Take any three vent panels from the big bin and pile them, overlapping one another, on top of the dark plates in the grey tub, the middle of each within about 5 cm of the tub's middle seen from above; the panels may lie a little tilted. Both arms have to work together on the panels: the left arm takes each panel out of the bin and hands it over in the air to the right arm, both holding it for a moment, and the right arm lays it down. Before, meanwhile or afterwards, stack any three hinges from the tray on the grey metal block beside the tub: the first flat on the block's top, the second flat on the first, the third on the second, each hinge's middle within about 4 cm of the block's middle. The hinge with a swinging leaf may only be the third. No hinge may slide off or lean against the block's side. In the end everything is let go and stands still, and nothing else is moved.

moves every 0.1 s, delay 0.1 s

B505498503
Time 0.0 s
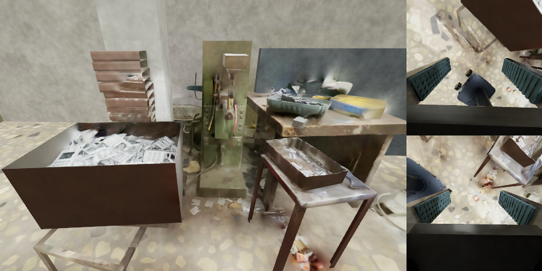C527 R622575313498596528576483563086 L377575311501596528577482561087 E500526

R499502500 B509497504
R499502500 B514495505
B517494506
B518494506
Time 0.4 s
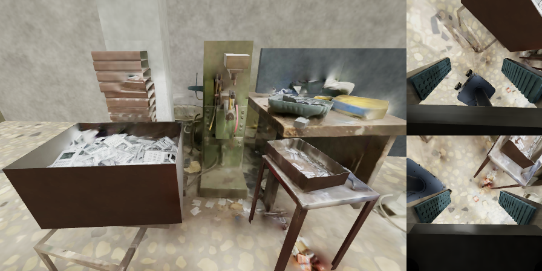C526 R623574312498596528576484563086 L378574309501596528576482562086 E500526

B518494506
B518494506
B518493506
B518493506
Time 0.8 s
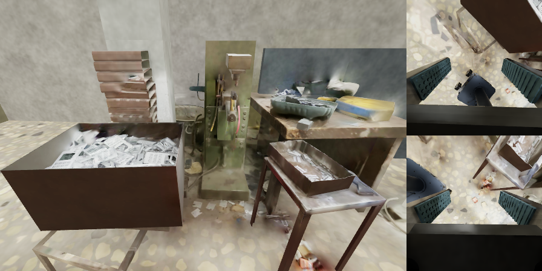C527 R623576313498596528576483562086 L378576313501596528577482561086 E500526

B518493506
B518494506
B518494506
B518494506
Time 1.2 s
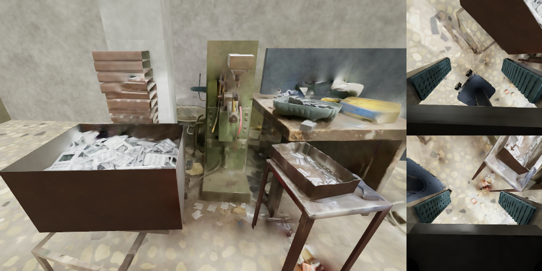C527 R622575315498596528575483563086 L377574312501596528576482562086 E500526

B518493507
B518493507
B517493506
B517493506
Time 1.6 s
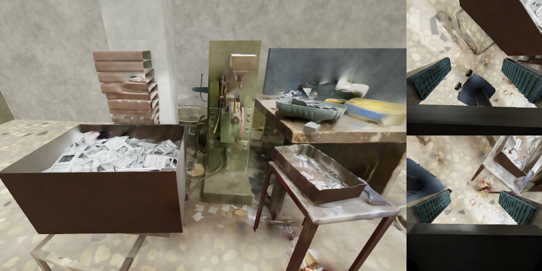C526 R621570316498596528576483563086 L375570314501596528577482562086 E500526

B517494506
B518494506
B518494506
B518493506
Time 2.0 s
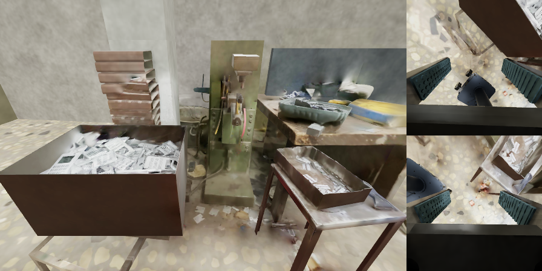C527 R625575314498596528576483563086 L379574313501596528577482561086 E500526

B518493507
B518493507
B518493506
B518494506
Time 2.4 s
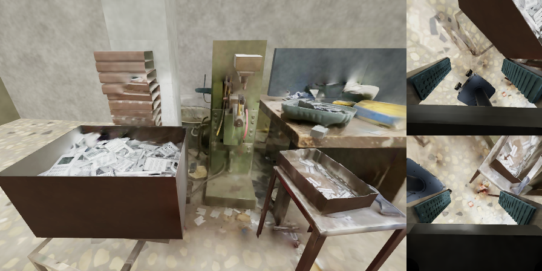C527 R625579316498596528575483564086 L380578312500596528576482562086 E500526

B518494506
B518494506
B518493506
B518493506
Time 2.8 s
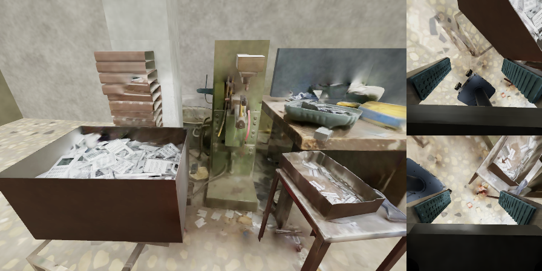C526 R623574314498596528576483563086 L378574312501596528576482562086 E500526

B518493507
B518493506
B517494506
B517494506
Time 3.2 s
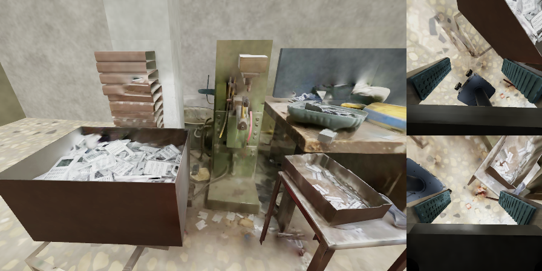C527 R622575317498596528575483564086 L377574312500596528576482563086 E500526

B517494506
B518493507
B518493507
B518493506
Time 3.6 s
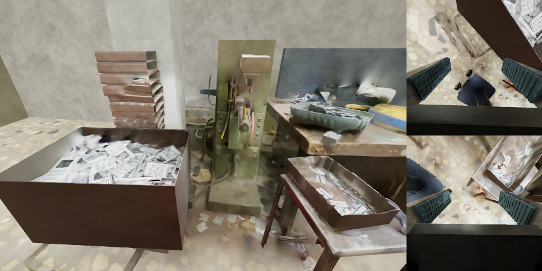C526 R622574312498596528576483563086 L377574311501596528577482561086 E500526

B518493506
B518493506
B518494506
B518494506
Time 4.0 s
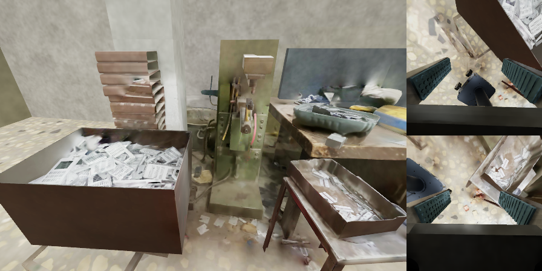C526 R623573316498596528576483563086 L377573313501596528576482562086 E500526

B518494506
B518493507
B517493506
B517493506
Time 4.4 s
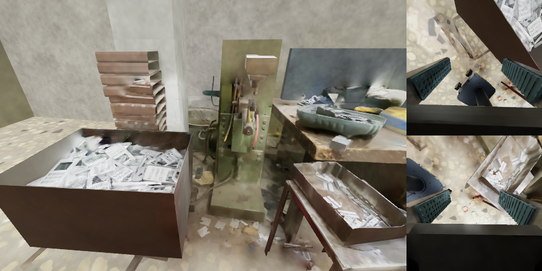C526 R622577314498596528576483563086 L377577311501596528576482562086 E500526

B517493506
B518494506
B518494507
B518494506
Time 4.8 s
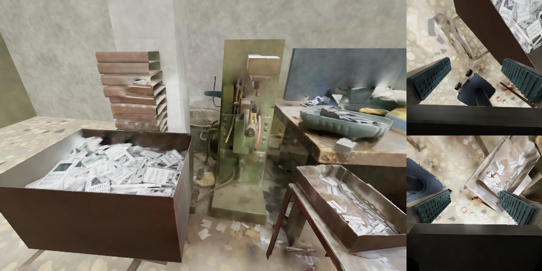C527 R620575310498596528576483563086 L375574307501596528576482562086 E500526

B518493506
B518493506
B518493506
B518493506
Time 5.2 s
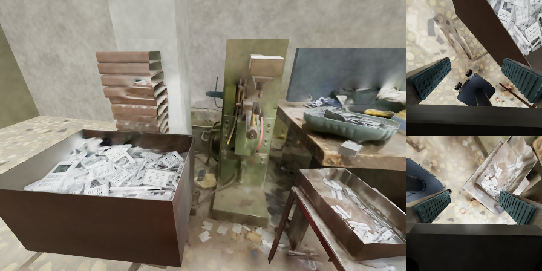C527 R624574312498596528576483563086 L379574311501596528577482561086 E500526

B518493506
B518493507
B518493507
B517494506
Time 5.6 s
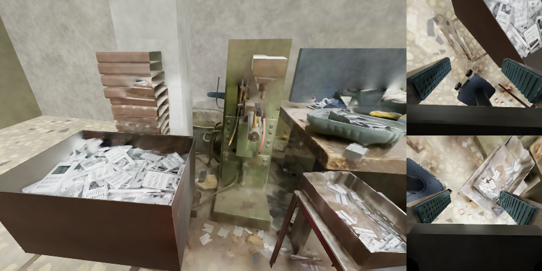C526 R622578319498596528576483563086 L377577316501596528576482562086 E500526

B517494506
B517494506
B518493506
B518493507
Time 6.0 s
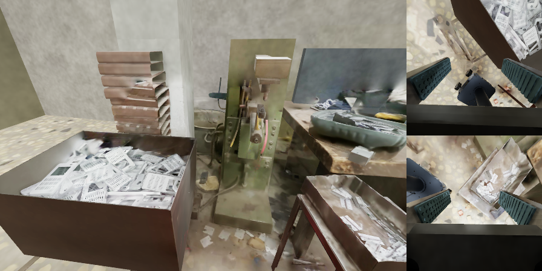C527 R621574313498596528575483563086 L376574310501596528576482562086 E500526

B518493507
B518493506
B518493506
B518493506
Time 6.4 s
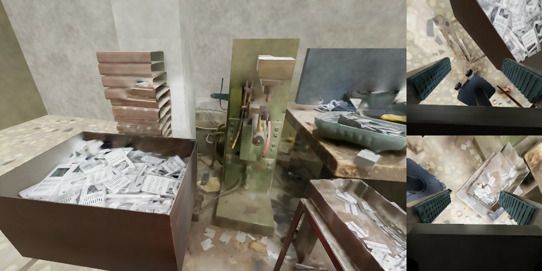C526 R625576313498596528576483563086 L380575312501596528577482561086 E500526

B518494506
B517494506
B517494506
B517493506
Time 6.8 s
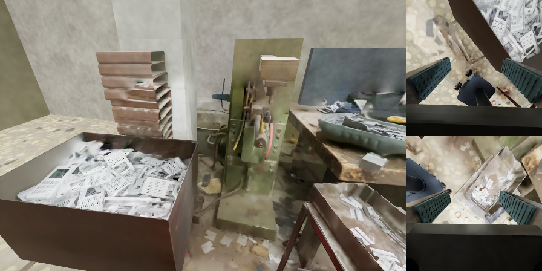C526 R621574315498596528576483563086 L375574315501596528577482561086 E500526

B518493506
B518493507
B518493507
B518493506
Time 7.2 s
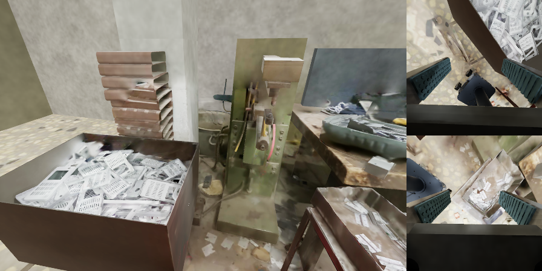C527 R622575314498596528576483562086 L377575314501596528577482561086 E500526

B518493506
B518494506
B517494506
B517494507
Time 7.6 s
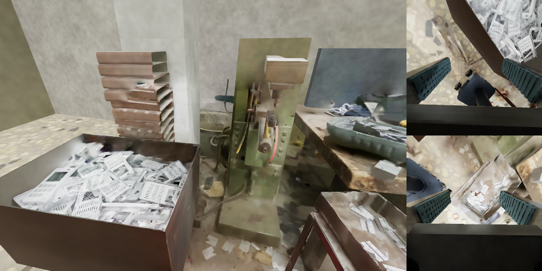C526 R624574318498596528575483564086 L379574314500596528576482562086 E500526

B517493506
B518493506
B518493506
B518493506
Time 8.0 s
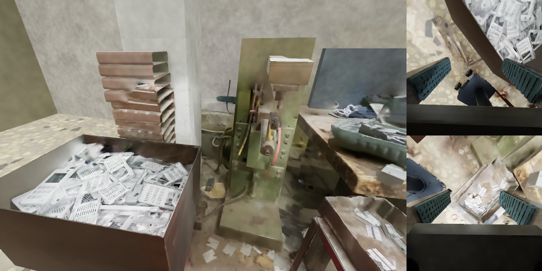C526 R623573318497596528575483565086 L378573311500596528575482563086 E500526

B518493506
B517493506
B517493507
B517494507
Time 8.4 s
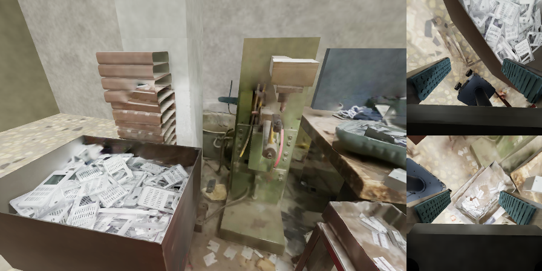C527 R622575317498596528575483564086 L376575313500596528576482562086 E500526

B518494506
B518494506
B518493506
B518493506
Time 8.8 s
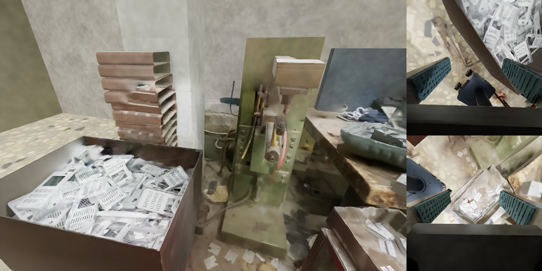C527 R625576315498596528575483564086 L379575312500596528576482562086 E500526

B518493506
B518493506
B517493506
B517493507
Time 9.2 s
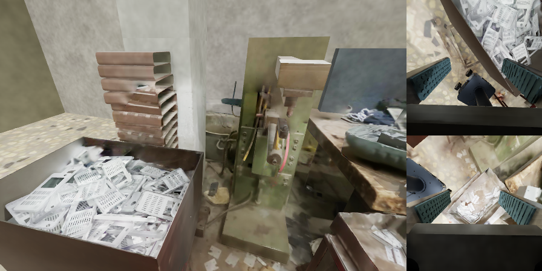C526 R623574313498596528576483563086 L378574311501596528577482561086 E500526

B517494507
B513495505
B508497503
hold
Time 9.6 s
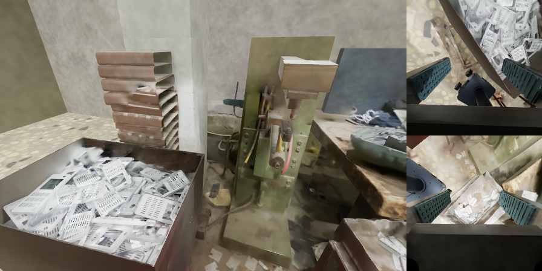C526 R624573313498596528576483563086 L379573312501596528577482561086 E500526

hold
hold
hold
E373534
E373534
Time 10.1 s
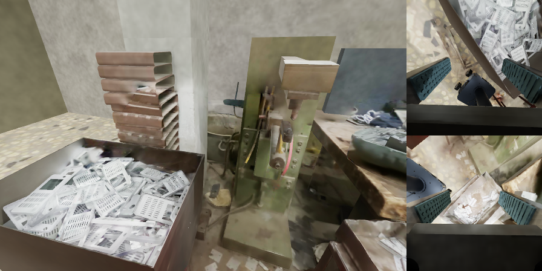C526 R624573312498596528576483563086 L378573311501596528577482561086 E494528

E415514
E476501
hold
hold
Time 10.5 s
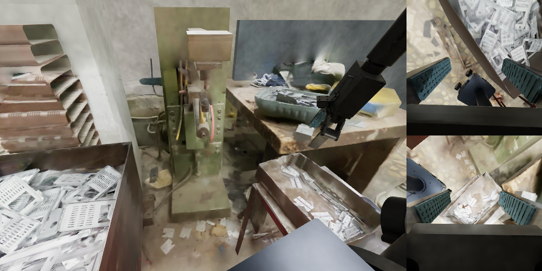C534 R580574358486596524541483590086 L359574250489596525542482589086 E475533

L499500503
L497500510500497500500
L495500520500494501500
L493501531500492502500
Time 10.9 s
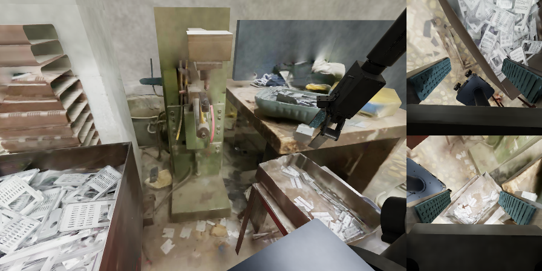C534 R579574358486596524541483590086 L358573254487596525539482590086 E475533

L493503542500490502500
L494506551500489502500
L497511560500488502500
L501518567501488502500
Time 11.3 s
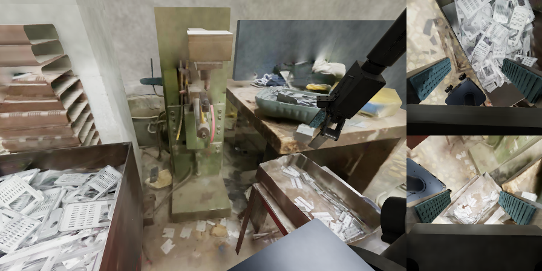C534 R579574358486596524541483590086 L355575272481595523525482595086 E475533

L507525573502489502500
L515533576503489501500
L523540577503490501500
L532547576503492500500
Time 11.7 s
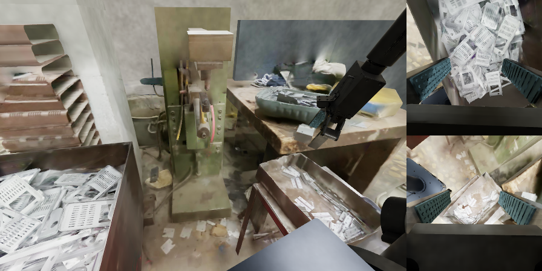C534 R579574358486596524541483590086 L360588307474594523505477597086 E475533

L541553572504493499500
L548556565504494498500
L554557557504495497500
L557556549504496496500
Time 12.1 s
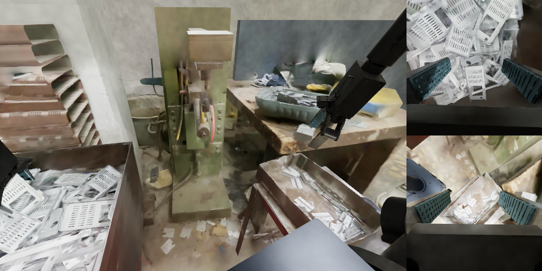C534 R580574358486596524541483590086 L378611335475593527493471595086 E475533

L556552540504497496500
L553546530503497496500
L546537522502498496500
L535527514502499497500
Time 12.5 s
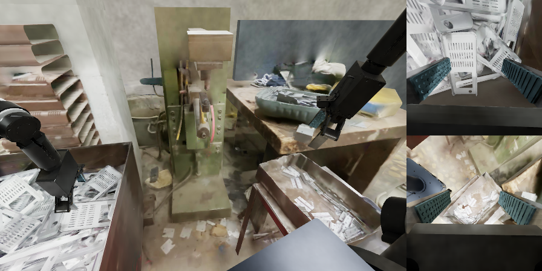C534 R580574358486596524541483590086 L400630349479593530487467593086 E475533

L521516508
L508507503
L502502500
hold
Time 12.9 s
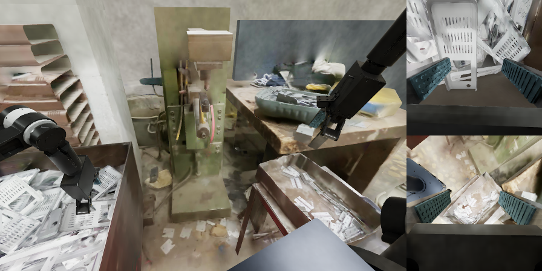C534 R580574358486596524541483590086 L405634351480593531486466593086 E475533

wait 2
L499504502500499499460
L498509504501499498460
L497511504501500499460
L497511504500500499465
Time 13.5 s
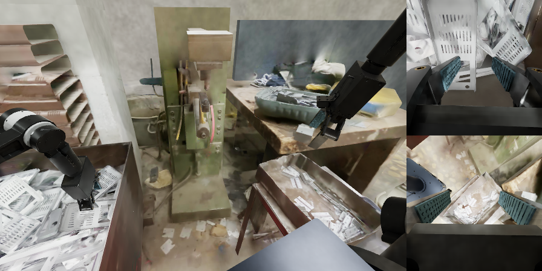C534 R579574358486596524541483590086 L404637352481593532485465592038 E475533

L498510504500500499485
L497510504501500499500
L497511503
L497511503500500498500
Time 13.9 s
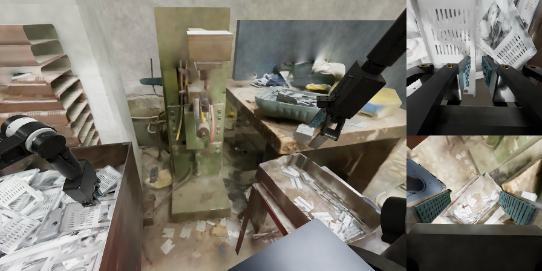C534 R579574358486596524541483590086 L403641354482593533484465592021 E475533

L499506502500500499479
L500502501500499500479
L500501500500500500488
hold
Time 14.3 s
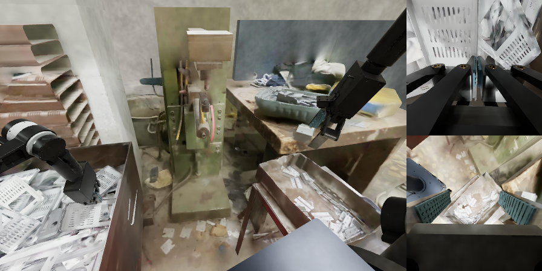C534 R580574358486596524541483590086 L403642354483593533484465592002 E475533

hold
hold
L501493498
L502487495
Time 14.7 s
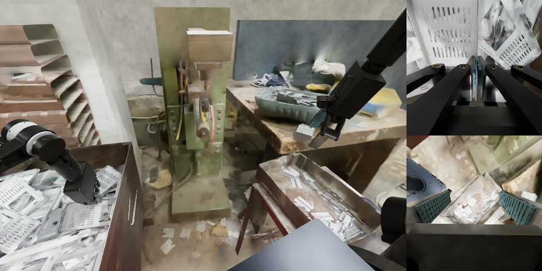C534 R579574358486596524541483590086 L403642354483593532484465592002 E475533

L503482494
L503480494
L502469496
L502459496
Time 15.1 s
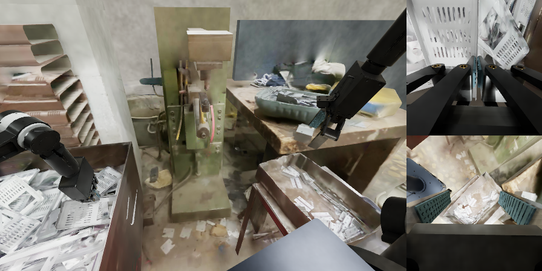C534 R579574358486596524541483590086 L404632351483593532484465592002 E475533

L501451498
L500447500
L500445501
L501445501
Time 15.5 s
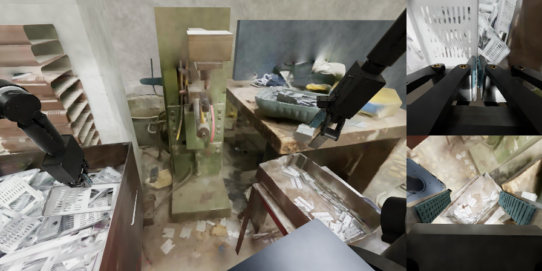C534 R579574358486596524541483590086 L404611351483593532484465592002 E475533

L501445500
L501445500
L501468500
L502492500
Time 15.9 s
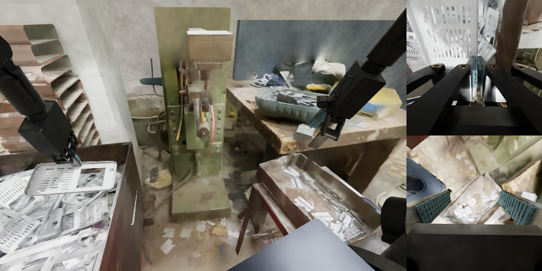C534 R580574358486596524541483590086 L403590352483593533483464592002 E475533

hold
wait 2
L512497503501500498499
L545490508505499491499
L587480512508499483499
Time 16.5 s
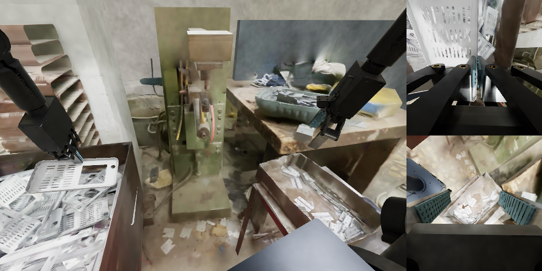C534 R579574358486596524541483590086 L409590352486593534481464591002 E475533

L621470508508500477499
L642464498507500473499
L648461485503499471499
L642462473499499471499
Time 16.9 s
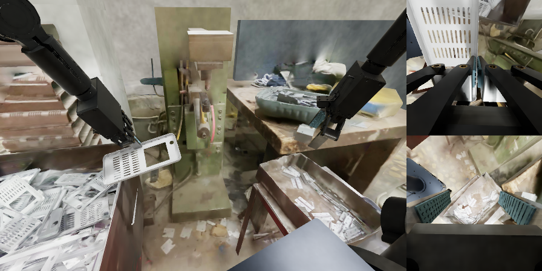C534 R579574358486596524541483590086 L468574353523587544463466586002 E475533

L624467467496499474499
L594475468495499480499
L555486478496499488499
L521495491499500496499
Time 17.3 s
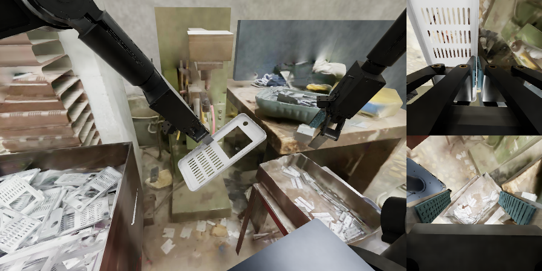C534 R580574358486596524541483590086 L509564341547579540454484587002 E475533

L504499499
hold
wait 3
R496500498499501502500
R485500494495503507500
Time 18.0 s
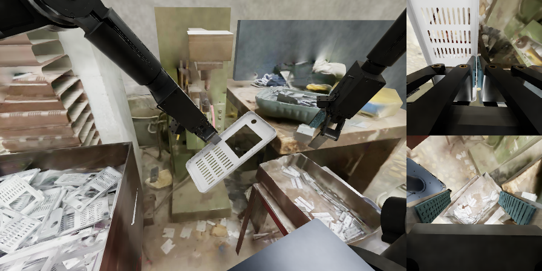C534 R579574357486596524541484590086 L509563341547578540454483587002 E475533

R471499488489505513500
R460495482483507518500
R453488477479510522500
R450478476475512524500
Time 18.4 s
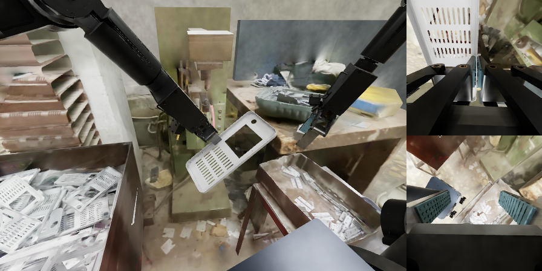C534 R566572351467594508551511585086 L509563341547578540454483587002 E475533

R451468477472513524500
R456461481470513523500
R464457486471512520500
R473458491474510516500
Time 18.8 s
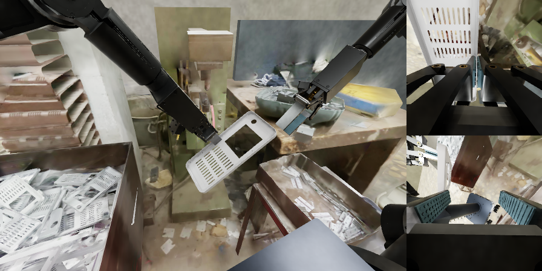C534 R545555342433572479553565555086 L509563341547578540454483587002 E475533

R482465496479508512500
R490479499487505508500
R496492500496501503500
hold
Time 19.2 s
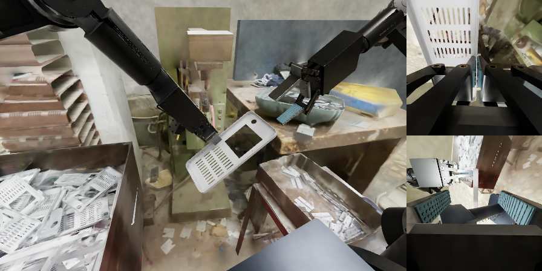C534 R540546341424558471547580536086 L509563341547578540454483587002 E475533

hold
hold
hold
R496504498500500500460
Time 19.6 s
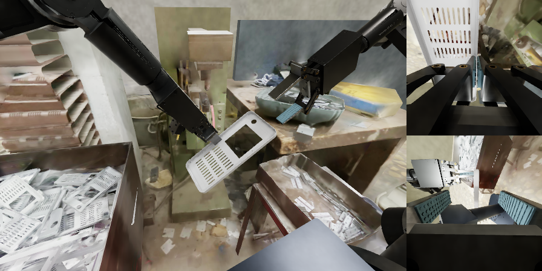C534 R540546341424558471547580536086 L509563341547578540454483587002 E475533

R492508497500500500460
R491509497500500500460
R492508497500500500477
R492508497
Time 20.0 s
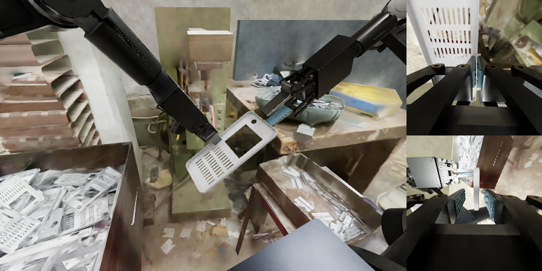C534 R537548340424558471547580536034 L509563341547578540454483587002 E475533

R491508497
R491508497
R491509497501499500500
R495505498501499500468
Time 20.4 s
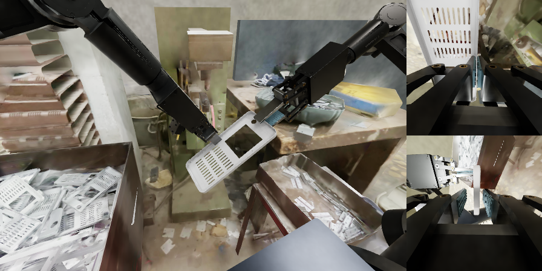C534 R533552338424558471547580537032 L509563341547578540454483587002 E475533

R499502500500500500468
R500500500500500500479
R500500500500500500489
R500500500500500500489
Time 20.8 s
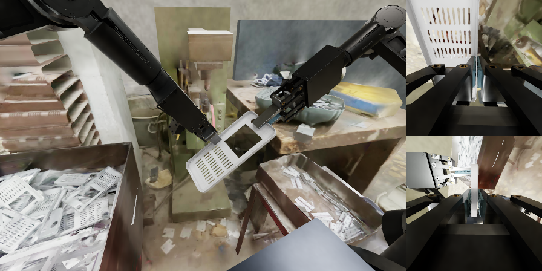C534 R533553338424559471547580537011 L509563341547578540453483587002 E475533

R500500500500500500489
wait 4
L500501500500500500520
L500501500500500500520
L500500500500500500518
L500500500500500500505
hold
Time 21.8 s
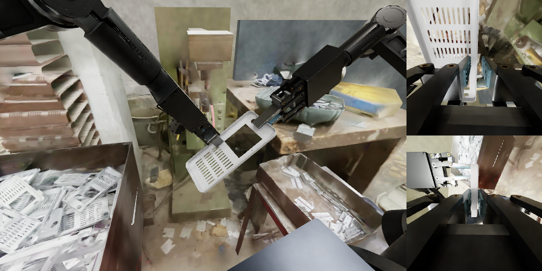C534 R533552338424559471547580537011 L509563341547578540453483587020 E475533

hold
hold
R500494500 L497488497500500500517
R500487500 L493476494500500500517
R499480500 L490464492500500500513
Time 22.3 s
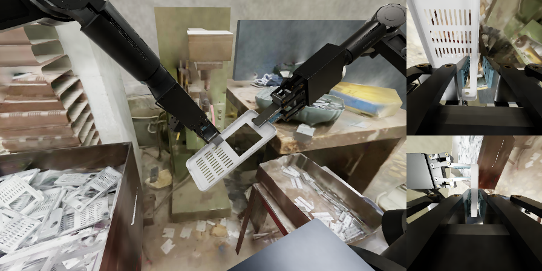C534 R533551338424558471547580537011 L508560340547578540454483587029 E475533

R499476500 L489458491
R500486499 L493474495
R500496499 L499494498
hold
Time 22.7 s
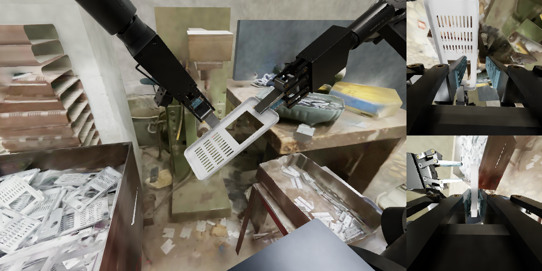C534 R532544339424558471547580537011 L505547338548578541453483587036 E475533

hold
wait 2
R513504526498509501490
R549516580493528502490
R586532612489541502490
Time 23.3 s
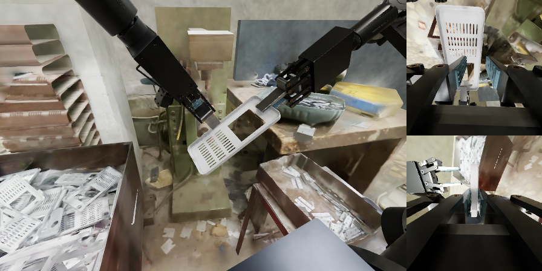C534 R540546353419556482552582525011 L505547338547578541453483587036 E475533

R582534587489535501490
R541518536495516500490
R509504506
hold
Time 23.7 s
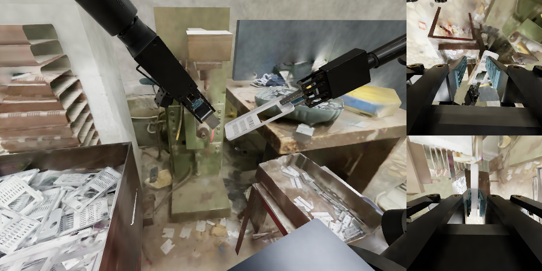C534 R562555375417555503555583500011 L505547338548578541453483587036 E475533

hold
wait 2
R504498512500503502490
R515492542501511507490
R535486579502521513490
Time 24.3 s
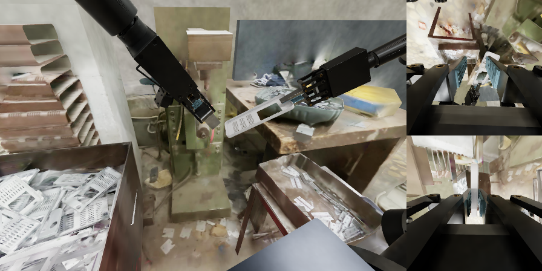C534 R563553380415553507553585499011 L505547338548578541453483587036 E475533

R562487606503530515490
R591494617503537514490
R613503610504539512490
R622510590504536508490
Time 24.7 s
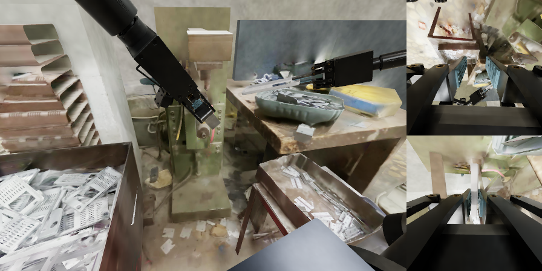C534 R593549423419534548530594484011 L505547338548578541453483587036 E475533

R609513563502530505490
R571510534501519502490
R528505512500507500490
R505502502
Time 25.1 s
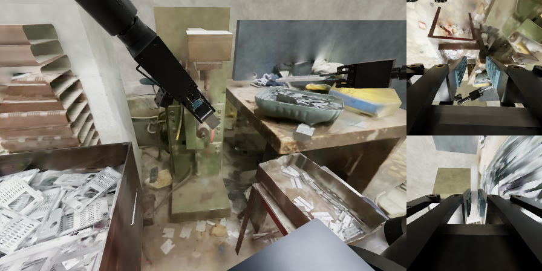C534 R631553446440528575517596478011 L505547338548578541453483587036 E475533

hold
hold
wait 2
L491504502500500501500
L467517505498499505500
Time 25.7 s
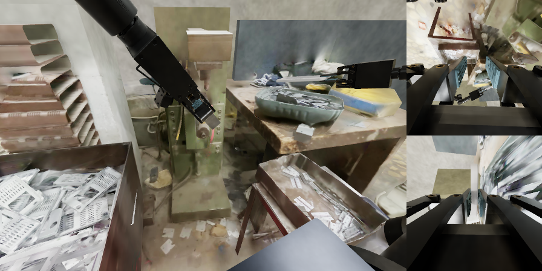C534 R631554447441528575517596478011 L504548338547578540454483587036 E475533

L436534508496498511500
L408548507495497516500
L388560501492497519500
L375567492489497521500
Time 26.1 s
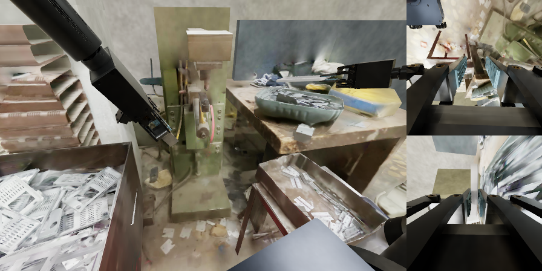C534 R631553447441528575517596478011 L475564340531588536455480587036 E475533

L370569480487496521500
L374566470485496520500
L385559462485497518500
L404548460486497515500
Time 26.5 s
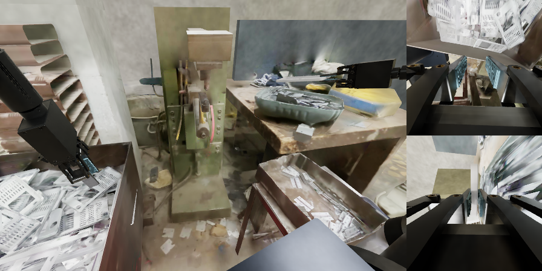C534 R631553447441528575517596478011 L422592330500598518457484589036 E475533

L428535465489497511500
L458520478493498507500
L484508491497499503500
L498502498
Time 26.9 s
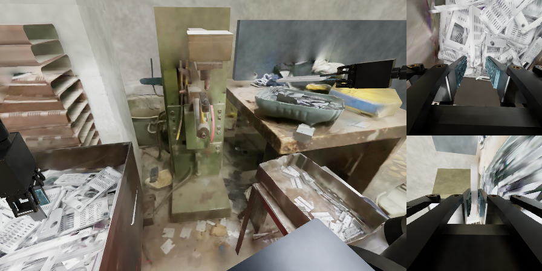C534 R631553447440528575517596478011 L396604318486599504456490589036 E475533

hold
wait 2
L499503500
L496511499501499504500
L492521499502498508500
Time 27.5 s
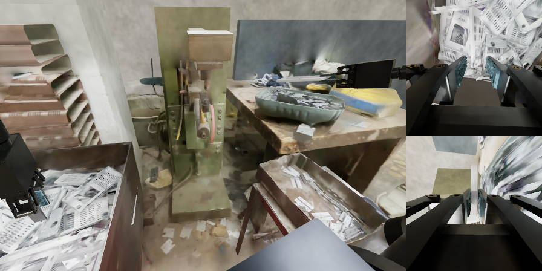C534 R631553447441528575517596478011 L396605318485599504456489589036 E475533

L490528498504499510500
L489533498506499511500
L491535498508500512500
L496534499511501512500
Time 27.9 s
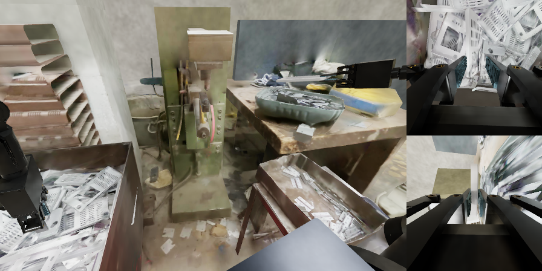C534 R631553447441528575517596478011 L392619317467594512457474586036 E475533

L502531499513503511500
L508527499514504508500
L515522499514505505500
L520517498514506503500
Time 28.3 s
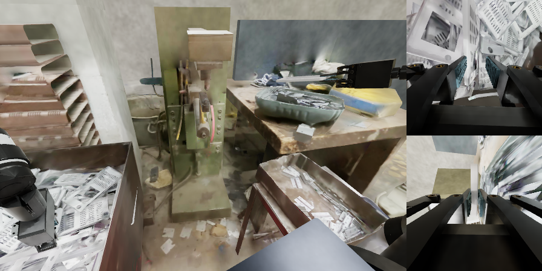C534 R631553447441528575517596478011 L394629317457586529464454581036 E475533

L523512498513506501500
L523508497511506500500
L520504497509505499500
L512502498505503499500
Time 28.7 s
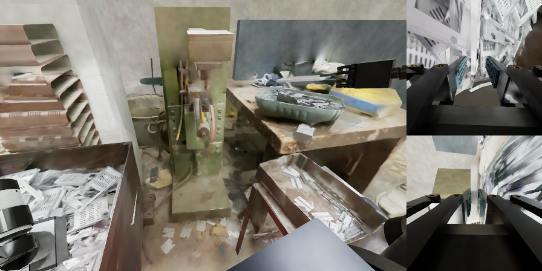C534 R631553447441528575517596478011 L404634316459578548471439574036 E475533

L504501499
hold
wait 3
L498504503500500500493
L497508505500500500493
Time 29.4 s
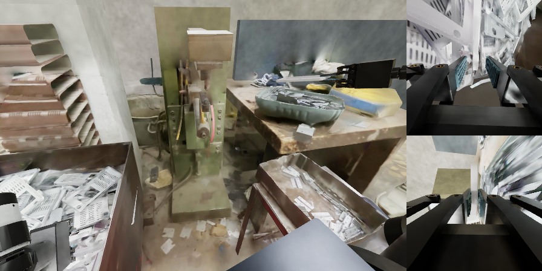C534 R631553447441528575517596478011 L406634315461577551472438573035 E475533

R500506500 L497508505500500500494
R500512500 L497506504
R501515500 L497506504
R501512501 L498505503
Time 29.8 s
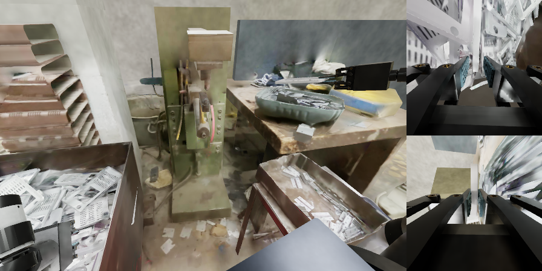C534 R630556447440528575517596478011 L404637317461577551472437573027 E475533

R501512501500500501490 L498505503
R500514500 L498505504
R501516500 L497506504
R501510500 L498504502
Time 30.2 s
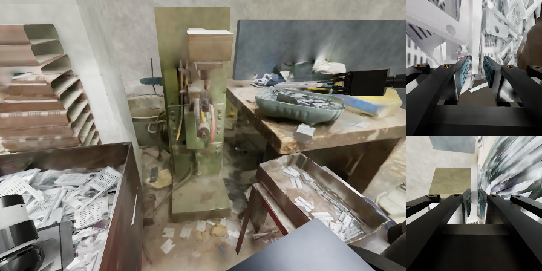C534 R630561447440527575517596479011 L403639319461577551472437573027 E475533

R500509500 L497506503
R500512500 L496508506
R501509500500500500524 L498506504500500501473
R501503500500500500524 L500502501500500501473
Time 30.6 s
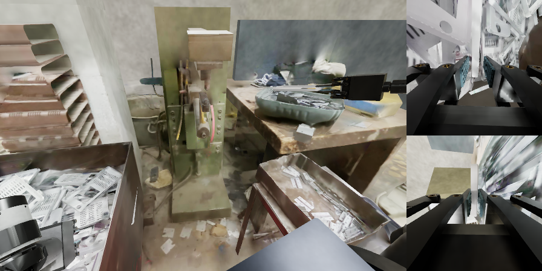C534 R630566447440527575517596478012 L402641320461577551472437573022 E475533

R500500500500500500523 L500500500500500500484
R500501500500500500507 L499500500500500500490
L500501500500500500490
L500501500500500500490
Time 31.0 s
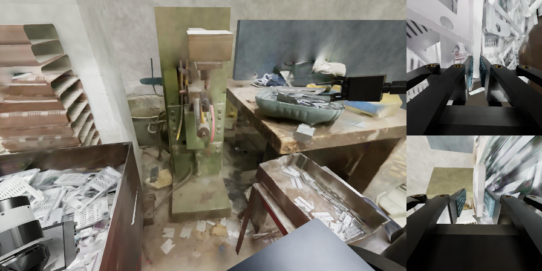C534 R630566447439527575516596479034 L402642321460576551473437573011 E475533

hold
R499506500494500495500 L505497499
R499512500487500490500 L510494499
R499510501486500488500 L513494500
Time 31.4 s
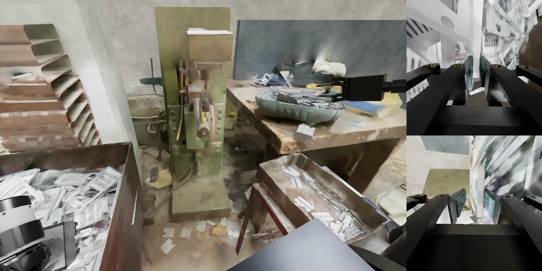C534 R632569447442535573521594472034 L403641321460576551473437573011 E475533

R498509501487499488500 L513494500
R500509499488499489500 L513493499
R501508498489500491500 L513493499
R504503494494500495500 L513494500
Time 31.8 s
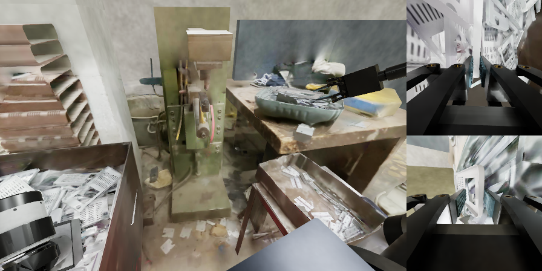C534 R632574447450559563536580453034 L409638320460576551472437573011 E475533

R506501490 L513494500
R509500489 L512492499
R509500489 L510490499
R508488487499502503516 L508471500
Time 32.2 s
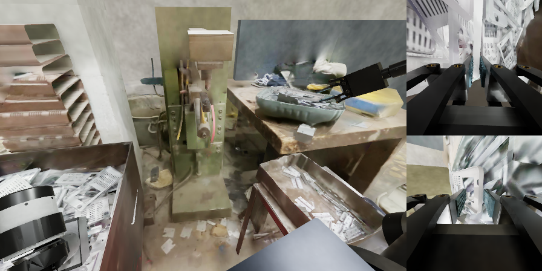C534 R634573443451561562538579452034 L414635320461577551472437573010 E475533

R507476485497504506516 L506452500
R504470484495507510512 L503444501
R502469484493509513500 L500444501
R501469484493509513500 L499443501
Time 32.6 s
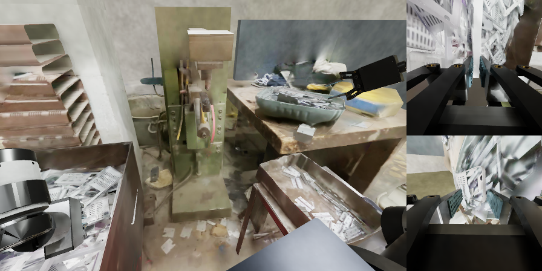C534 R637564436449559562524579444048 L416616320461577551472438573010 E475533

R501469484493510513500 L499443501
R501469483493510514500 L500443501
R501469483493510514500 L500443501
R500482490496505507500 L500467500
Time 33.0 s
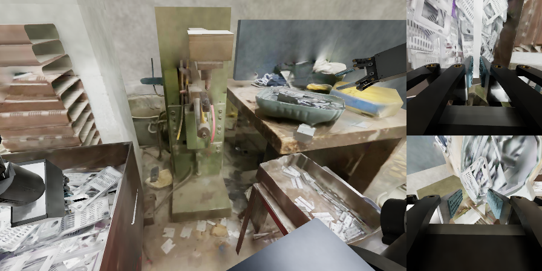C534 R637552429446556563498574433048 L416593320461577551472438573010 E475533

R500495497 L500491500
hold
hold
hold
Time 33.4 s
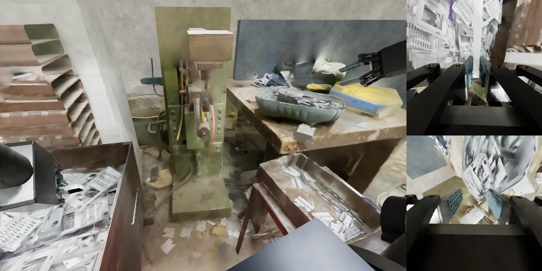C534 R637548428446555564493573432048 L416587320461576551472437572010 E475533

L507499503501500498490
L528495510502501492490
L556488519504503484490
L583479524506504477490
L603467525506504471490
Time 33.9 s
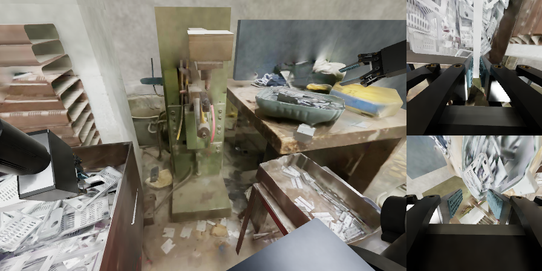C534 R637548428446555564494573432048 L437582327479580557461440570010 E475533

L617455522506505468490
L623443517507505466490
L621434511506504465490
L610430505504503467490
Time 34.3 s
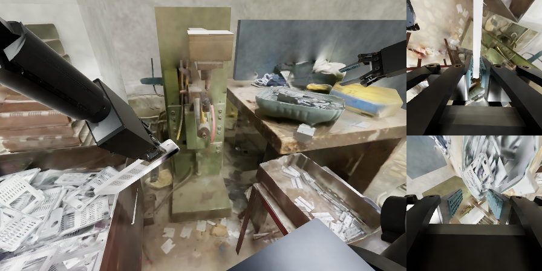C534 R637548428446555564494573432048 L481562335517575563441456568010 E475533

L592435500503503472491
L569447497503503479490
L540467497501502487490
L515488499500500495490
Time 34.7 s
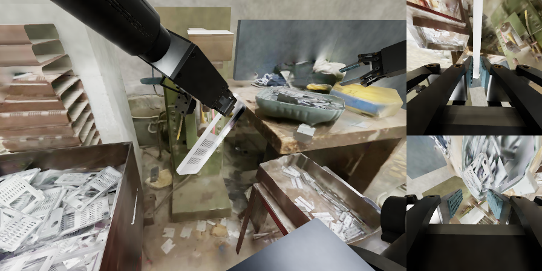C534 R637548428446555564494573432048 L515538335546561565432477569010 E475533

L503498500
hold
hold
hold
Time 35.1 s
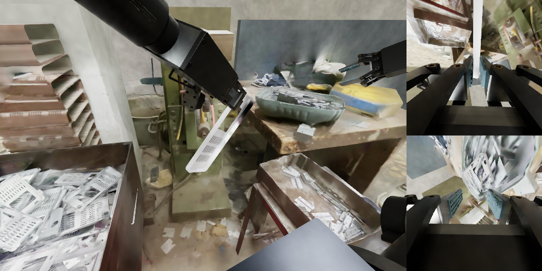C534 R637548428446555564494573432048 L517536335547560565431479569010 E475533

hold
R488494499500498501500
R456480494499493501500
R416464483497486501500
R382457466494479501500
R360460444491473499500
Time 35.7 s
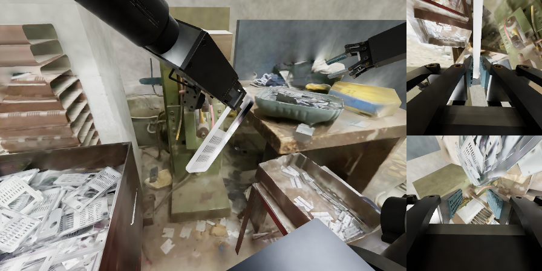C534 R613538422436556553502570429048 L517536335547560565431479569010 E475533

R354472421487470496500
R363487402483469493500
R383501391481469489500
R410511390482472486500
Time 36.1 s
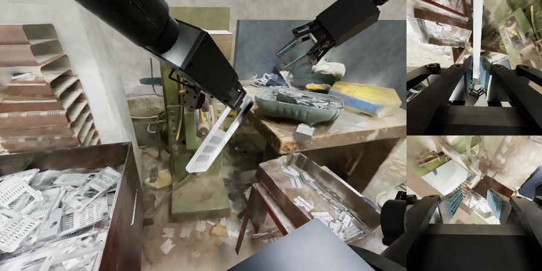C534 R555528387427567510538552423048 L517536335547560565431479569010 E475533

R437515401484476486500
R462514423488482488500
R481509454493489492500
R493504483497496497500
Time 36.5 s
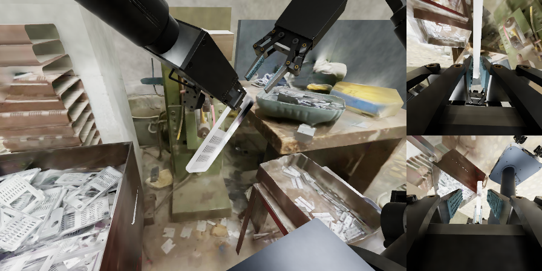C534 R531533350443578474568527432048 L517536335547560565431479569010 E475533

R498501497
hold
hold
hold
R498504498500500499486
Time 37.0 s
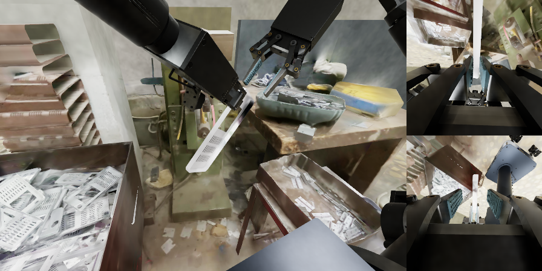C534 R530533348445578471570525433048 L517536335547560565431479569010 E475533

R495508497500500499486
R493510497500500500490
R493510497
R494511497
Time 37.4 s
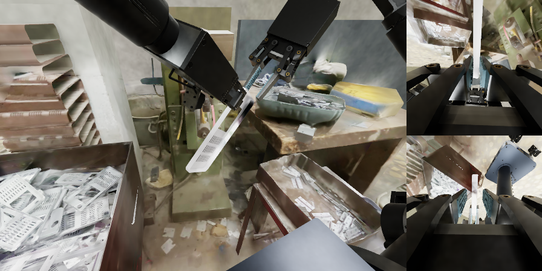C534 R528537346445579471570524433032 L517536335547560565431479569010 E475533

R494511497499501499500
R493510497
R493510496
R496506498500500500468
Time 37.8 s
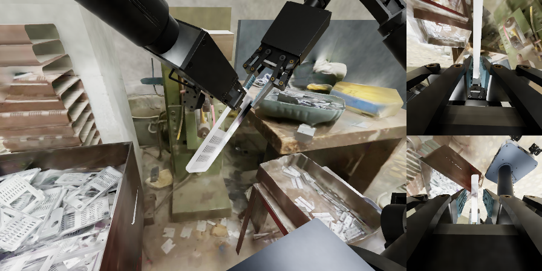C534 R526541345446579471569523432032 L517536335547560565431479569010 E475533

R499502500500500500468
R500500500500500500478
R500500500500500500490
R500500500500500500490
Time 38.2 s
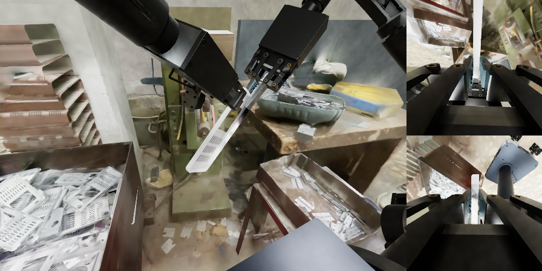C534 R525542345446579471569523432011 L517536335547560565431479569010 E475533

R500500500500500500490
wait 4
L500500500500500500520
L500501500500500500520
L500501500500500500518
L500500500500501500506
hold
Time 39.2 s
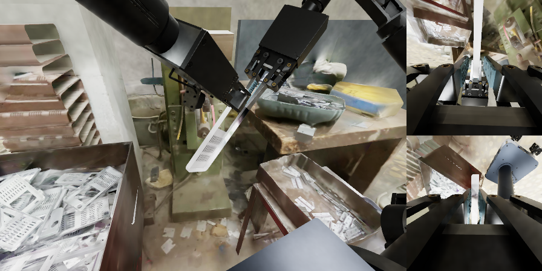C534 R525542345446579471569523432011 L517536335547559565431479569028 E475533

hold
hold
R500495500 L497490495500500500509
R500488500 L493480491500500500509
R499482499 L490470488501500500507
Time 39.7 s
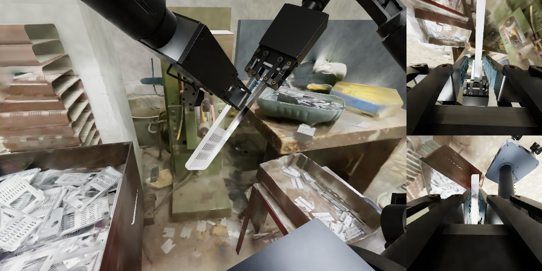C534 R525540346445579471569523431011 L516533334547560565431479569032 E475533

R500479499 L489464485
R500487500 L493478491
R499497500 L498494498
hold
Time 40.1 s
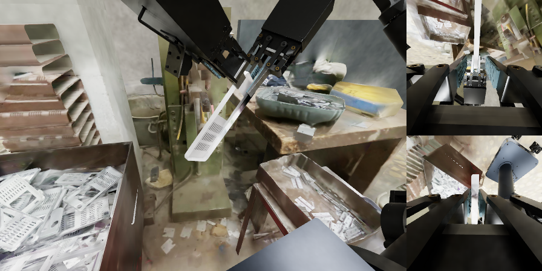C534 R525534345445579471569523431011 L513522329547558566431479569035 E475533

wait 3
R504500505500500502490
R516499519501501506490
R531498537503503512490
R546501549504505516490
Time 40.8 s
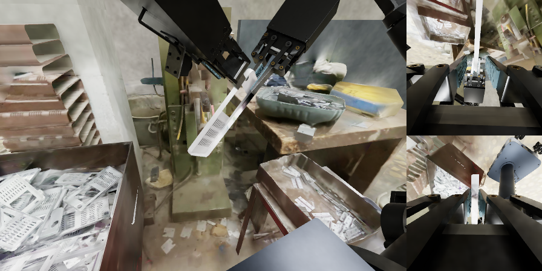C534 R529533350440575472568528432011 L513522329547558566431479569035 E475533

R557505553505506517490
R562510551506507516490
R561514543505508513490
R552514532504507510490
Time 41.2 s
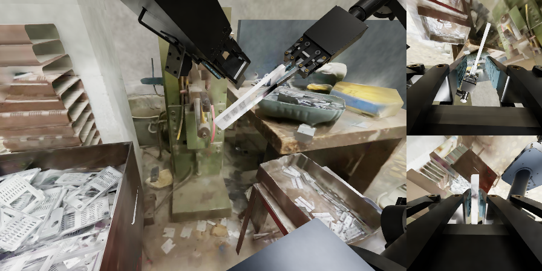C534 R556537373421560485551550430011 L513522329547558566431479569035 E475533

R533510519503505506490
R513505507501502502490
R503502501
hold
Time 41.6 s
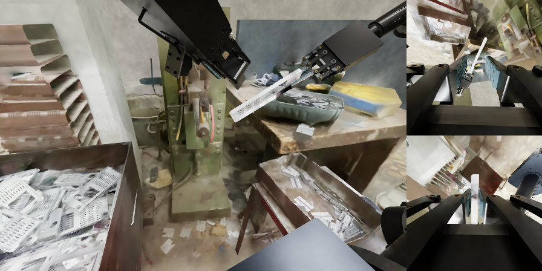C534 R564539378418556490545555430011 L513522329547559566431479569035 E475533

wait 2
R501500504501501501490
R504499516504503504490
R510499531509506506490
R518500545513509508490
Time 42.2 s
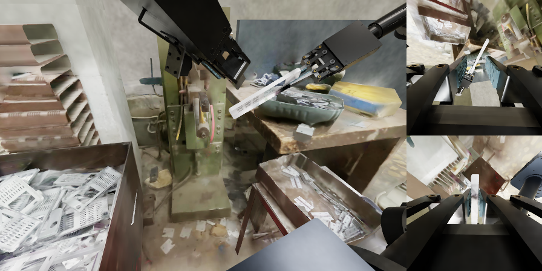C534 R565539383416553495542560432011 L513522329547559566431479569035 E475533

R527501557516511508490
R538503565518514507490
R550506568520516505490
R563509569521518503490
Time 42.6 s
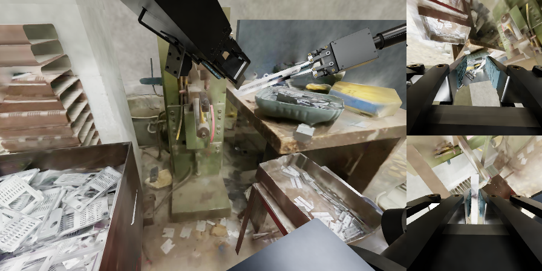C534 R578539407412542522524580445011 L513522329547559566431479569035 E475533

R573512565520519500490
R579514558519520497490
R580516549517519495490
R577517538514518493490
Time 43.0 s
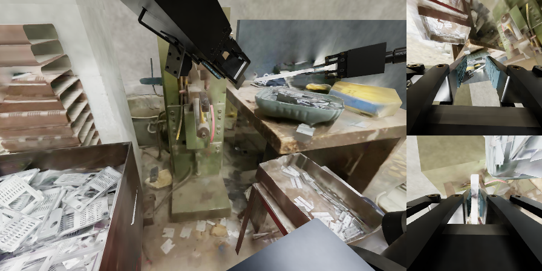C534 R608544434423531556513593467011 L513522329547559566431479569035 E475533

R568515528510515493490
R553512518507511494490
R532507510504507497490
R512503503502502499490
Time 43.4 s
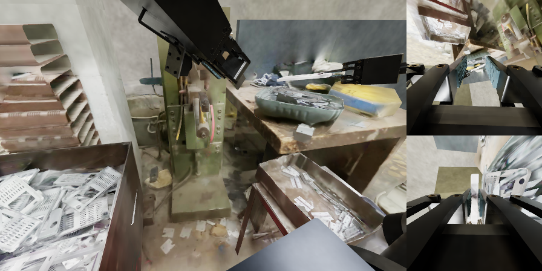C534 R634550445439528574516596478011 L513522329547559566431479569035 E475533

R502501501
hold
hold
hold
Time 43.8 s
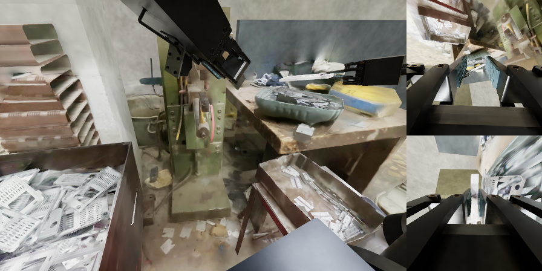C534 R636550445440527575517596479011 L513522329547559566431479569035 E475533

hold
L493501504498498499500
L472505515495494495500
L444513530491488491500
L418526542487483487500
L397546546483479485500
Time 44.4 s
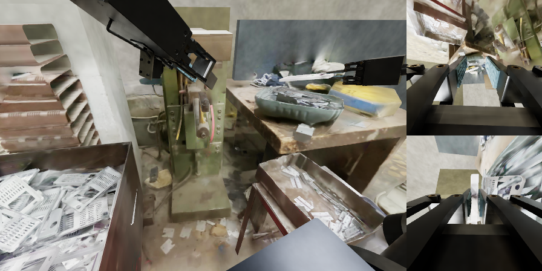C534 R636550445440527575517596479011 L492528340544561565419496558035 E475533

L382567544479475484500
L374589535477472485500
L374607520476471486500
L382617503476471488500
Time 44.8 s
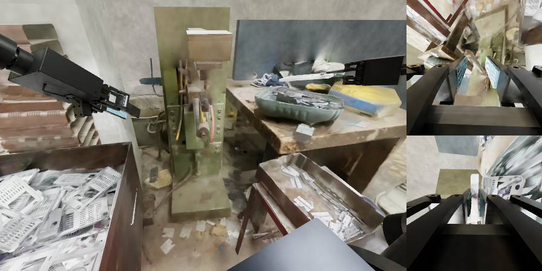C534 R636550445440527575517596479011 L447558354535571560407526524035 E475533

L396616487477474491500
L416604476480478494500
L439580474484483496500
L465548481490490498500
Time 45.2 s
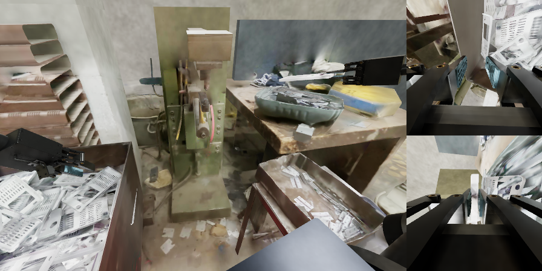C534 R636550445440527575517596479011 L404607346524586545410538477035 E475533

L486519492496496499500
L497504499
hold
hold
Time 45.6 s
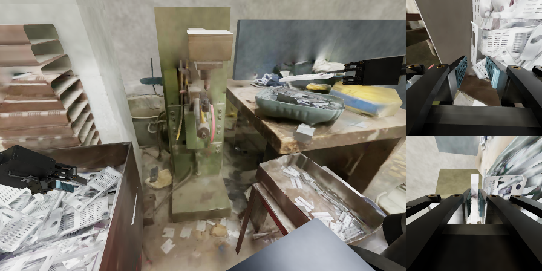C534 R636550445440527575517596479011 L401611345524587543412538472035 E475533

hold
L504519512
L517563538500499500500
L533598549
L535585534
L520540512
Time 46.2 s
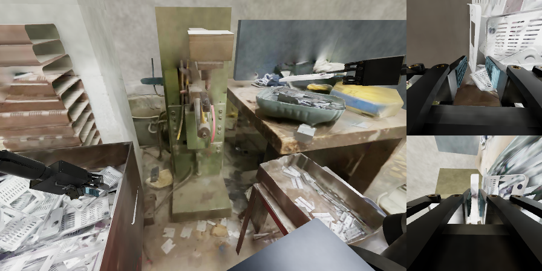C534 R636550445440527575517596479011 L409638359523587543412538472035 E475533

L505509503
hold
hold
hold
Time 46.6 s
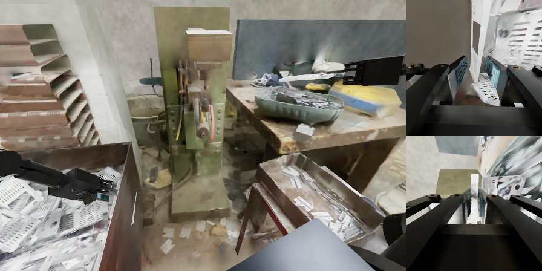C534 R636550445440527575517596479011 L412644360524587543412538472035 E475533

hold
L500505503500499500500
L501511505
L501510504499499499500
R501506500 L501508503
R501512500 L501508503
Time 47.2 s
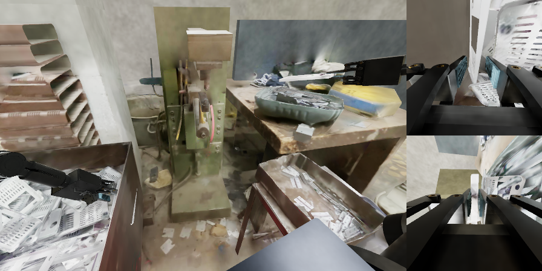C534 R635550445440527575517596479011 L412647362523587543412538470035 E475533

R500515500 L502508503
R500513500 L501506503
R501513500499501500490 L501506503
R501514500 L502507503
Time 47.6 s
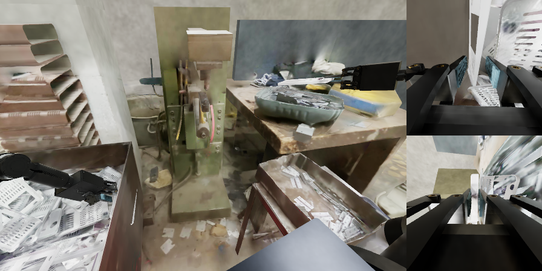C534 R635556445440527575517596479011 L412650364524587543413538470035 E475533

R501515500 L503508503500499500500
R501510500 L502505502
R500509499 L502506503
R500512500 L502509504
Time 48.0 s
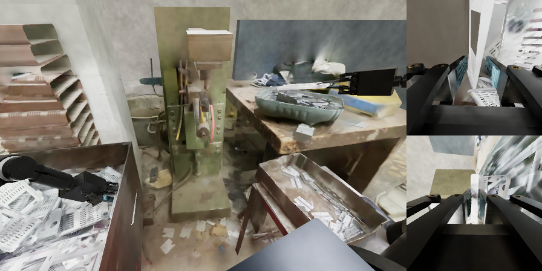C534 R635560445440528575517596478011 L413652365523587543413538469035 E475533

R501509500500500500525 L502506502500500500465
R500503500500500500525 L501502500500500500465
R500501500500500500523 L500500500500500500476
R500501500500500500506 L499501500500500500484
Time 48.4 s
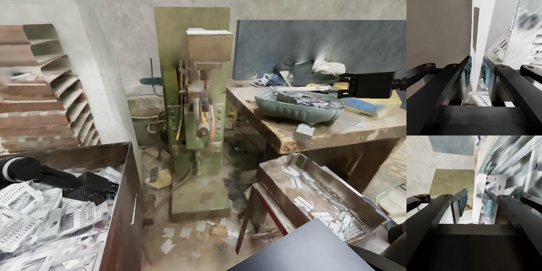C534 R635562445440527575517596478031 L415653366524587544413539470017 E475533

L499502500500500500484
L499502499500500500484
L499502499
R500506500495500496500 L502499495
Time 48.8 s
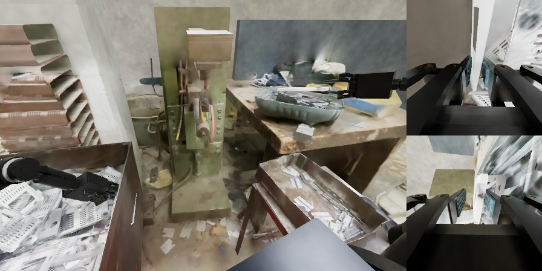C534 R635563445440527575517596478034 L415653366524586544413539470017 E475533

R500512500490500492500 L505496490
R498511501489500491500 L505495488
R498511501489500491500 L505496488499501501487
R499512501489499491500 L502495488499500501489
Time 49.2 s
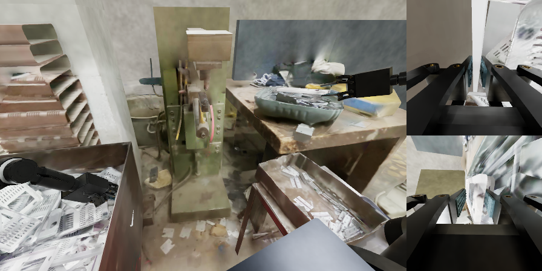C534 R636568445444544571526590465034 L417651363524586544413540470012 E475533

R498512500489499491500 L501493488499500500490
R499509498491500493500 L497491490500500500490
R502507496494500494500 L495491490
R506504493497500497500 L494490491
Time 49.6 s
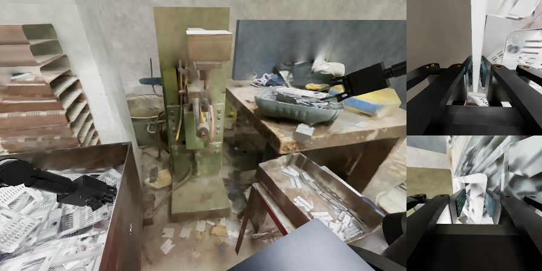C534 R636572445450560563537580453034 L418649358524587543413539471011 E475533

R507501491 L493490492
R508500490 L494489493
R508500489 L495488494
R506489484500501503516 L495474496
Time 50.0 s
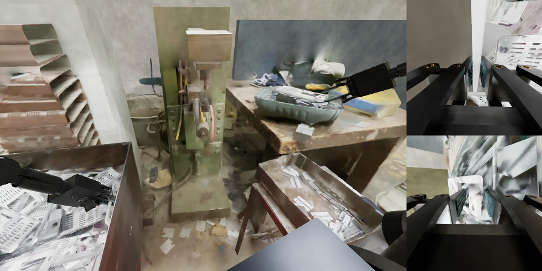C534 R639573441451561562538579452034 L416643354524587543412539471011 E475533

R503479479500501505516 L496460497
R494475479499503510513 L497453499
R487474481499504515500 L499453501
R484473482499504517500 L500451502
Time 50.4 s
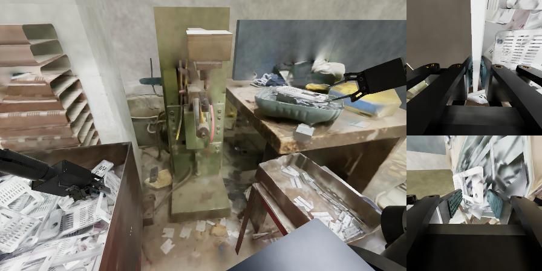C534 R638565433447557563527582449048 L413628353523587543413538469011 E475533

R484473481499505518500 L500448502
R484474481499505517500 L500450502
R485475481499504516500 L500452502
R485475482499504516500 L500453501
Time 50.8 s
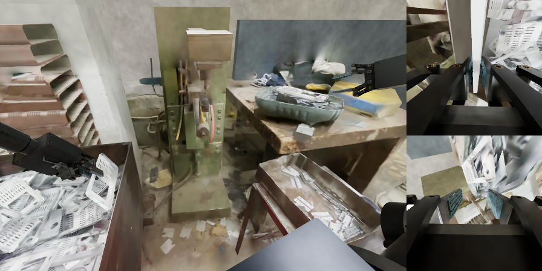C534 R631554425438544565502584446048 L413607354523587543413538469011 E475533

R485475483499504516500 L500453501
R492486490500502509500 L501473501
R498496497 L501492501
hold
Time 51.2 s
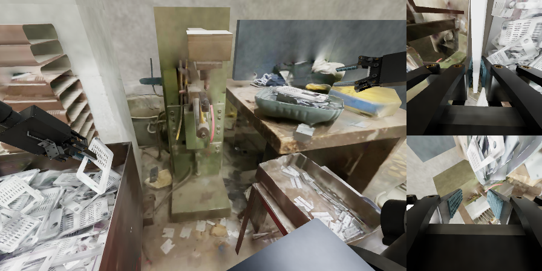C534 R626546420434533567485582445048 L413592355523587543413538469011 E475533

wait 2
L505497500502502501490
L520486501506509503490
L539473502512518505490
L556462499518524507490
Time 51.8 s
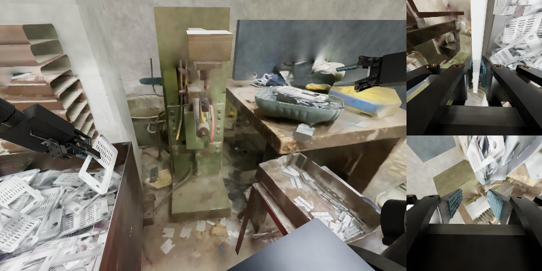C534 R626546420434533567485582445048 L419588355525585546409537481011 E475533

L571455491522529510490
L580453482525533512490
L585456471526534513490
L584463462525533513490
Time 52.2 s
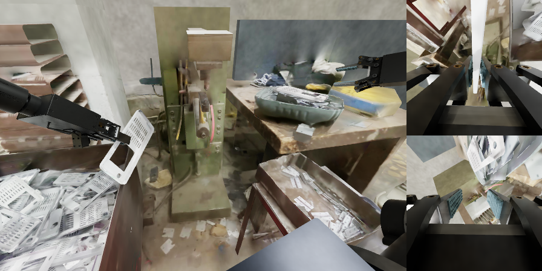C534 R626546420434533567485582445048 L450570350536572559408519534011 E475533

L580471456524531513490
L570479453522528512490
L557487456518523510490
L541493465514517507490
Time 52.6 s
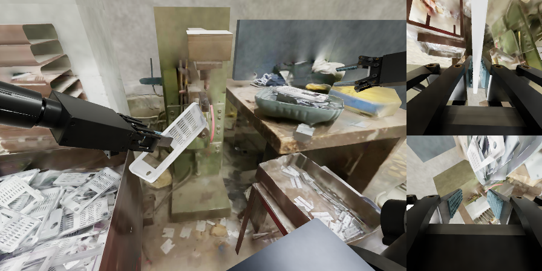C534 R626546420434533567485582445048 L482559332551560562432484572011 E475533

L524497478508510504490
L509499492503503501490
L502500499
hold
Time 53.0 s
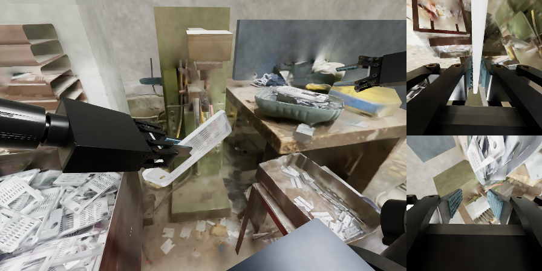C534 R626546420434533567485582445048 L491557324556556561443474578011 E475533

hold
hold
R485496497499498500500
R442484489497490501500
R389475473492479501500
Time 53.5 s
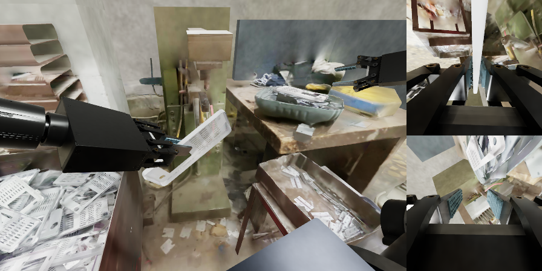C534 R617542418430533564487581443048 L491557324556556561442474577011 E475533

R348479449486470500500
R403491463491480500500
R400502444486477499500
R364511403475468497500
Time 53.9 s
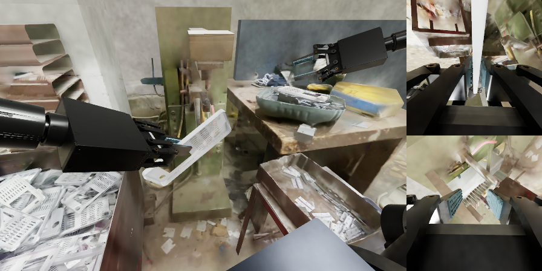C534 R573537401415540533506571430048 L491557325556556561443474577011 E475533

R409511429484477496500
R430516423483478495500
R421520394474473493500
R435520393475473492500
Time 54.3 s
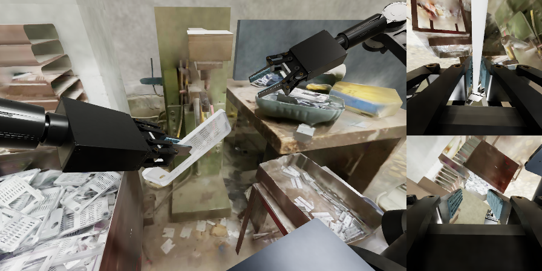C534 R532542366414548487538546419048 L491557325556556561442474577011 E475533

R467512433485484494500
R489505474494494497500
R498502495
hold
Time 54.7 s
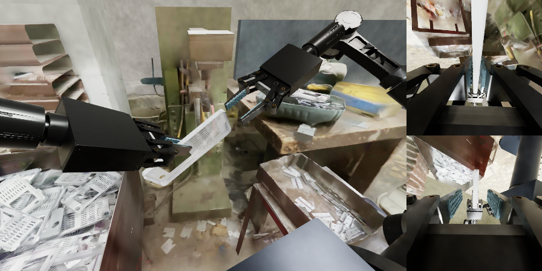C534 R519546342423549460557527422048 L491557325556556561442474577011 E475533

hold
hold
R496503498500500500486
R493505495500500500486
R491506495500500500489
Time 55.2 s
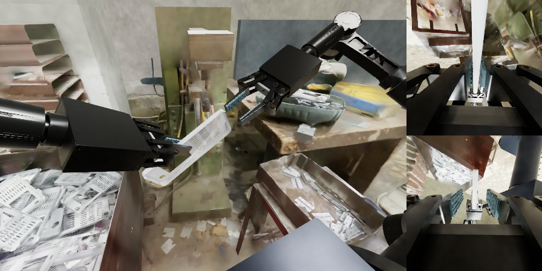C534 R518547341423550460557527423031 L491557325556556561442474577011 E475533

R491507495
R491507495
R491507495
R491507495
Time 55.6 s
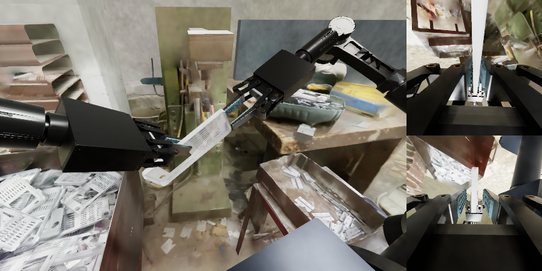C534 R514550338423549460557527423032 L491557325556556561442474577011 E475533

R491507495
R495504497500500500468
R499501499500500500468
R500500500500500500479
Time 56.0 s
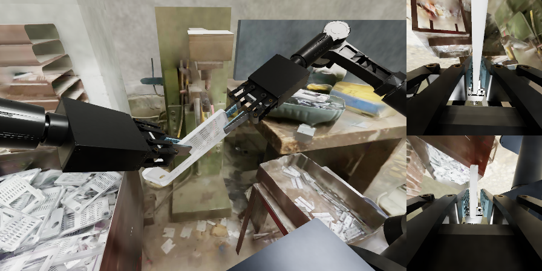C534 R511551337423549460557527422017 L491557324556556561443473577011 E475533

R500501500500500500490
R500501500500500500490
R500500500500500500490
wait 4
L500500500500500500520
L500500500500500500520
L500500500500500501519
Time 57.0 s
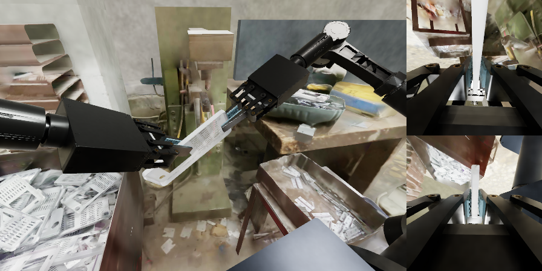C534 R511552337423549460557527422011 L491557324556556561442474577018 E475533

L500500500500500501506
hold
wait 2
R500494500 L496490496500500500508
R500488500 L492480492500500500508
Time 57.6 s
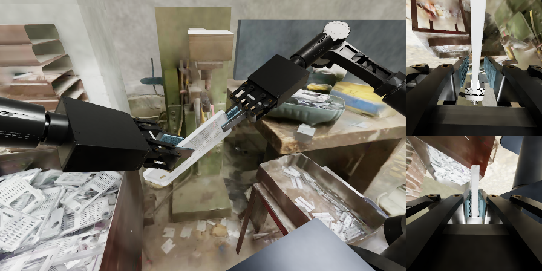C534 R511552337423549460557526422011 L491556324556556561442473577029 E475533

R500483500 L488471489500500500507
R500480500 L486466486
R500487500 L491479491
R500496500 L497493498
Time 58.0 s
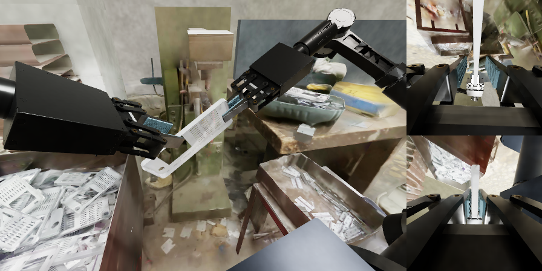C534 R511544338423549460557527422011 L486543320556556561442473577035 E475533

hold
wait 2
R502500503501500501490
R510498514504501504490
R521496528508503507490
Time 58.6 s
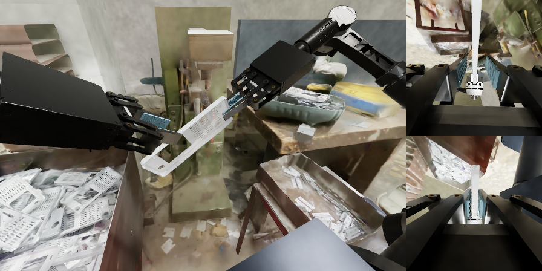C534 R512544339422549461557529423011 L486544319556556561442473577035 E475533

R532494539511504509490
R541494546514505510490
R550496549516506511490
R557498549517507510490
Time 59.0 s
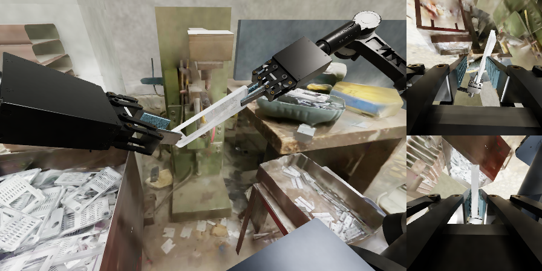C534 R526542355414544474547550428011 L486544319556556561442473577035 E475533

R561501545517508509490
R561504539516508508490
R558506532515508506490
R551506524512507505490
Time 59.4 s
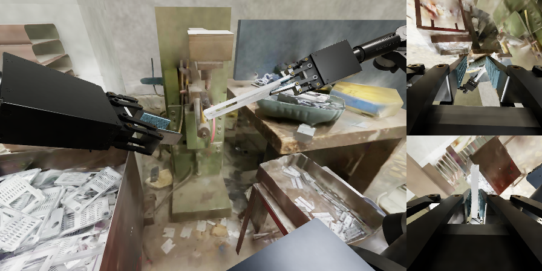C534 R554543375407536496531575441011 L486544319556556561442473577035 E475533

R540506517509505503490
R524504510505503502490
R509502503
hold
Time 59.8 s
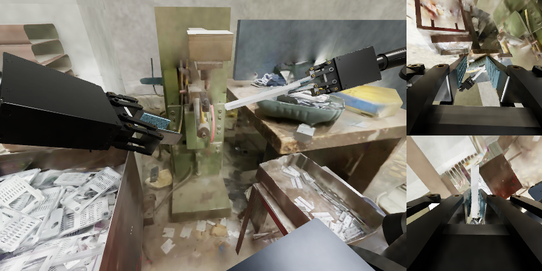C534 R566544380405532504525581447011 L486544319556556561442473577035 E475533

hold
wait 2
R506500511503503500490
R523498540509510500490
R548497573515519499490
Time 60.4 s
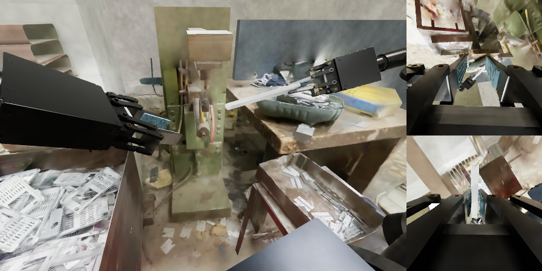C534 R569544386406531511522584450011 L486544319556556561442473577035 E475533

R575497594520526497490
R599499599521530494490
R614504590519531492490
R613508572516528490490
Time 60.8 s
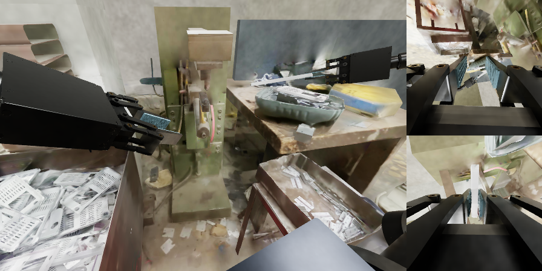C534 R602544422419529551514594468011 L486544319556556561442473577035 E475533

R597510549511522491490
R561507527506514494490
R524503510502505497490
R504501501
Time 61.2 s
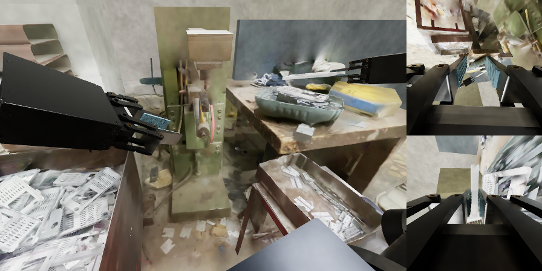C534 R637547440440528575517596478011 L486544319556556561442473577035 E475533

hold
hold
hold
hold
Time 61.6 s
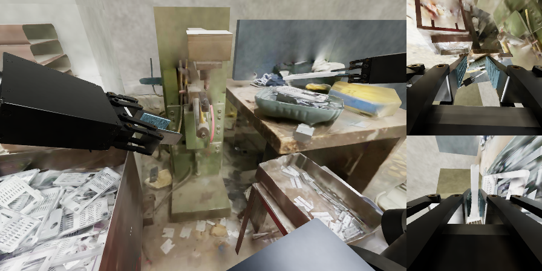C534 R636547440440528575517596478011 L486544319556556561442473577035 E475533

R501506501
R501512501
R500515500500501501490
R500512500
R501513500
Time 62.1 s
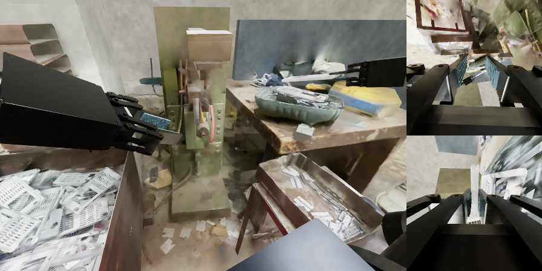C534 R636551440440527575517596478011 L486544319556556561442473577035 E475533

R501514500
R501516500
R500510500
R500510500
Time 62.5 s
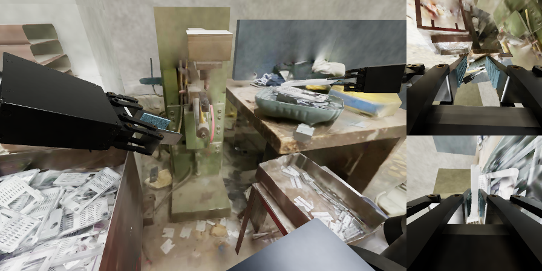C534 R636556440440527575517596478011 L486544319556556561442473577035 E475533

R500512500
R501510500500500500525
R501503500500500500525
R500501500500500500523
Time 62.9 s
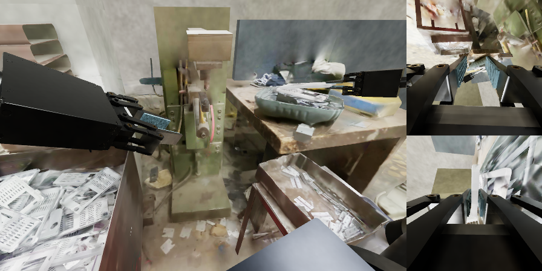C534 R636559440440527575516596479029 L486544319556556561442473577035 E475533

R500501500500500500506
hold
hold
hold
R500506500495500496500
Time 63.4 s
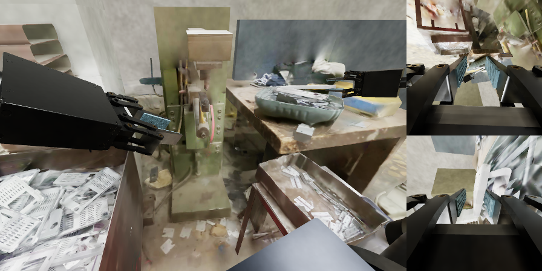C534 R636559440440527575516596479034 L486544319556556561442473577035 E475533

R500512500490500492500
R499512501489500491500
R498511501489500491500
R498512500489499491500
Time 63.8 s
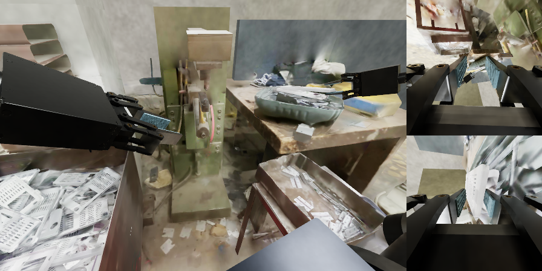C534 R636564440444543571526590465034 L486544319556556561442473577035 E475533

R498512500489499491500
R500510498491500492500
R503507496494500494500
R505504493497500497500
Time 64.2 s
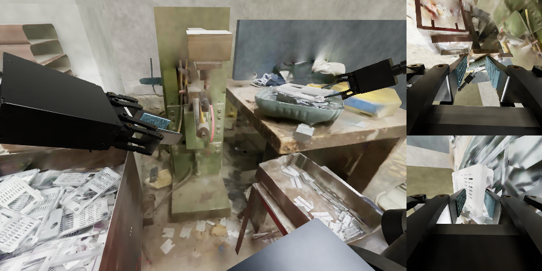C534 R636568440450558564536581454034 L486544319556556561442473577035 E475533

R507502490
R511496486499500500516
R514489483499500500516
R515473481500500500513
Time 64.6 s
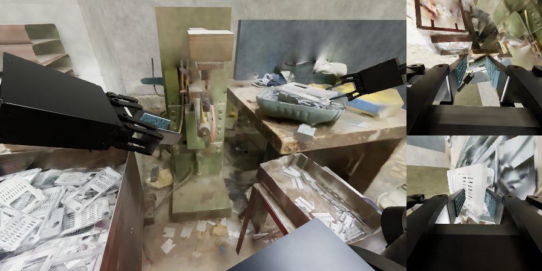C534 R640567434451561562537579452046 L486544319556556561442473577035 E475533

R516461480
R508472489
R501490497
hold
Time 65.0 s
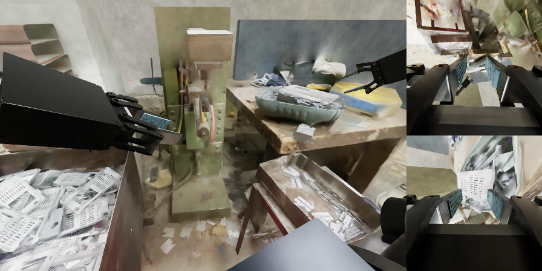C534 R644557429451561562537579452048 L486544319556556561442473577035 E475533

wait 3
R500506501
R499512502
R498515502
R499513502
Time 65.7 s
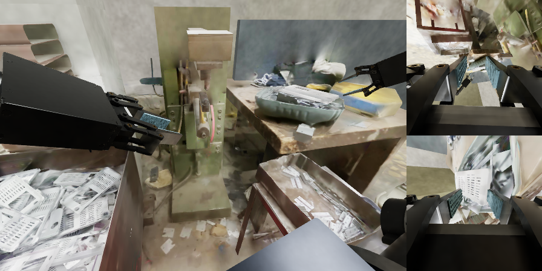C534 R644560429451561562538579452048 L486544319556556561442473577035 E475533

R498512503
R497513505
R497513505
R494508507
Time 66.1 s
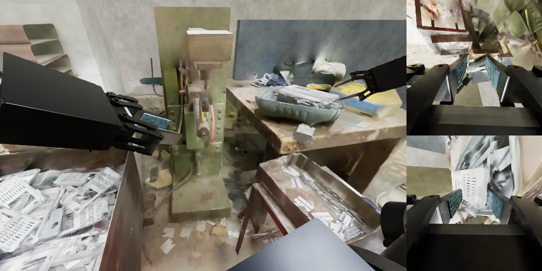C534 R643566431451561562537579452048 L486544319556556561442473577035 E475533

R493503509
R492502510
R491501511
R492501510
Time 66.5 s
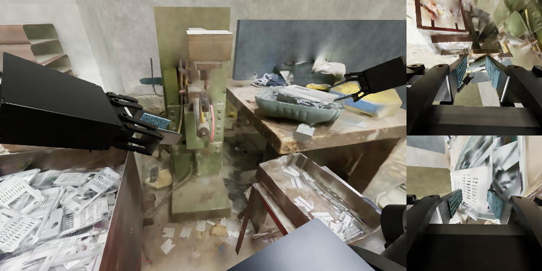C534 R640567435451561562538579452048 L486544319556556561442473577035 E475533

R492501510
R504492495
R515483480
R509474466
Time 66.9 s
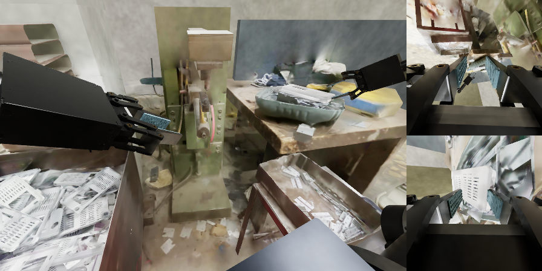C534 R640564435451561562538579452048 L486544319556556561442473577035 E475533

R499469456
R497480473
R500494493
hold
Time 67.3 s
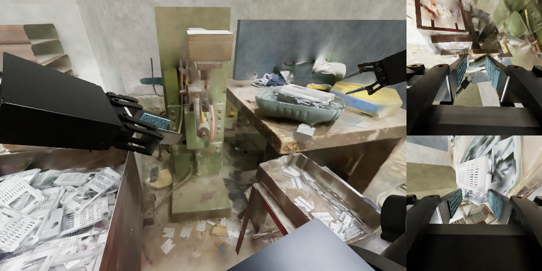C534 R641555422450561562538579452048 L486544319556556561442473577035 E475533

hold
hold
R494503498501497497500
R478509493501489488500
R459519486500480478500
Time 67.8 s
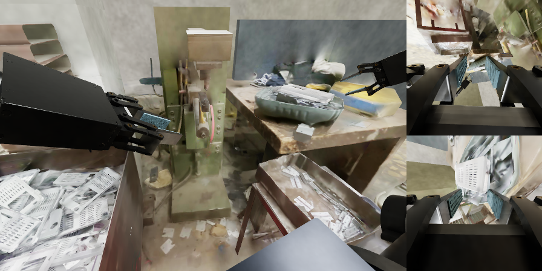C534 R639557422451563560543578454048 L486544319556556561442473577035 E475533

R445529479500472471500
R441538471499466468500
R444543465498464468500
R453542464497467472500
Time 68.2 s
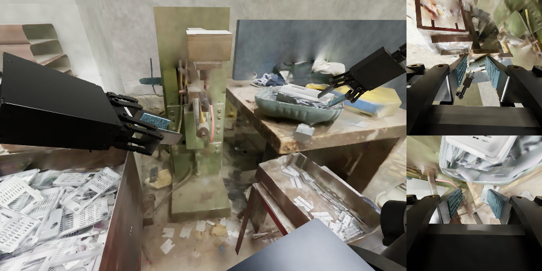C534 R616569412460582541585550484048 L486544319556556561442473577035 E475533

R466536469497473479500
R480523480498483487500
R493509492499494495500
R499502498
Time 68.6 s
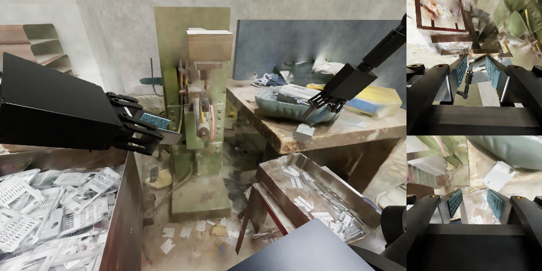C534 R603581401472592527596526514048 L486544319556556561442473577035 E475533

hold
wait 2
R499509499499499499500
R497532495498496495500
R496560487496492490500
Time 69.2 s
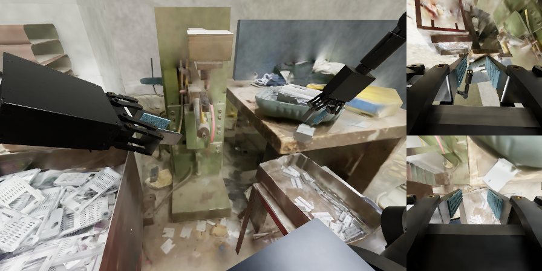C534 R603587400474593525596522516048 L486544319556556561442473577035 E475533

R495583476494488486500
R495595462492485485500
R495597447490484486500
R495589437490483488500
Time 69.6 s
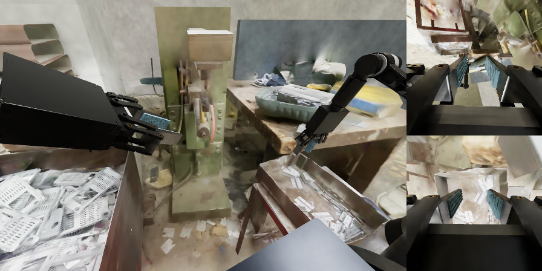C534 R600624385490599512593505535048 L486544319556556561442473577035 E475533

R496575435490484490500
R497555444492488493500
R498532463495492497500
R500512485498497499500
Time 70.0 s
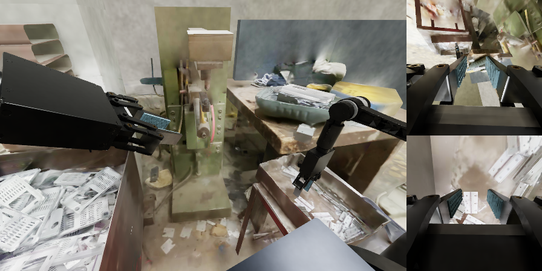C534 R598646365499600501586500551048 L486544319556556561442473577035 E475533

R501503497
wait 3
R500501500
R499502499
R499503499
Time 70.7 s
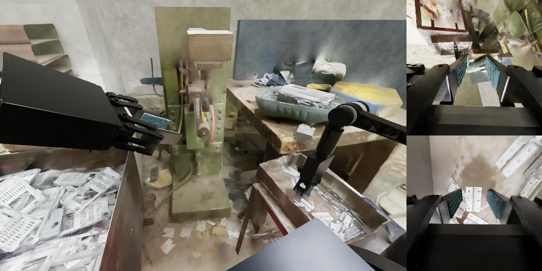C534 R598648363500600500585500552048 L486544319556556561442473577035 E475533

R500503499
R500502499500501500500
R500502499
R500503499
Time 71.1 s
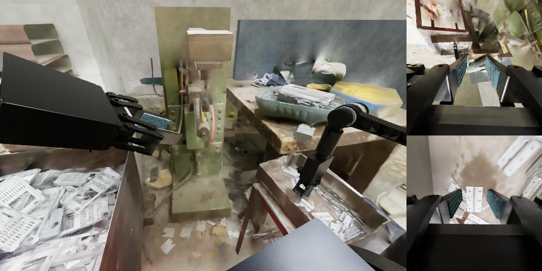C534 R598649362500600500586500552048 L486544319556556561442473577035 E475533

R499503499
R500503499
R500503499500501500500
hold
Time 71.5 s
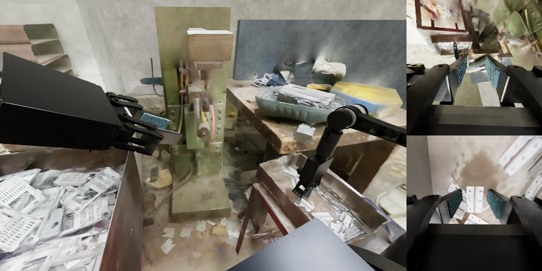C534 R598650362500600500586500551048 L486544319556556561442473577035 E475533

R500502500
R500502500
R500503500
R500502500
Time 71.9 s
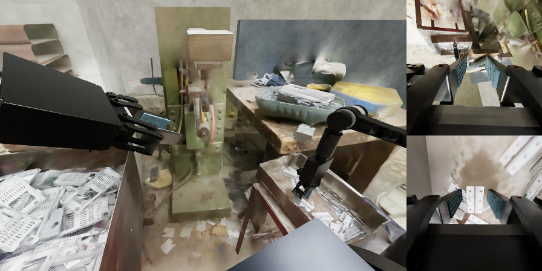C534 R598651362500600500586500551048 L486544319556556561442473577035 E475533

R500502500
R500503500
R500503500
hold
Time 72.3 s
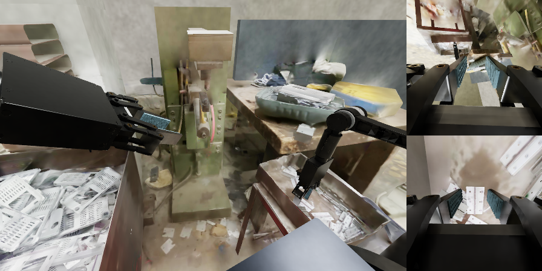C534 R598652362500600500586500551048 L486544319556556561442473577035 E475533

R500502500
R500502500
R500503500
R500502500
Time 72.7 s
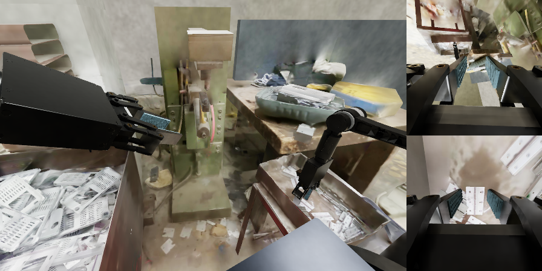C534 R598652362500600500586500551048 L486544319556556561442473577035 E475533

R500500500
hold
R500499500
hold
R500499500500500500492
R500499500500500500492
R500499500500500500478
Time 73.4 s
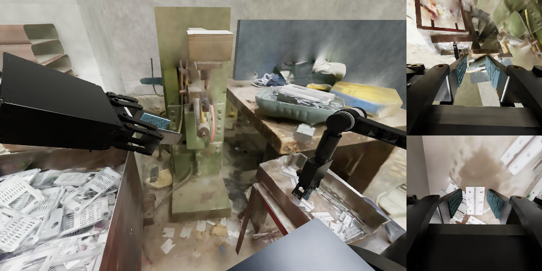C534 R598652362500600500586500551044 L486544319556556561442473577035 E475533

R501500500500500500486
R500500500500500500491
R500500500500500500492
R500500500500500500492
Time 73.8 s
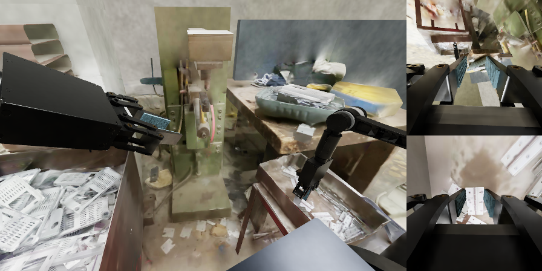C534 R597652362499600500586500551035 L486544319556556561442473577035 E475533

R504493506
R507486511
R507469520500491500490
R507455527500483500490
R505449530501481500490
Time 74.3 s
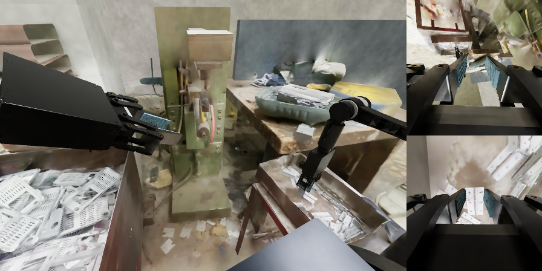C534 R601643368500600499581500558035 L486544319556556561442473577035 E475533

R505448530501481500490
R505448530500481501490
R505448530500481501490
R505448530501482500490
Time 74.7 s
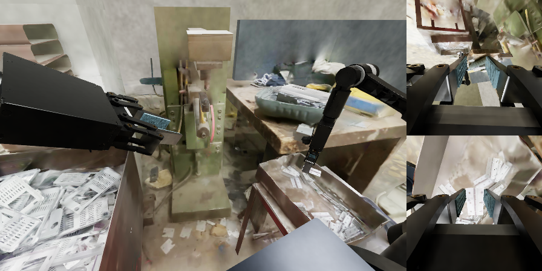C534 R604621380499600499560501580035 L486544319556556561442473577035 E475533

R506448529501482500490
R506448529500481500490
R505448529500481500490
R501470517500490500490
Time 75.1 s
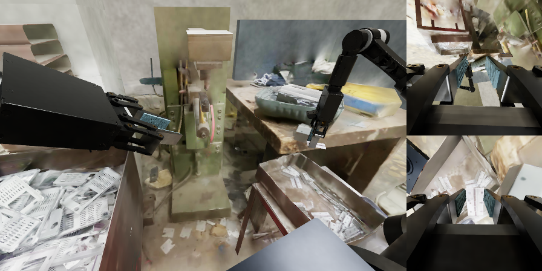C534 R607597393499600500531501595035 L486544319556556561442473577035 E475533

R499491505
hold
hold
hold
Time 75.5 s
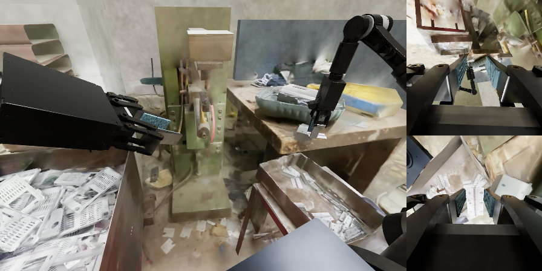C534 R607594395500600500530500596035 L486544319556556561442473577035 E475533

R500501500500499500490
R500501502500497500490
R500501504500493500490
R501501506500490500490
R502502508500488500490
R502503509500485500490
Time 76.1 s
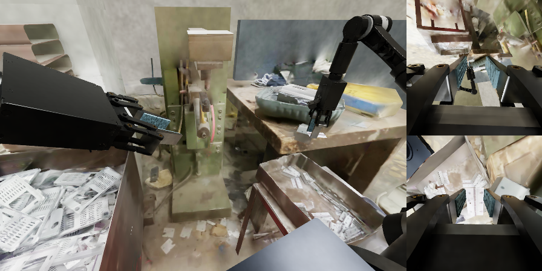C534 R607595396499600499518501598035 L486544319556556561442473577035 E475533

R501503511500483500490
R502503512500481500490
R502503512500480500490
R502504512500480500490
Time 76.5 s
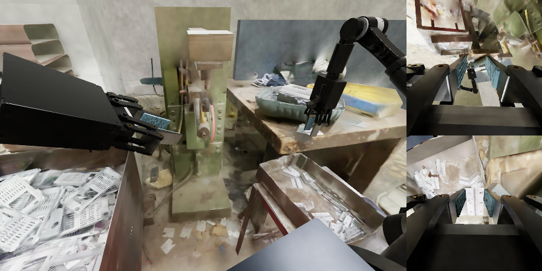C534 R608596401499600500487500599035 L486544319556556561442473577035 E475533

R502504512501479500490
R503505512500478500490
R503505512500479500490
R502505512500479500490
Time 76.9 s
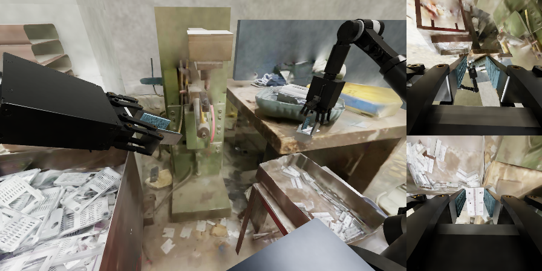C534 R609597406499600500455500589035 L486544319556556561442473577035 E475533

R503505511500480500490
R503505510500481500490
R502504509500483500490
R502504508500485500490
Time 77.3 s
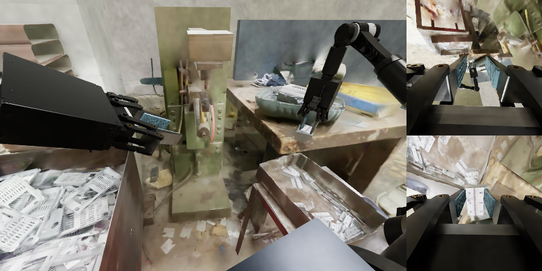C534 R611599410499600500434499575035 L486544319556556561442473577035 E475533

R502504507500487500490
R502503505500489499490
R501502504500492499490
R500502502500496500490
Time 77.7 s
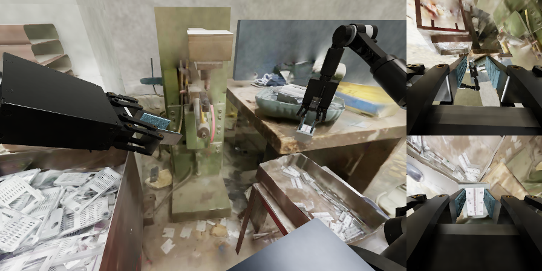C534 R611600413500600500421500561035 L486544319556556561442473577035 E475533

hold
hold
hold
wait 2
R500500500500500500514
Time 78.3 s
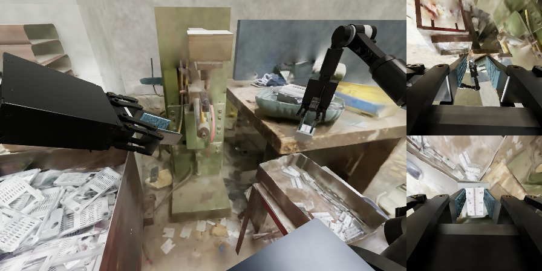C534 R611600413500600500420500559035 L486544319556556561442473577035 E475533

R501500500500500500512
R500500500500500500511
hold
hold
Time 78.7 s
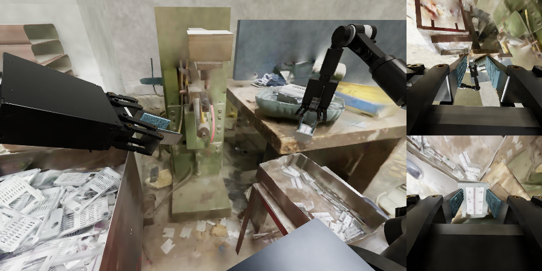C534 R611600413500600500419500559044 L486544319556556561442473577035 E475533

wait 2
R501494500
R501487501
R500482488501495499500
R500480475502490497500
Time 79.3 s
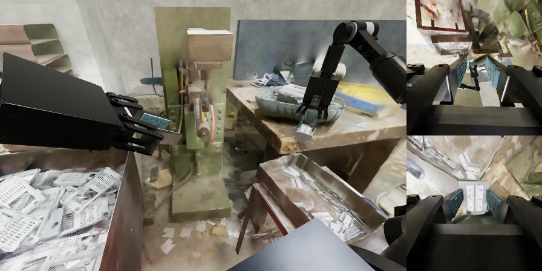C534 R612597413500600500419500558044 L486544319556556561442473577035 E475533

R502479470502490497500
R502479470502490498500
R502480470502490498500
R501480470502490497500
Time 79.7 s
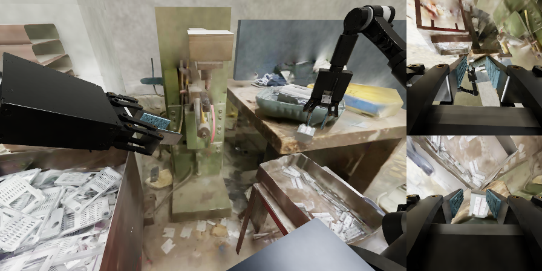C534 R612587399504600504410502543044 L486544319556556561442473577035 E475533

R501488483502494498500
R501497495
hold
hold
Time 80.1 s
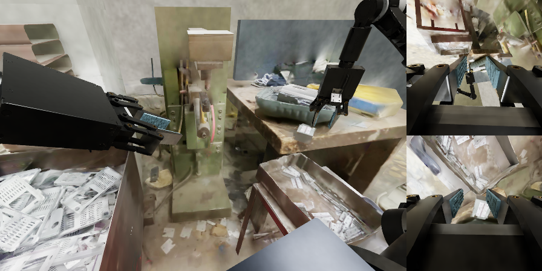C534 R612584394506600505408503539044 L486544319556556561442473577035 E475533

hold
R499508502
R497529506499497500500
R495557508499494500500
R493579504499493500500
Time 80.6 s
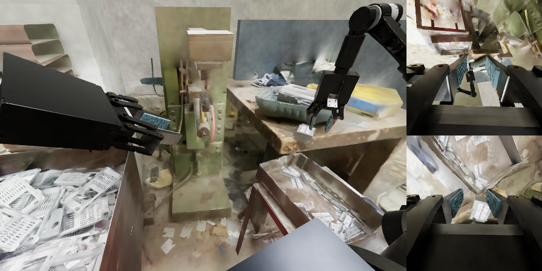C534 R611593396506600506407503536044 L486544319556556561442473577035 E475533

R492592494498493501500
R491595482497493502500
R491589471496493502500
R491575466496494503500
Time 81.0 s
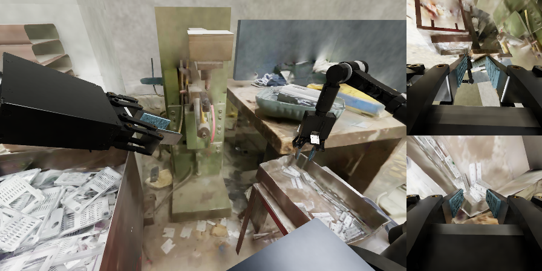C534 R607634391503600504403502524044 L486544319556556561442473577035 E475533

R493557468497496503500
R496534478498499502500
R499513490
R500503498
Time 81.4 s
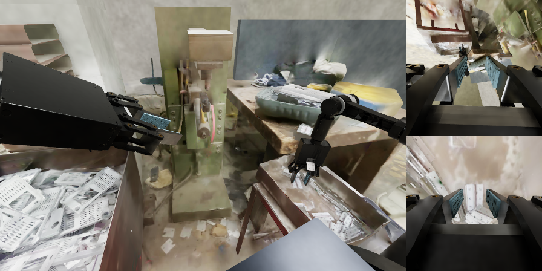C534 R605649382500600500402500520044 L486544319556556561442473577035 E475533

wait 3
R500501500
R500502499500499500500
R499502499
R499503499500499500500
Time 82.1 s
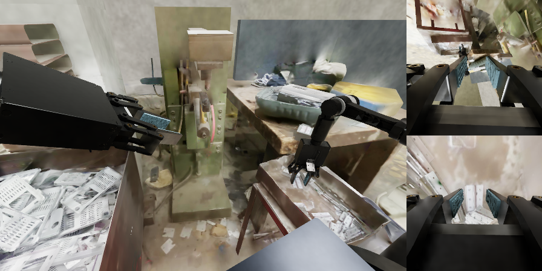C534 R605650382500600501402500520044 L486544319556556561442473577035 E475533

R500503499
R500503499500499499500
R500502499
R499502500499499500500
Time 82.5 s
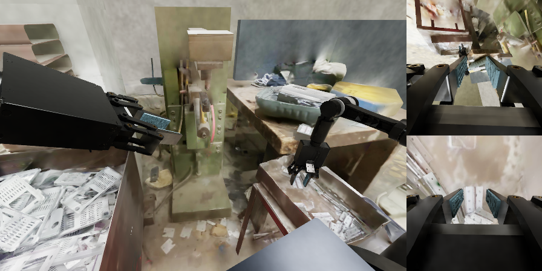C534 R604651382500600500402500519044 L486544319556556561442473577035 E475533

R500502500
R500503500
R500503500
hold
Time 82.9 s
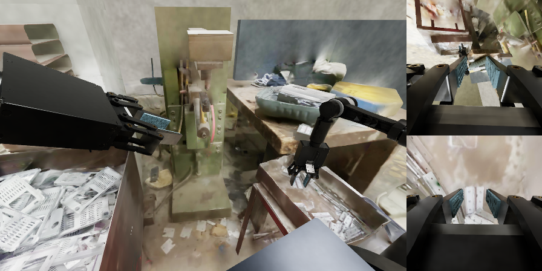C534 R605651382500600500402500518044 L486544319556556561442473577035 E475533

R500502500
R500503500
R500503500
hold
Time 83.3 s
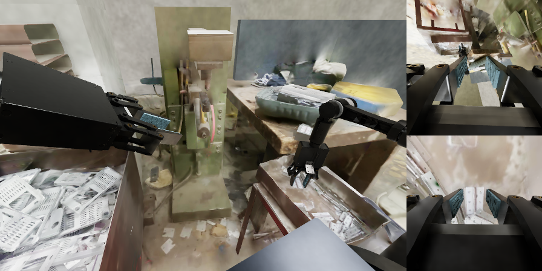C534 R605652382500600500402500518044 L486544319556556561442473577035 E475533

R500502500
R500502500
R500503500
R500502500
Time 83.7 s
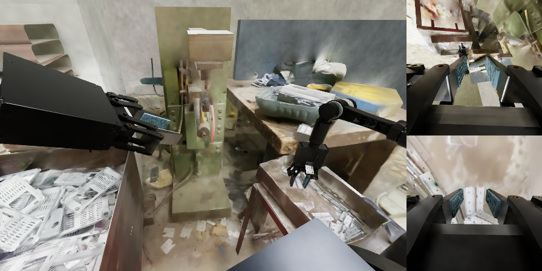C534 R605653382500600500402500518045 L486544319556556561442473577035 E475533

R500500500
hold
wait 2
R500499500500500500496
hold
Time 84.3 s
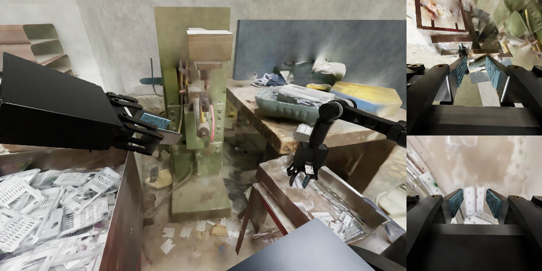C534 R604653382500600500402500519045 L486544319556556561442473577035 E475533

R500499500500500500482
R500499500500500500485
R500500500500500500491
R500500500500500500493
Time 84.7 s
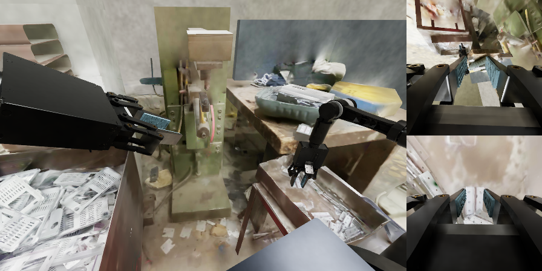C534 R604653382500600500402500518034 L486544319556556561442473577035 E475533

R500500500500500500493
R500500500500500500493
R498493491
R497486482
R496467496500505500490
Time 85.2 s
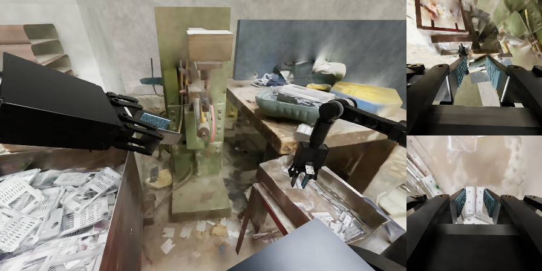C534 R603651379500600500402500518034 L486544319556556561442473577035 E475533

R496450512500511500490
R494443519501512500490
R494443519501511500490
R494443518501511500490
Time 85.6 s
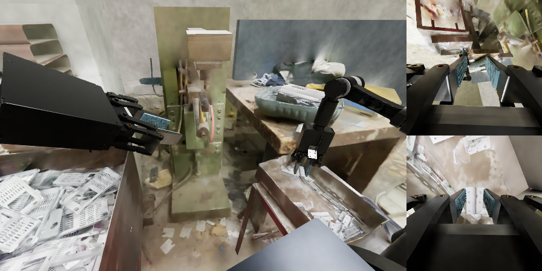C534 R602631383500600499405500533034 L486544319556556561442473577035 E475533

R493443518500511500490
R493443518500511500490
R493443518501511500490
R494443518501511500490
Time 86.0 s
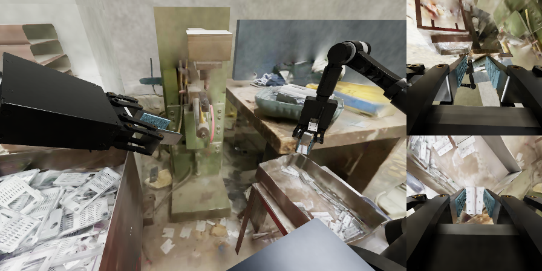C534 R599604391500600499414500551034 L486544319556556561442473577035 E475533

R494443518500511500490
R495467511500507500490
R497490503
hold
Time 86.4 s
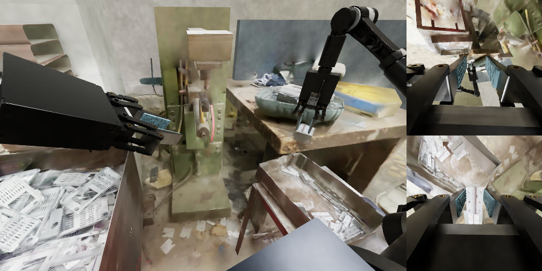C534 R597590396500600500419500559034 L486544319556556561442473577035 E475533

hold
hold
R502502505
R508507516501499501490
R517513529
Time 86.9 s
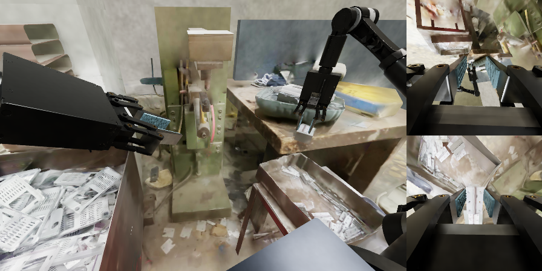C534 R599590397499600500419500559034 L486544319556556561442473577035 E475533

R524518535
R527520533
R525518527
R517513516
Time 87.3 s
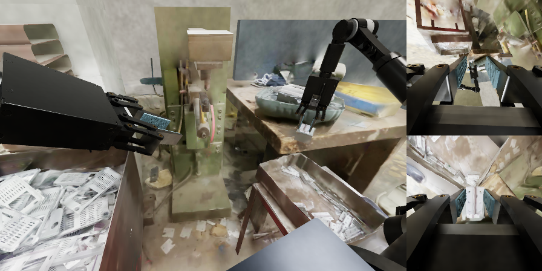C534 R610598411499600500419499559034 L486544319556556561442473577035 E475533

R506506506
hold
hold
hold
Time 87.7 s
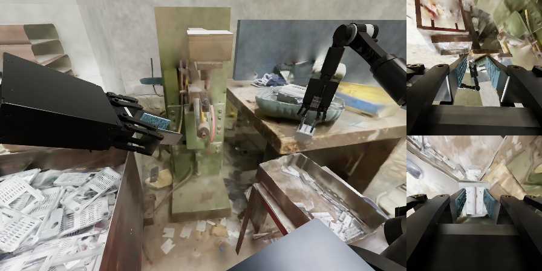C534 R612600413499600500419499559034 L486544319556556561442473577035 E475533

hold
R500500500500500499514
R500500500500500499513
R500500500500500500511
hold
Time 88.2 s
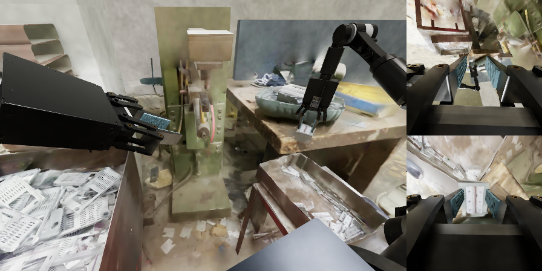C534 R611600413499600500419499559043 L486544319556556561442473577035 E475533

hold
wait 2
R500493500
R501486501
R500481488501507500531
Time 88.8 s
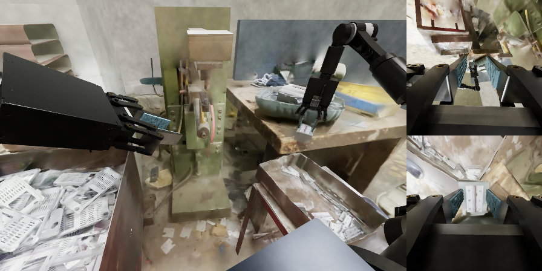C534 R612598413500600500419500559044 L486544319556556561442473577035 E475533

R498480474501514500531
R500479469501515501523
R500479470502515501506
R500479470502515501500
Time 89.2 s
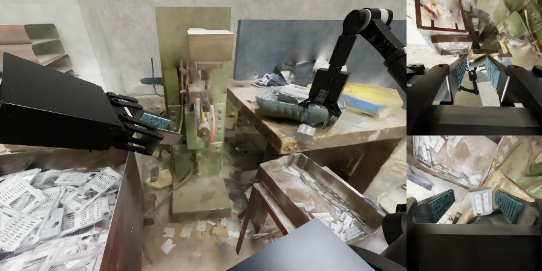C534 R611589403500600502432499574074 L486544319556556561442473577035 E475533

R500479469501515501500
R499479469501515501500
R499479470502515501500
R500488483501508500500
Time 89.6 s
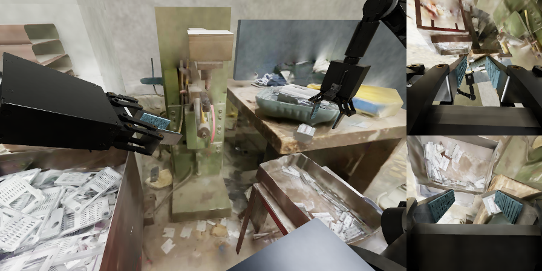C534 R611579389500600504454496589074 L486544319556556561442473577035 E475533

R500497495
hold
hold
hold
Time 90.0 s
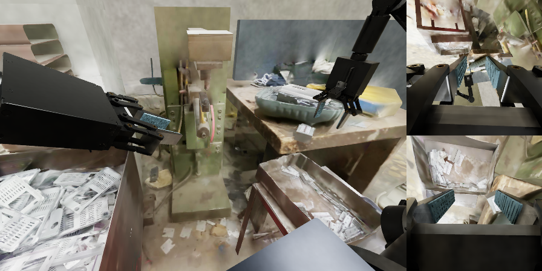C534 R611578387499600504455496589074 L486544319556556561442473577035 E475533

R500502500
R501504500500502500500
R501508500500505500500
R501513500499508501500
R502517499499510501500
R502520499499511500500
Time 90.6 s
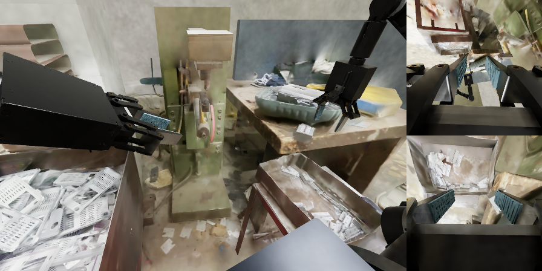C534 R611582387499600503464497593074 L486544319556556561442473577035 E475533

R502524498498513500500
R502527496498515500500
R502529495498517500500
R503530493498518499500
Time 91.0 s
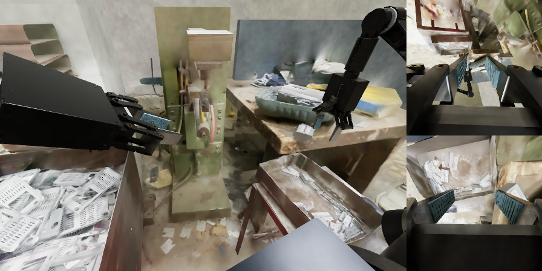C534 R612592386500600501485499599074 L486544319556556561442473577035 E475533

R503532491498519499500
R502534490498521500500
R503534488498522500500
R503534485497522499500
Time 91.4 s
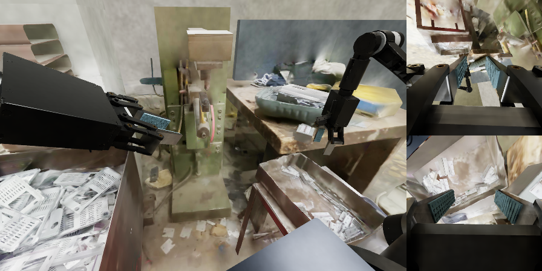C534 R613607382501600498520502598074 L486544319556556561442473577035 E475533

R502535483497523499500
R501534482497523499500
R502533480497523499500
R502532478498524498500
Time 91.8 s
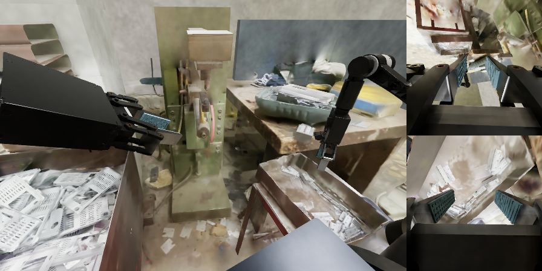C534 R613621375501600494553505585074 L486544319556556561442473577035 E475533

R501531476498524498500
R500529476497523498500
R500527475497523498500
R500525475497522498500
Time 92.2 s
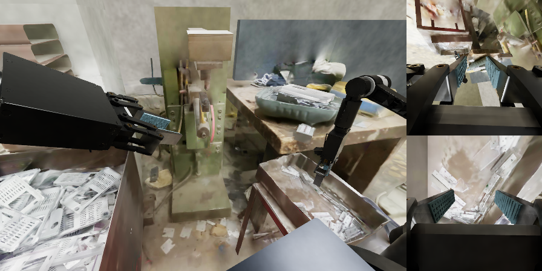C534 R613633366501599490580505560074 L486544319556556561442473577035 E475533

R499523475497522498500
R498521475498521498500
R499519476498519498500
R499517477498518498500
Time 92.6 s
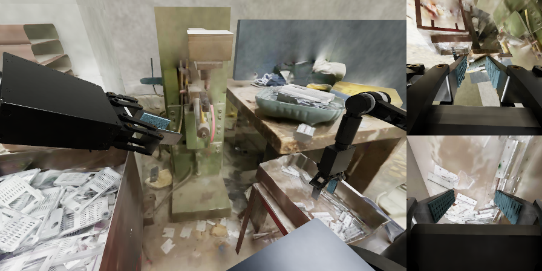C534 R613642356500599486595504532074 L486544319556556561442473577035 E475533

R498514479498517498500
R498512480498515498500
R498511483498513498500
R498509486498511498500
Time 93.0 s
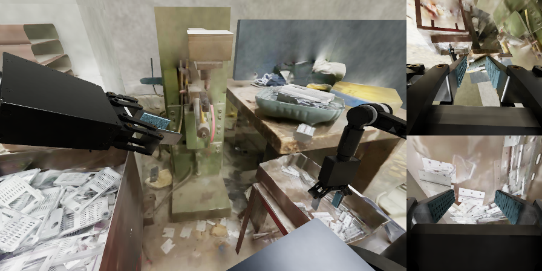C534 R612647349500599484599502511074 L486544319556556561442473577035 E475533

R498506488499508499500
R499504491499506499500
R500503495499504500500
R500502498
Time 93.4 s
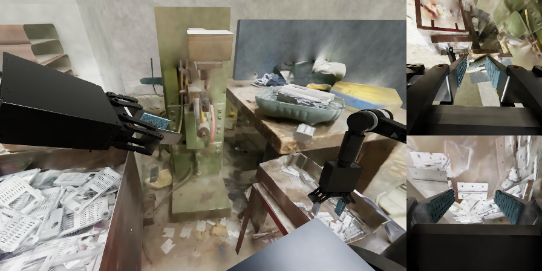C534 R612649344500598482600500499074 L486544319556556561442473577035 E475533

hold
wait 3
R499500500
R498501499
R498501498
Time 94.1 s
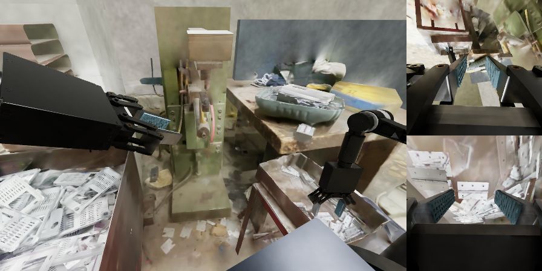C534 R611650344499598482600500499074 L486544319556556561442473577035 E475533

R499501498501501499500
R499501499
R498501498
R498501498
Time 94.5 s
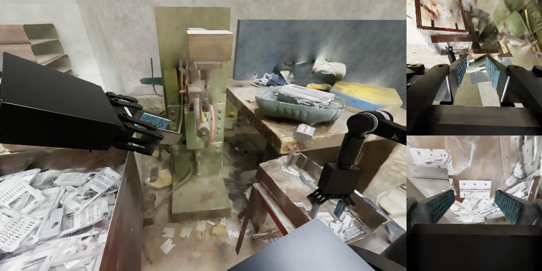C534 R610650343500598483600500498074 L486544319556556561442473577035 E475533

hold
R500502500
R500503500
R500503500
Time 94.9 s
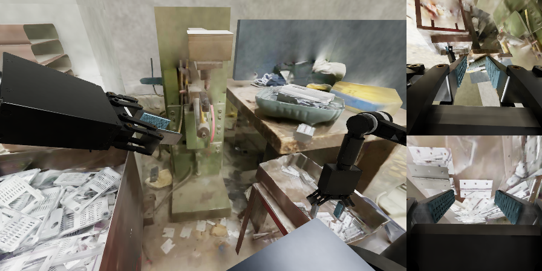C534 R610650343500599483600500498074 L486544319556556561442473577035 E475533

hold
hold
R500502500
R500503500
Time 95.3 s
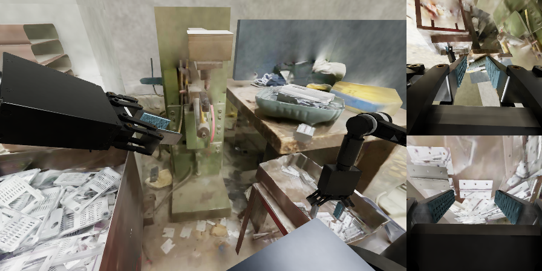C534 R610651343500599483600500498074 L486544319556556561442473577035 E475533

hold
R500502500
R500502500
R500503500
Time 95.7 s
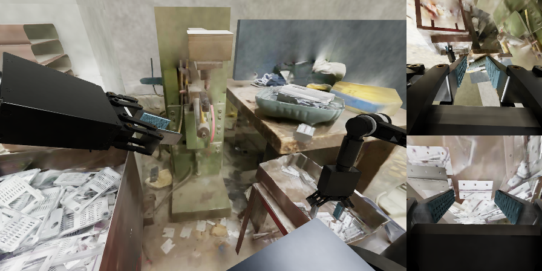C534 R610652343500599483600500498074 L486544319556556561442473577035 E475533

R500502500
R500502500
R500502500
R500502499
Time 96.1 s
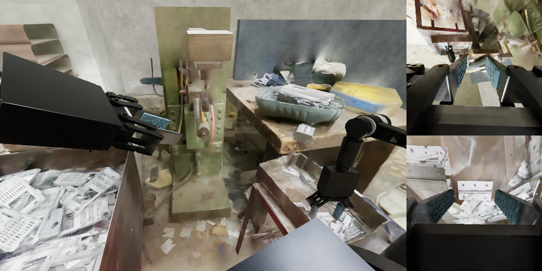C534 R611653343500599483600500498074 L486544319556556561442473577035 E475533

R500502499
R500502500
R499502500
R499503500
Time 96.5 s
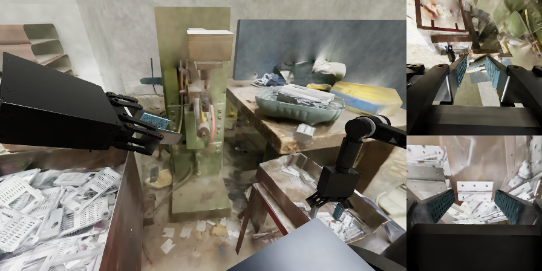C534 R611653343500599483600500498074 L486544319556556561442473577035 E475533

R500500500
R500500500
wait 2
R500498500500500500492
R500496500500500500492
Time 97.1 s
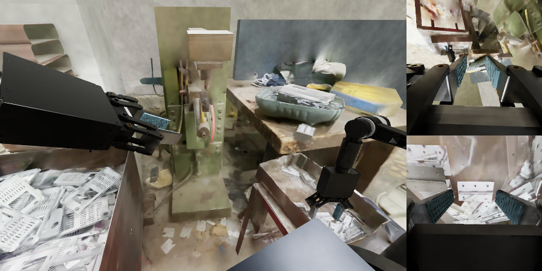C534 R611653343500599483600500498076 L486544319556556561442473577035 E475533

R500497500500500500479
R499499500500500500486
R499501500500500500491
R500501500500500500493
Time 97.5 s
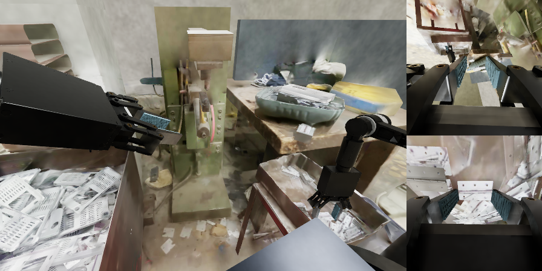C534 R611652343500599483600499498062 L486544319556556561442473577035 E475533

R500500500500500500493
R500500500500500500493
R500493500
R500487500
R500469513502492500490
R501454526504484500490
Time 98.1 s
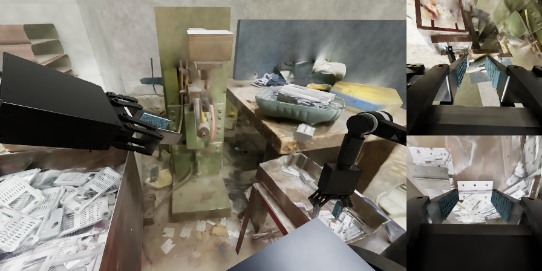C534 R610648343500599483600500500062 L486544319556556561442473577035 E475533

R501449532506481500490
R501449532506481500490
R500448532505482500490
R500448532505482500490
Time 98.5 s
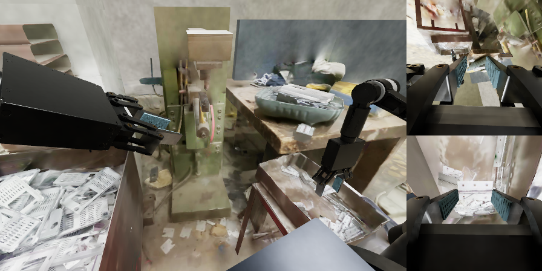C534 R611627355504599490596499527062 L486544319556556561442473577035 E475533

R500449531505481500490
R500448531505481500490
R500448531505482500490
R500448531505482500490
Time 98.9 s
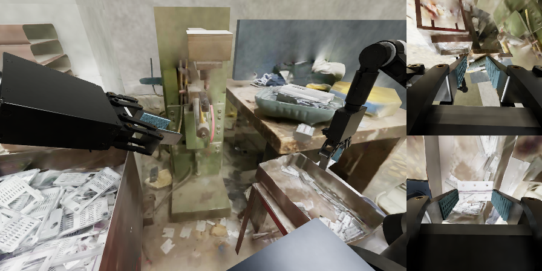C534 R611606368505600498584497553062 L486544319556556561442473577035 E475533

R500470518503490500490
R499492505
hold
hold
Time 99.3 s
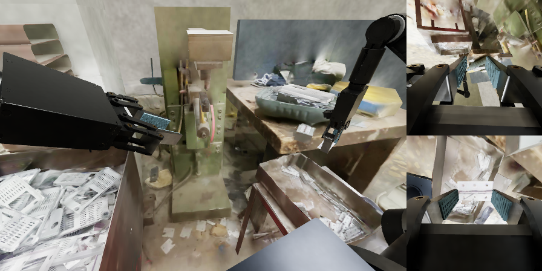C534 R611595375505600503577494563062 L486544319556556561442473577035 E475533

hold
R501500500
R501500502500498500490
R500499504500495500490
R500499507500493500490
R500499509499491500490
R501499511499489501490
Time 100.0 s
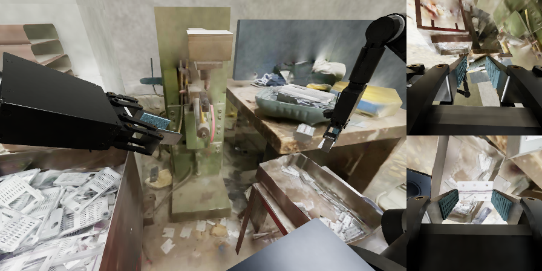C534 R612595376505600502572495570062 L486544319556556561442473577035 E475533

R501499512499487501490
R501499514499486500490
R500499515499485500490
R500500516499483501490
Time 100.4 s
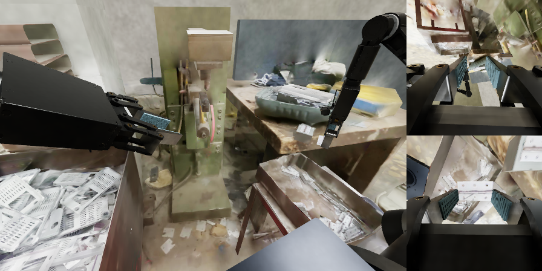C534 R612594381503600502556497583062 L486544319556556561442473577035 E475533

R501500517499482501490
R501500518499482500490
R500500519499481500490
R500500519499480501490
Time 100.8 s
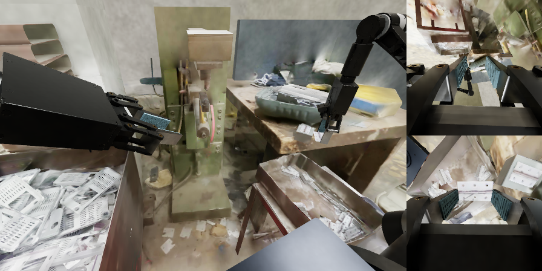C534 R612594389502600501531498595062 L486544319556556561442473577035 E475533

R501501519500479501490
R501501519500479500490
R500502519499479500490
R500503519499479500490
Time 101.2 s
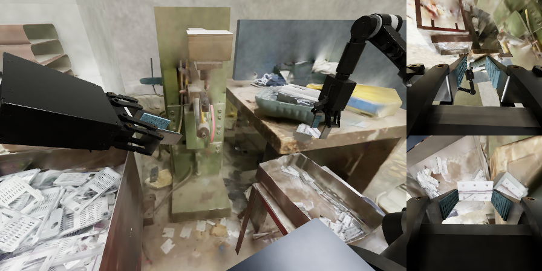C534 R612594397501600501494499600062 L486544319556556561442473577035 E475533

R500503518500479500490
R500503517500480500490
R500503516499480500490
R500504515499480500490
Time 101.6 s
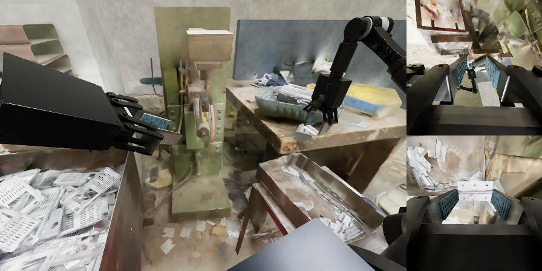C534 R613595404500600501467499594062 L486544319556556561442473577035 E475533

R500504515500481500490
R500504513500482500490
R500504512500484500490
R500504511500485500490
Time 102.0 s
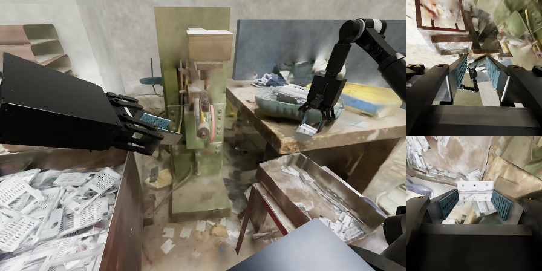C534 R613597410500600501441499581062 L486544319556556561442473577035 E475533

R500504510500486500490
R500504509500487500490
R500504507500489500490
R500503506500491500490
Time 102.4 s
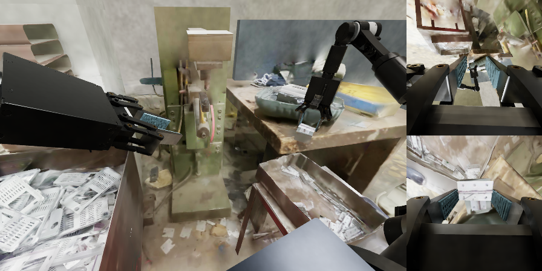C534 R613598414499600501426499567062 L486544319556556561442473577035 E475533

R500503504499492500490
R500502503499495500490
R500501502500498500490
hold
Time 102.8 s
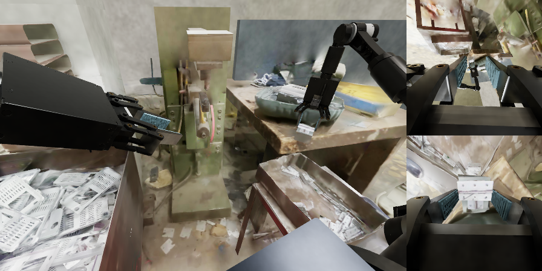C534 R613599415499600500420499560062 L486544319556556561442473577035 E475533

hold
hold
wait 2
R500500500500499500514
R500500500500499500514
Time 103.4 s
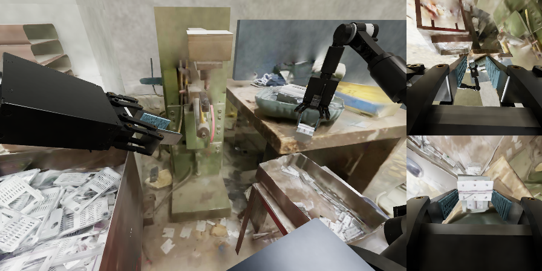C534 R613599415499600500419499559062 L486544319556556561442473577035 E475533

R500501500500500500513
R500501500500500500505
hold
hold
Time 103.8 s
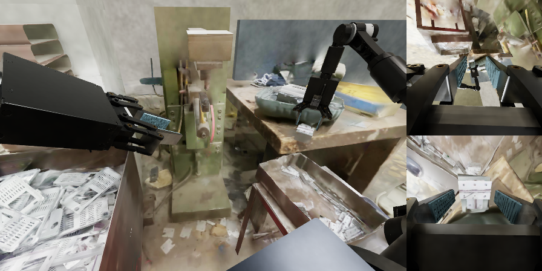C534 R613599415499600500419499559073 L486544319556556561442473577035 E475533

hold
R504490496
R508480493
R516475483
R523474474
R527474471
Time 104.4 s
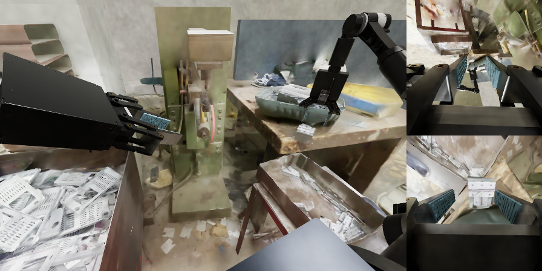C534 R619590409500600500419500559073 L486544319556556561442473577035 E475533

R527474471
R516485483
R505496496
hold
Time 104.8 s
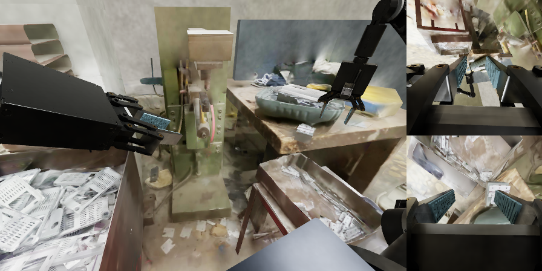C534 R627583401499600500419499559073 L486544319556556561442473577035 E475533

hold
hold
hold
hold
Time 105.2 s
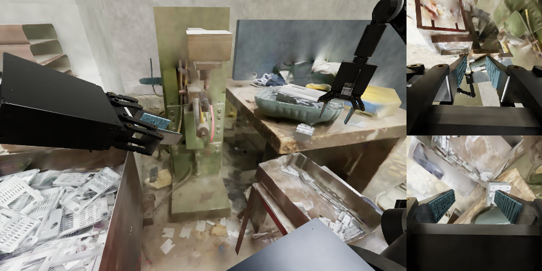C534 R626583401499600500419499559073 L486544319556556561442473577035 E475533

hold
hold
hold
hold
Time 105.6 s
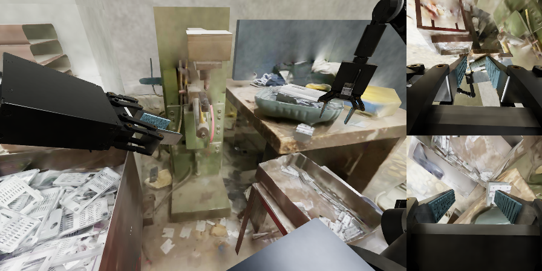C534 R626583401499600500419499559073 L486544319556556561442473577035 E475533

hold
hold
hold
hold
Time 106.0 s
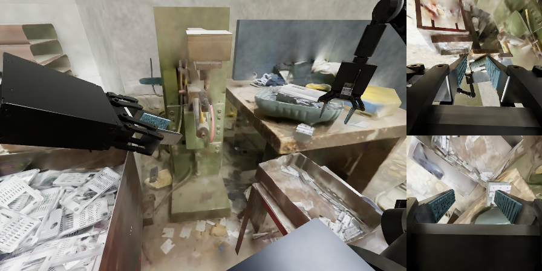C534 R626583401499600500419499559073 L486544319556556561442473577035 E475533

done
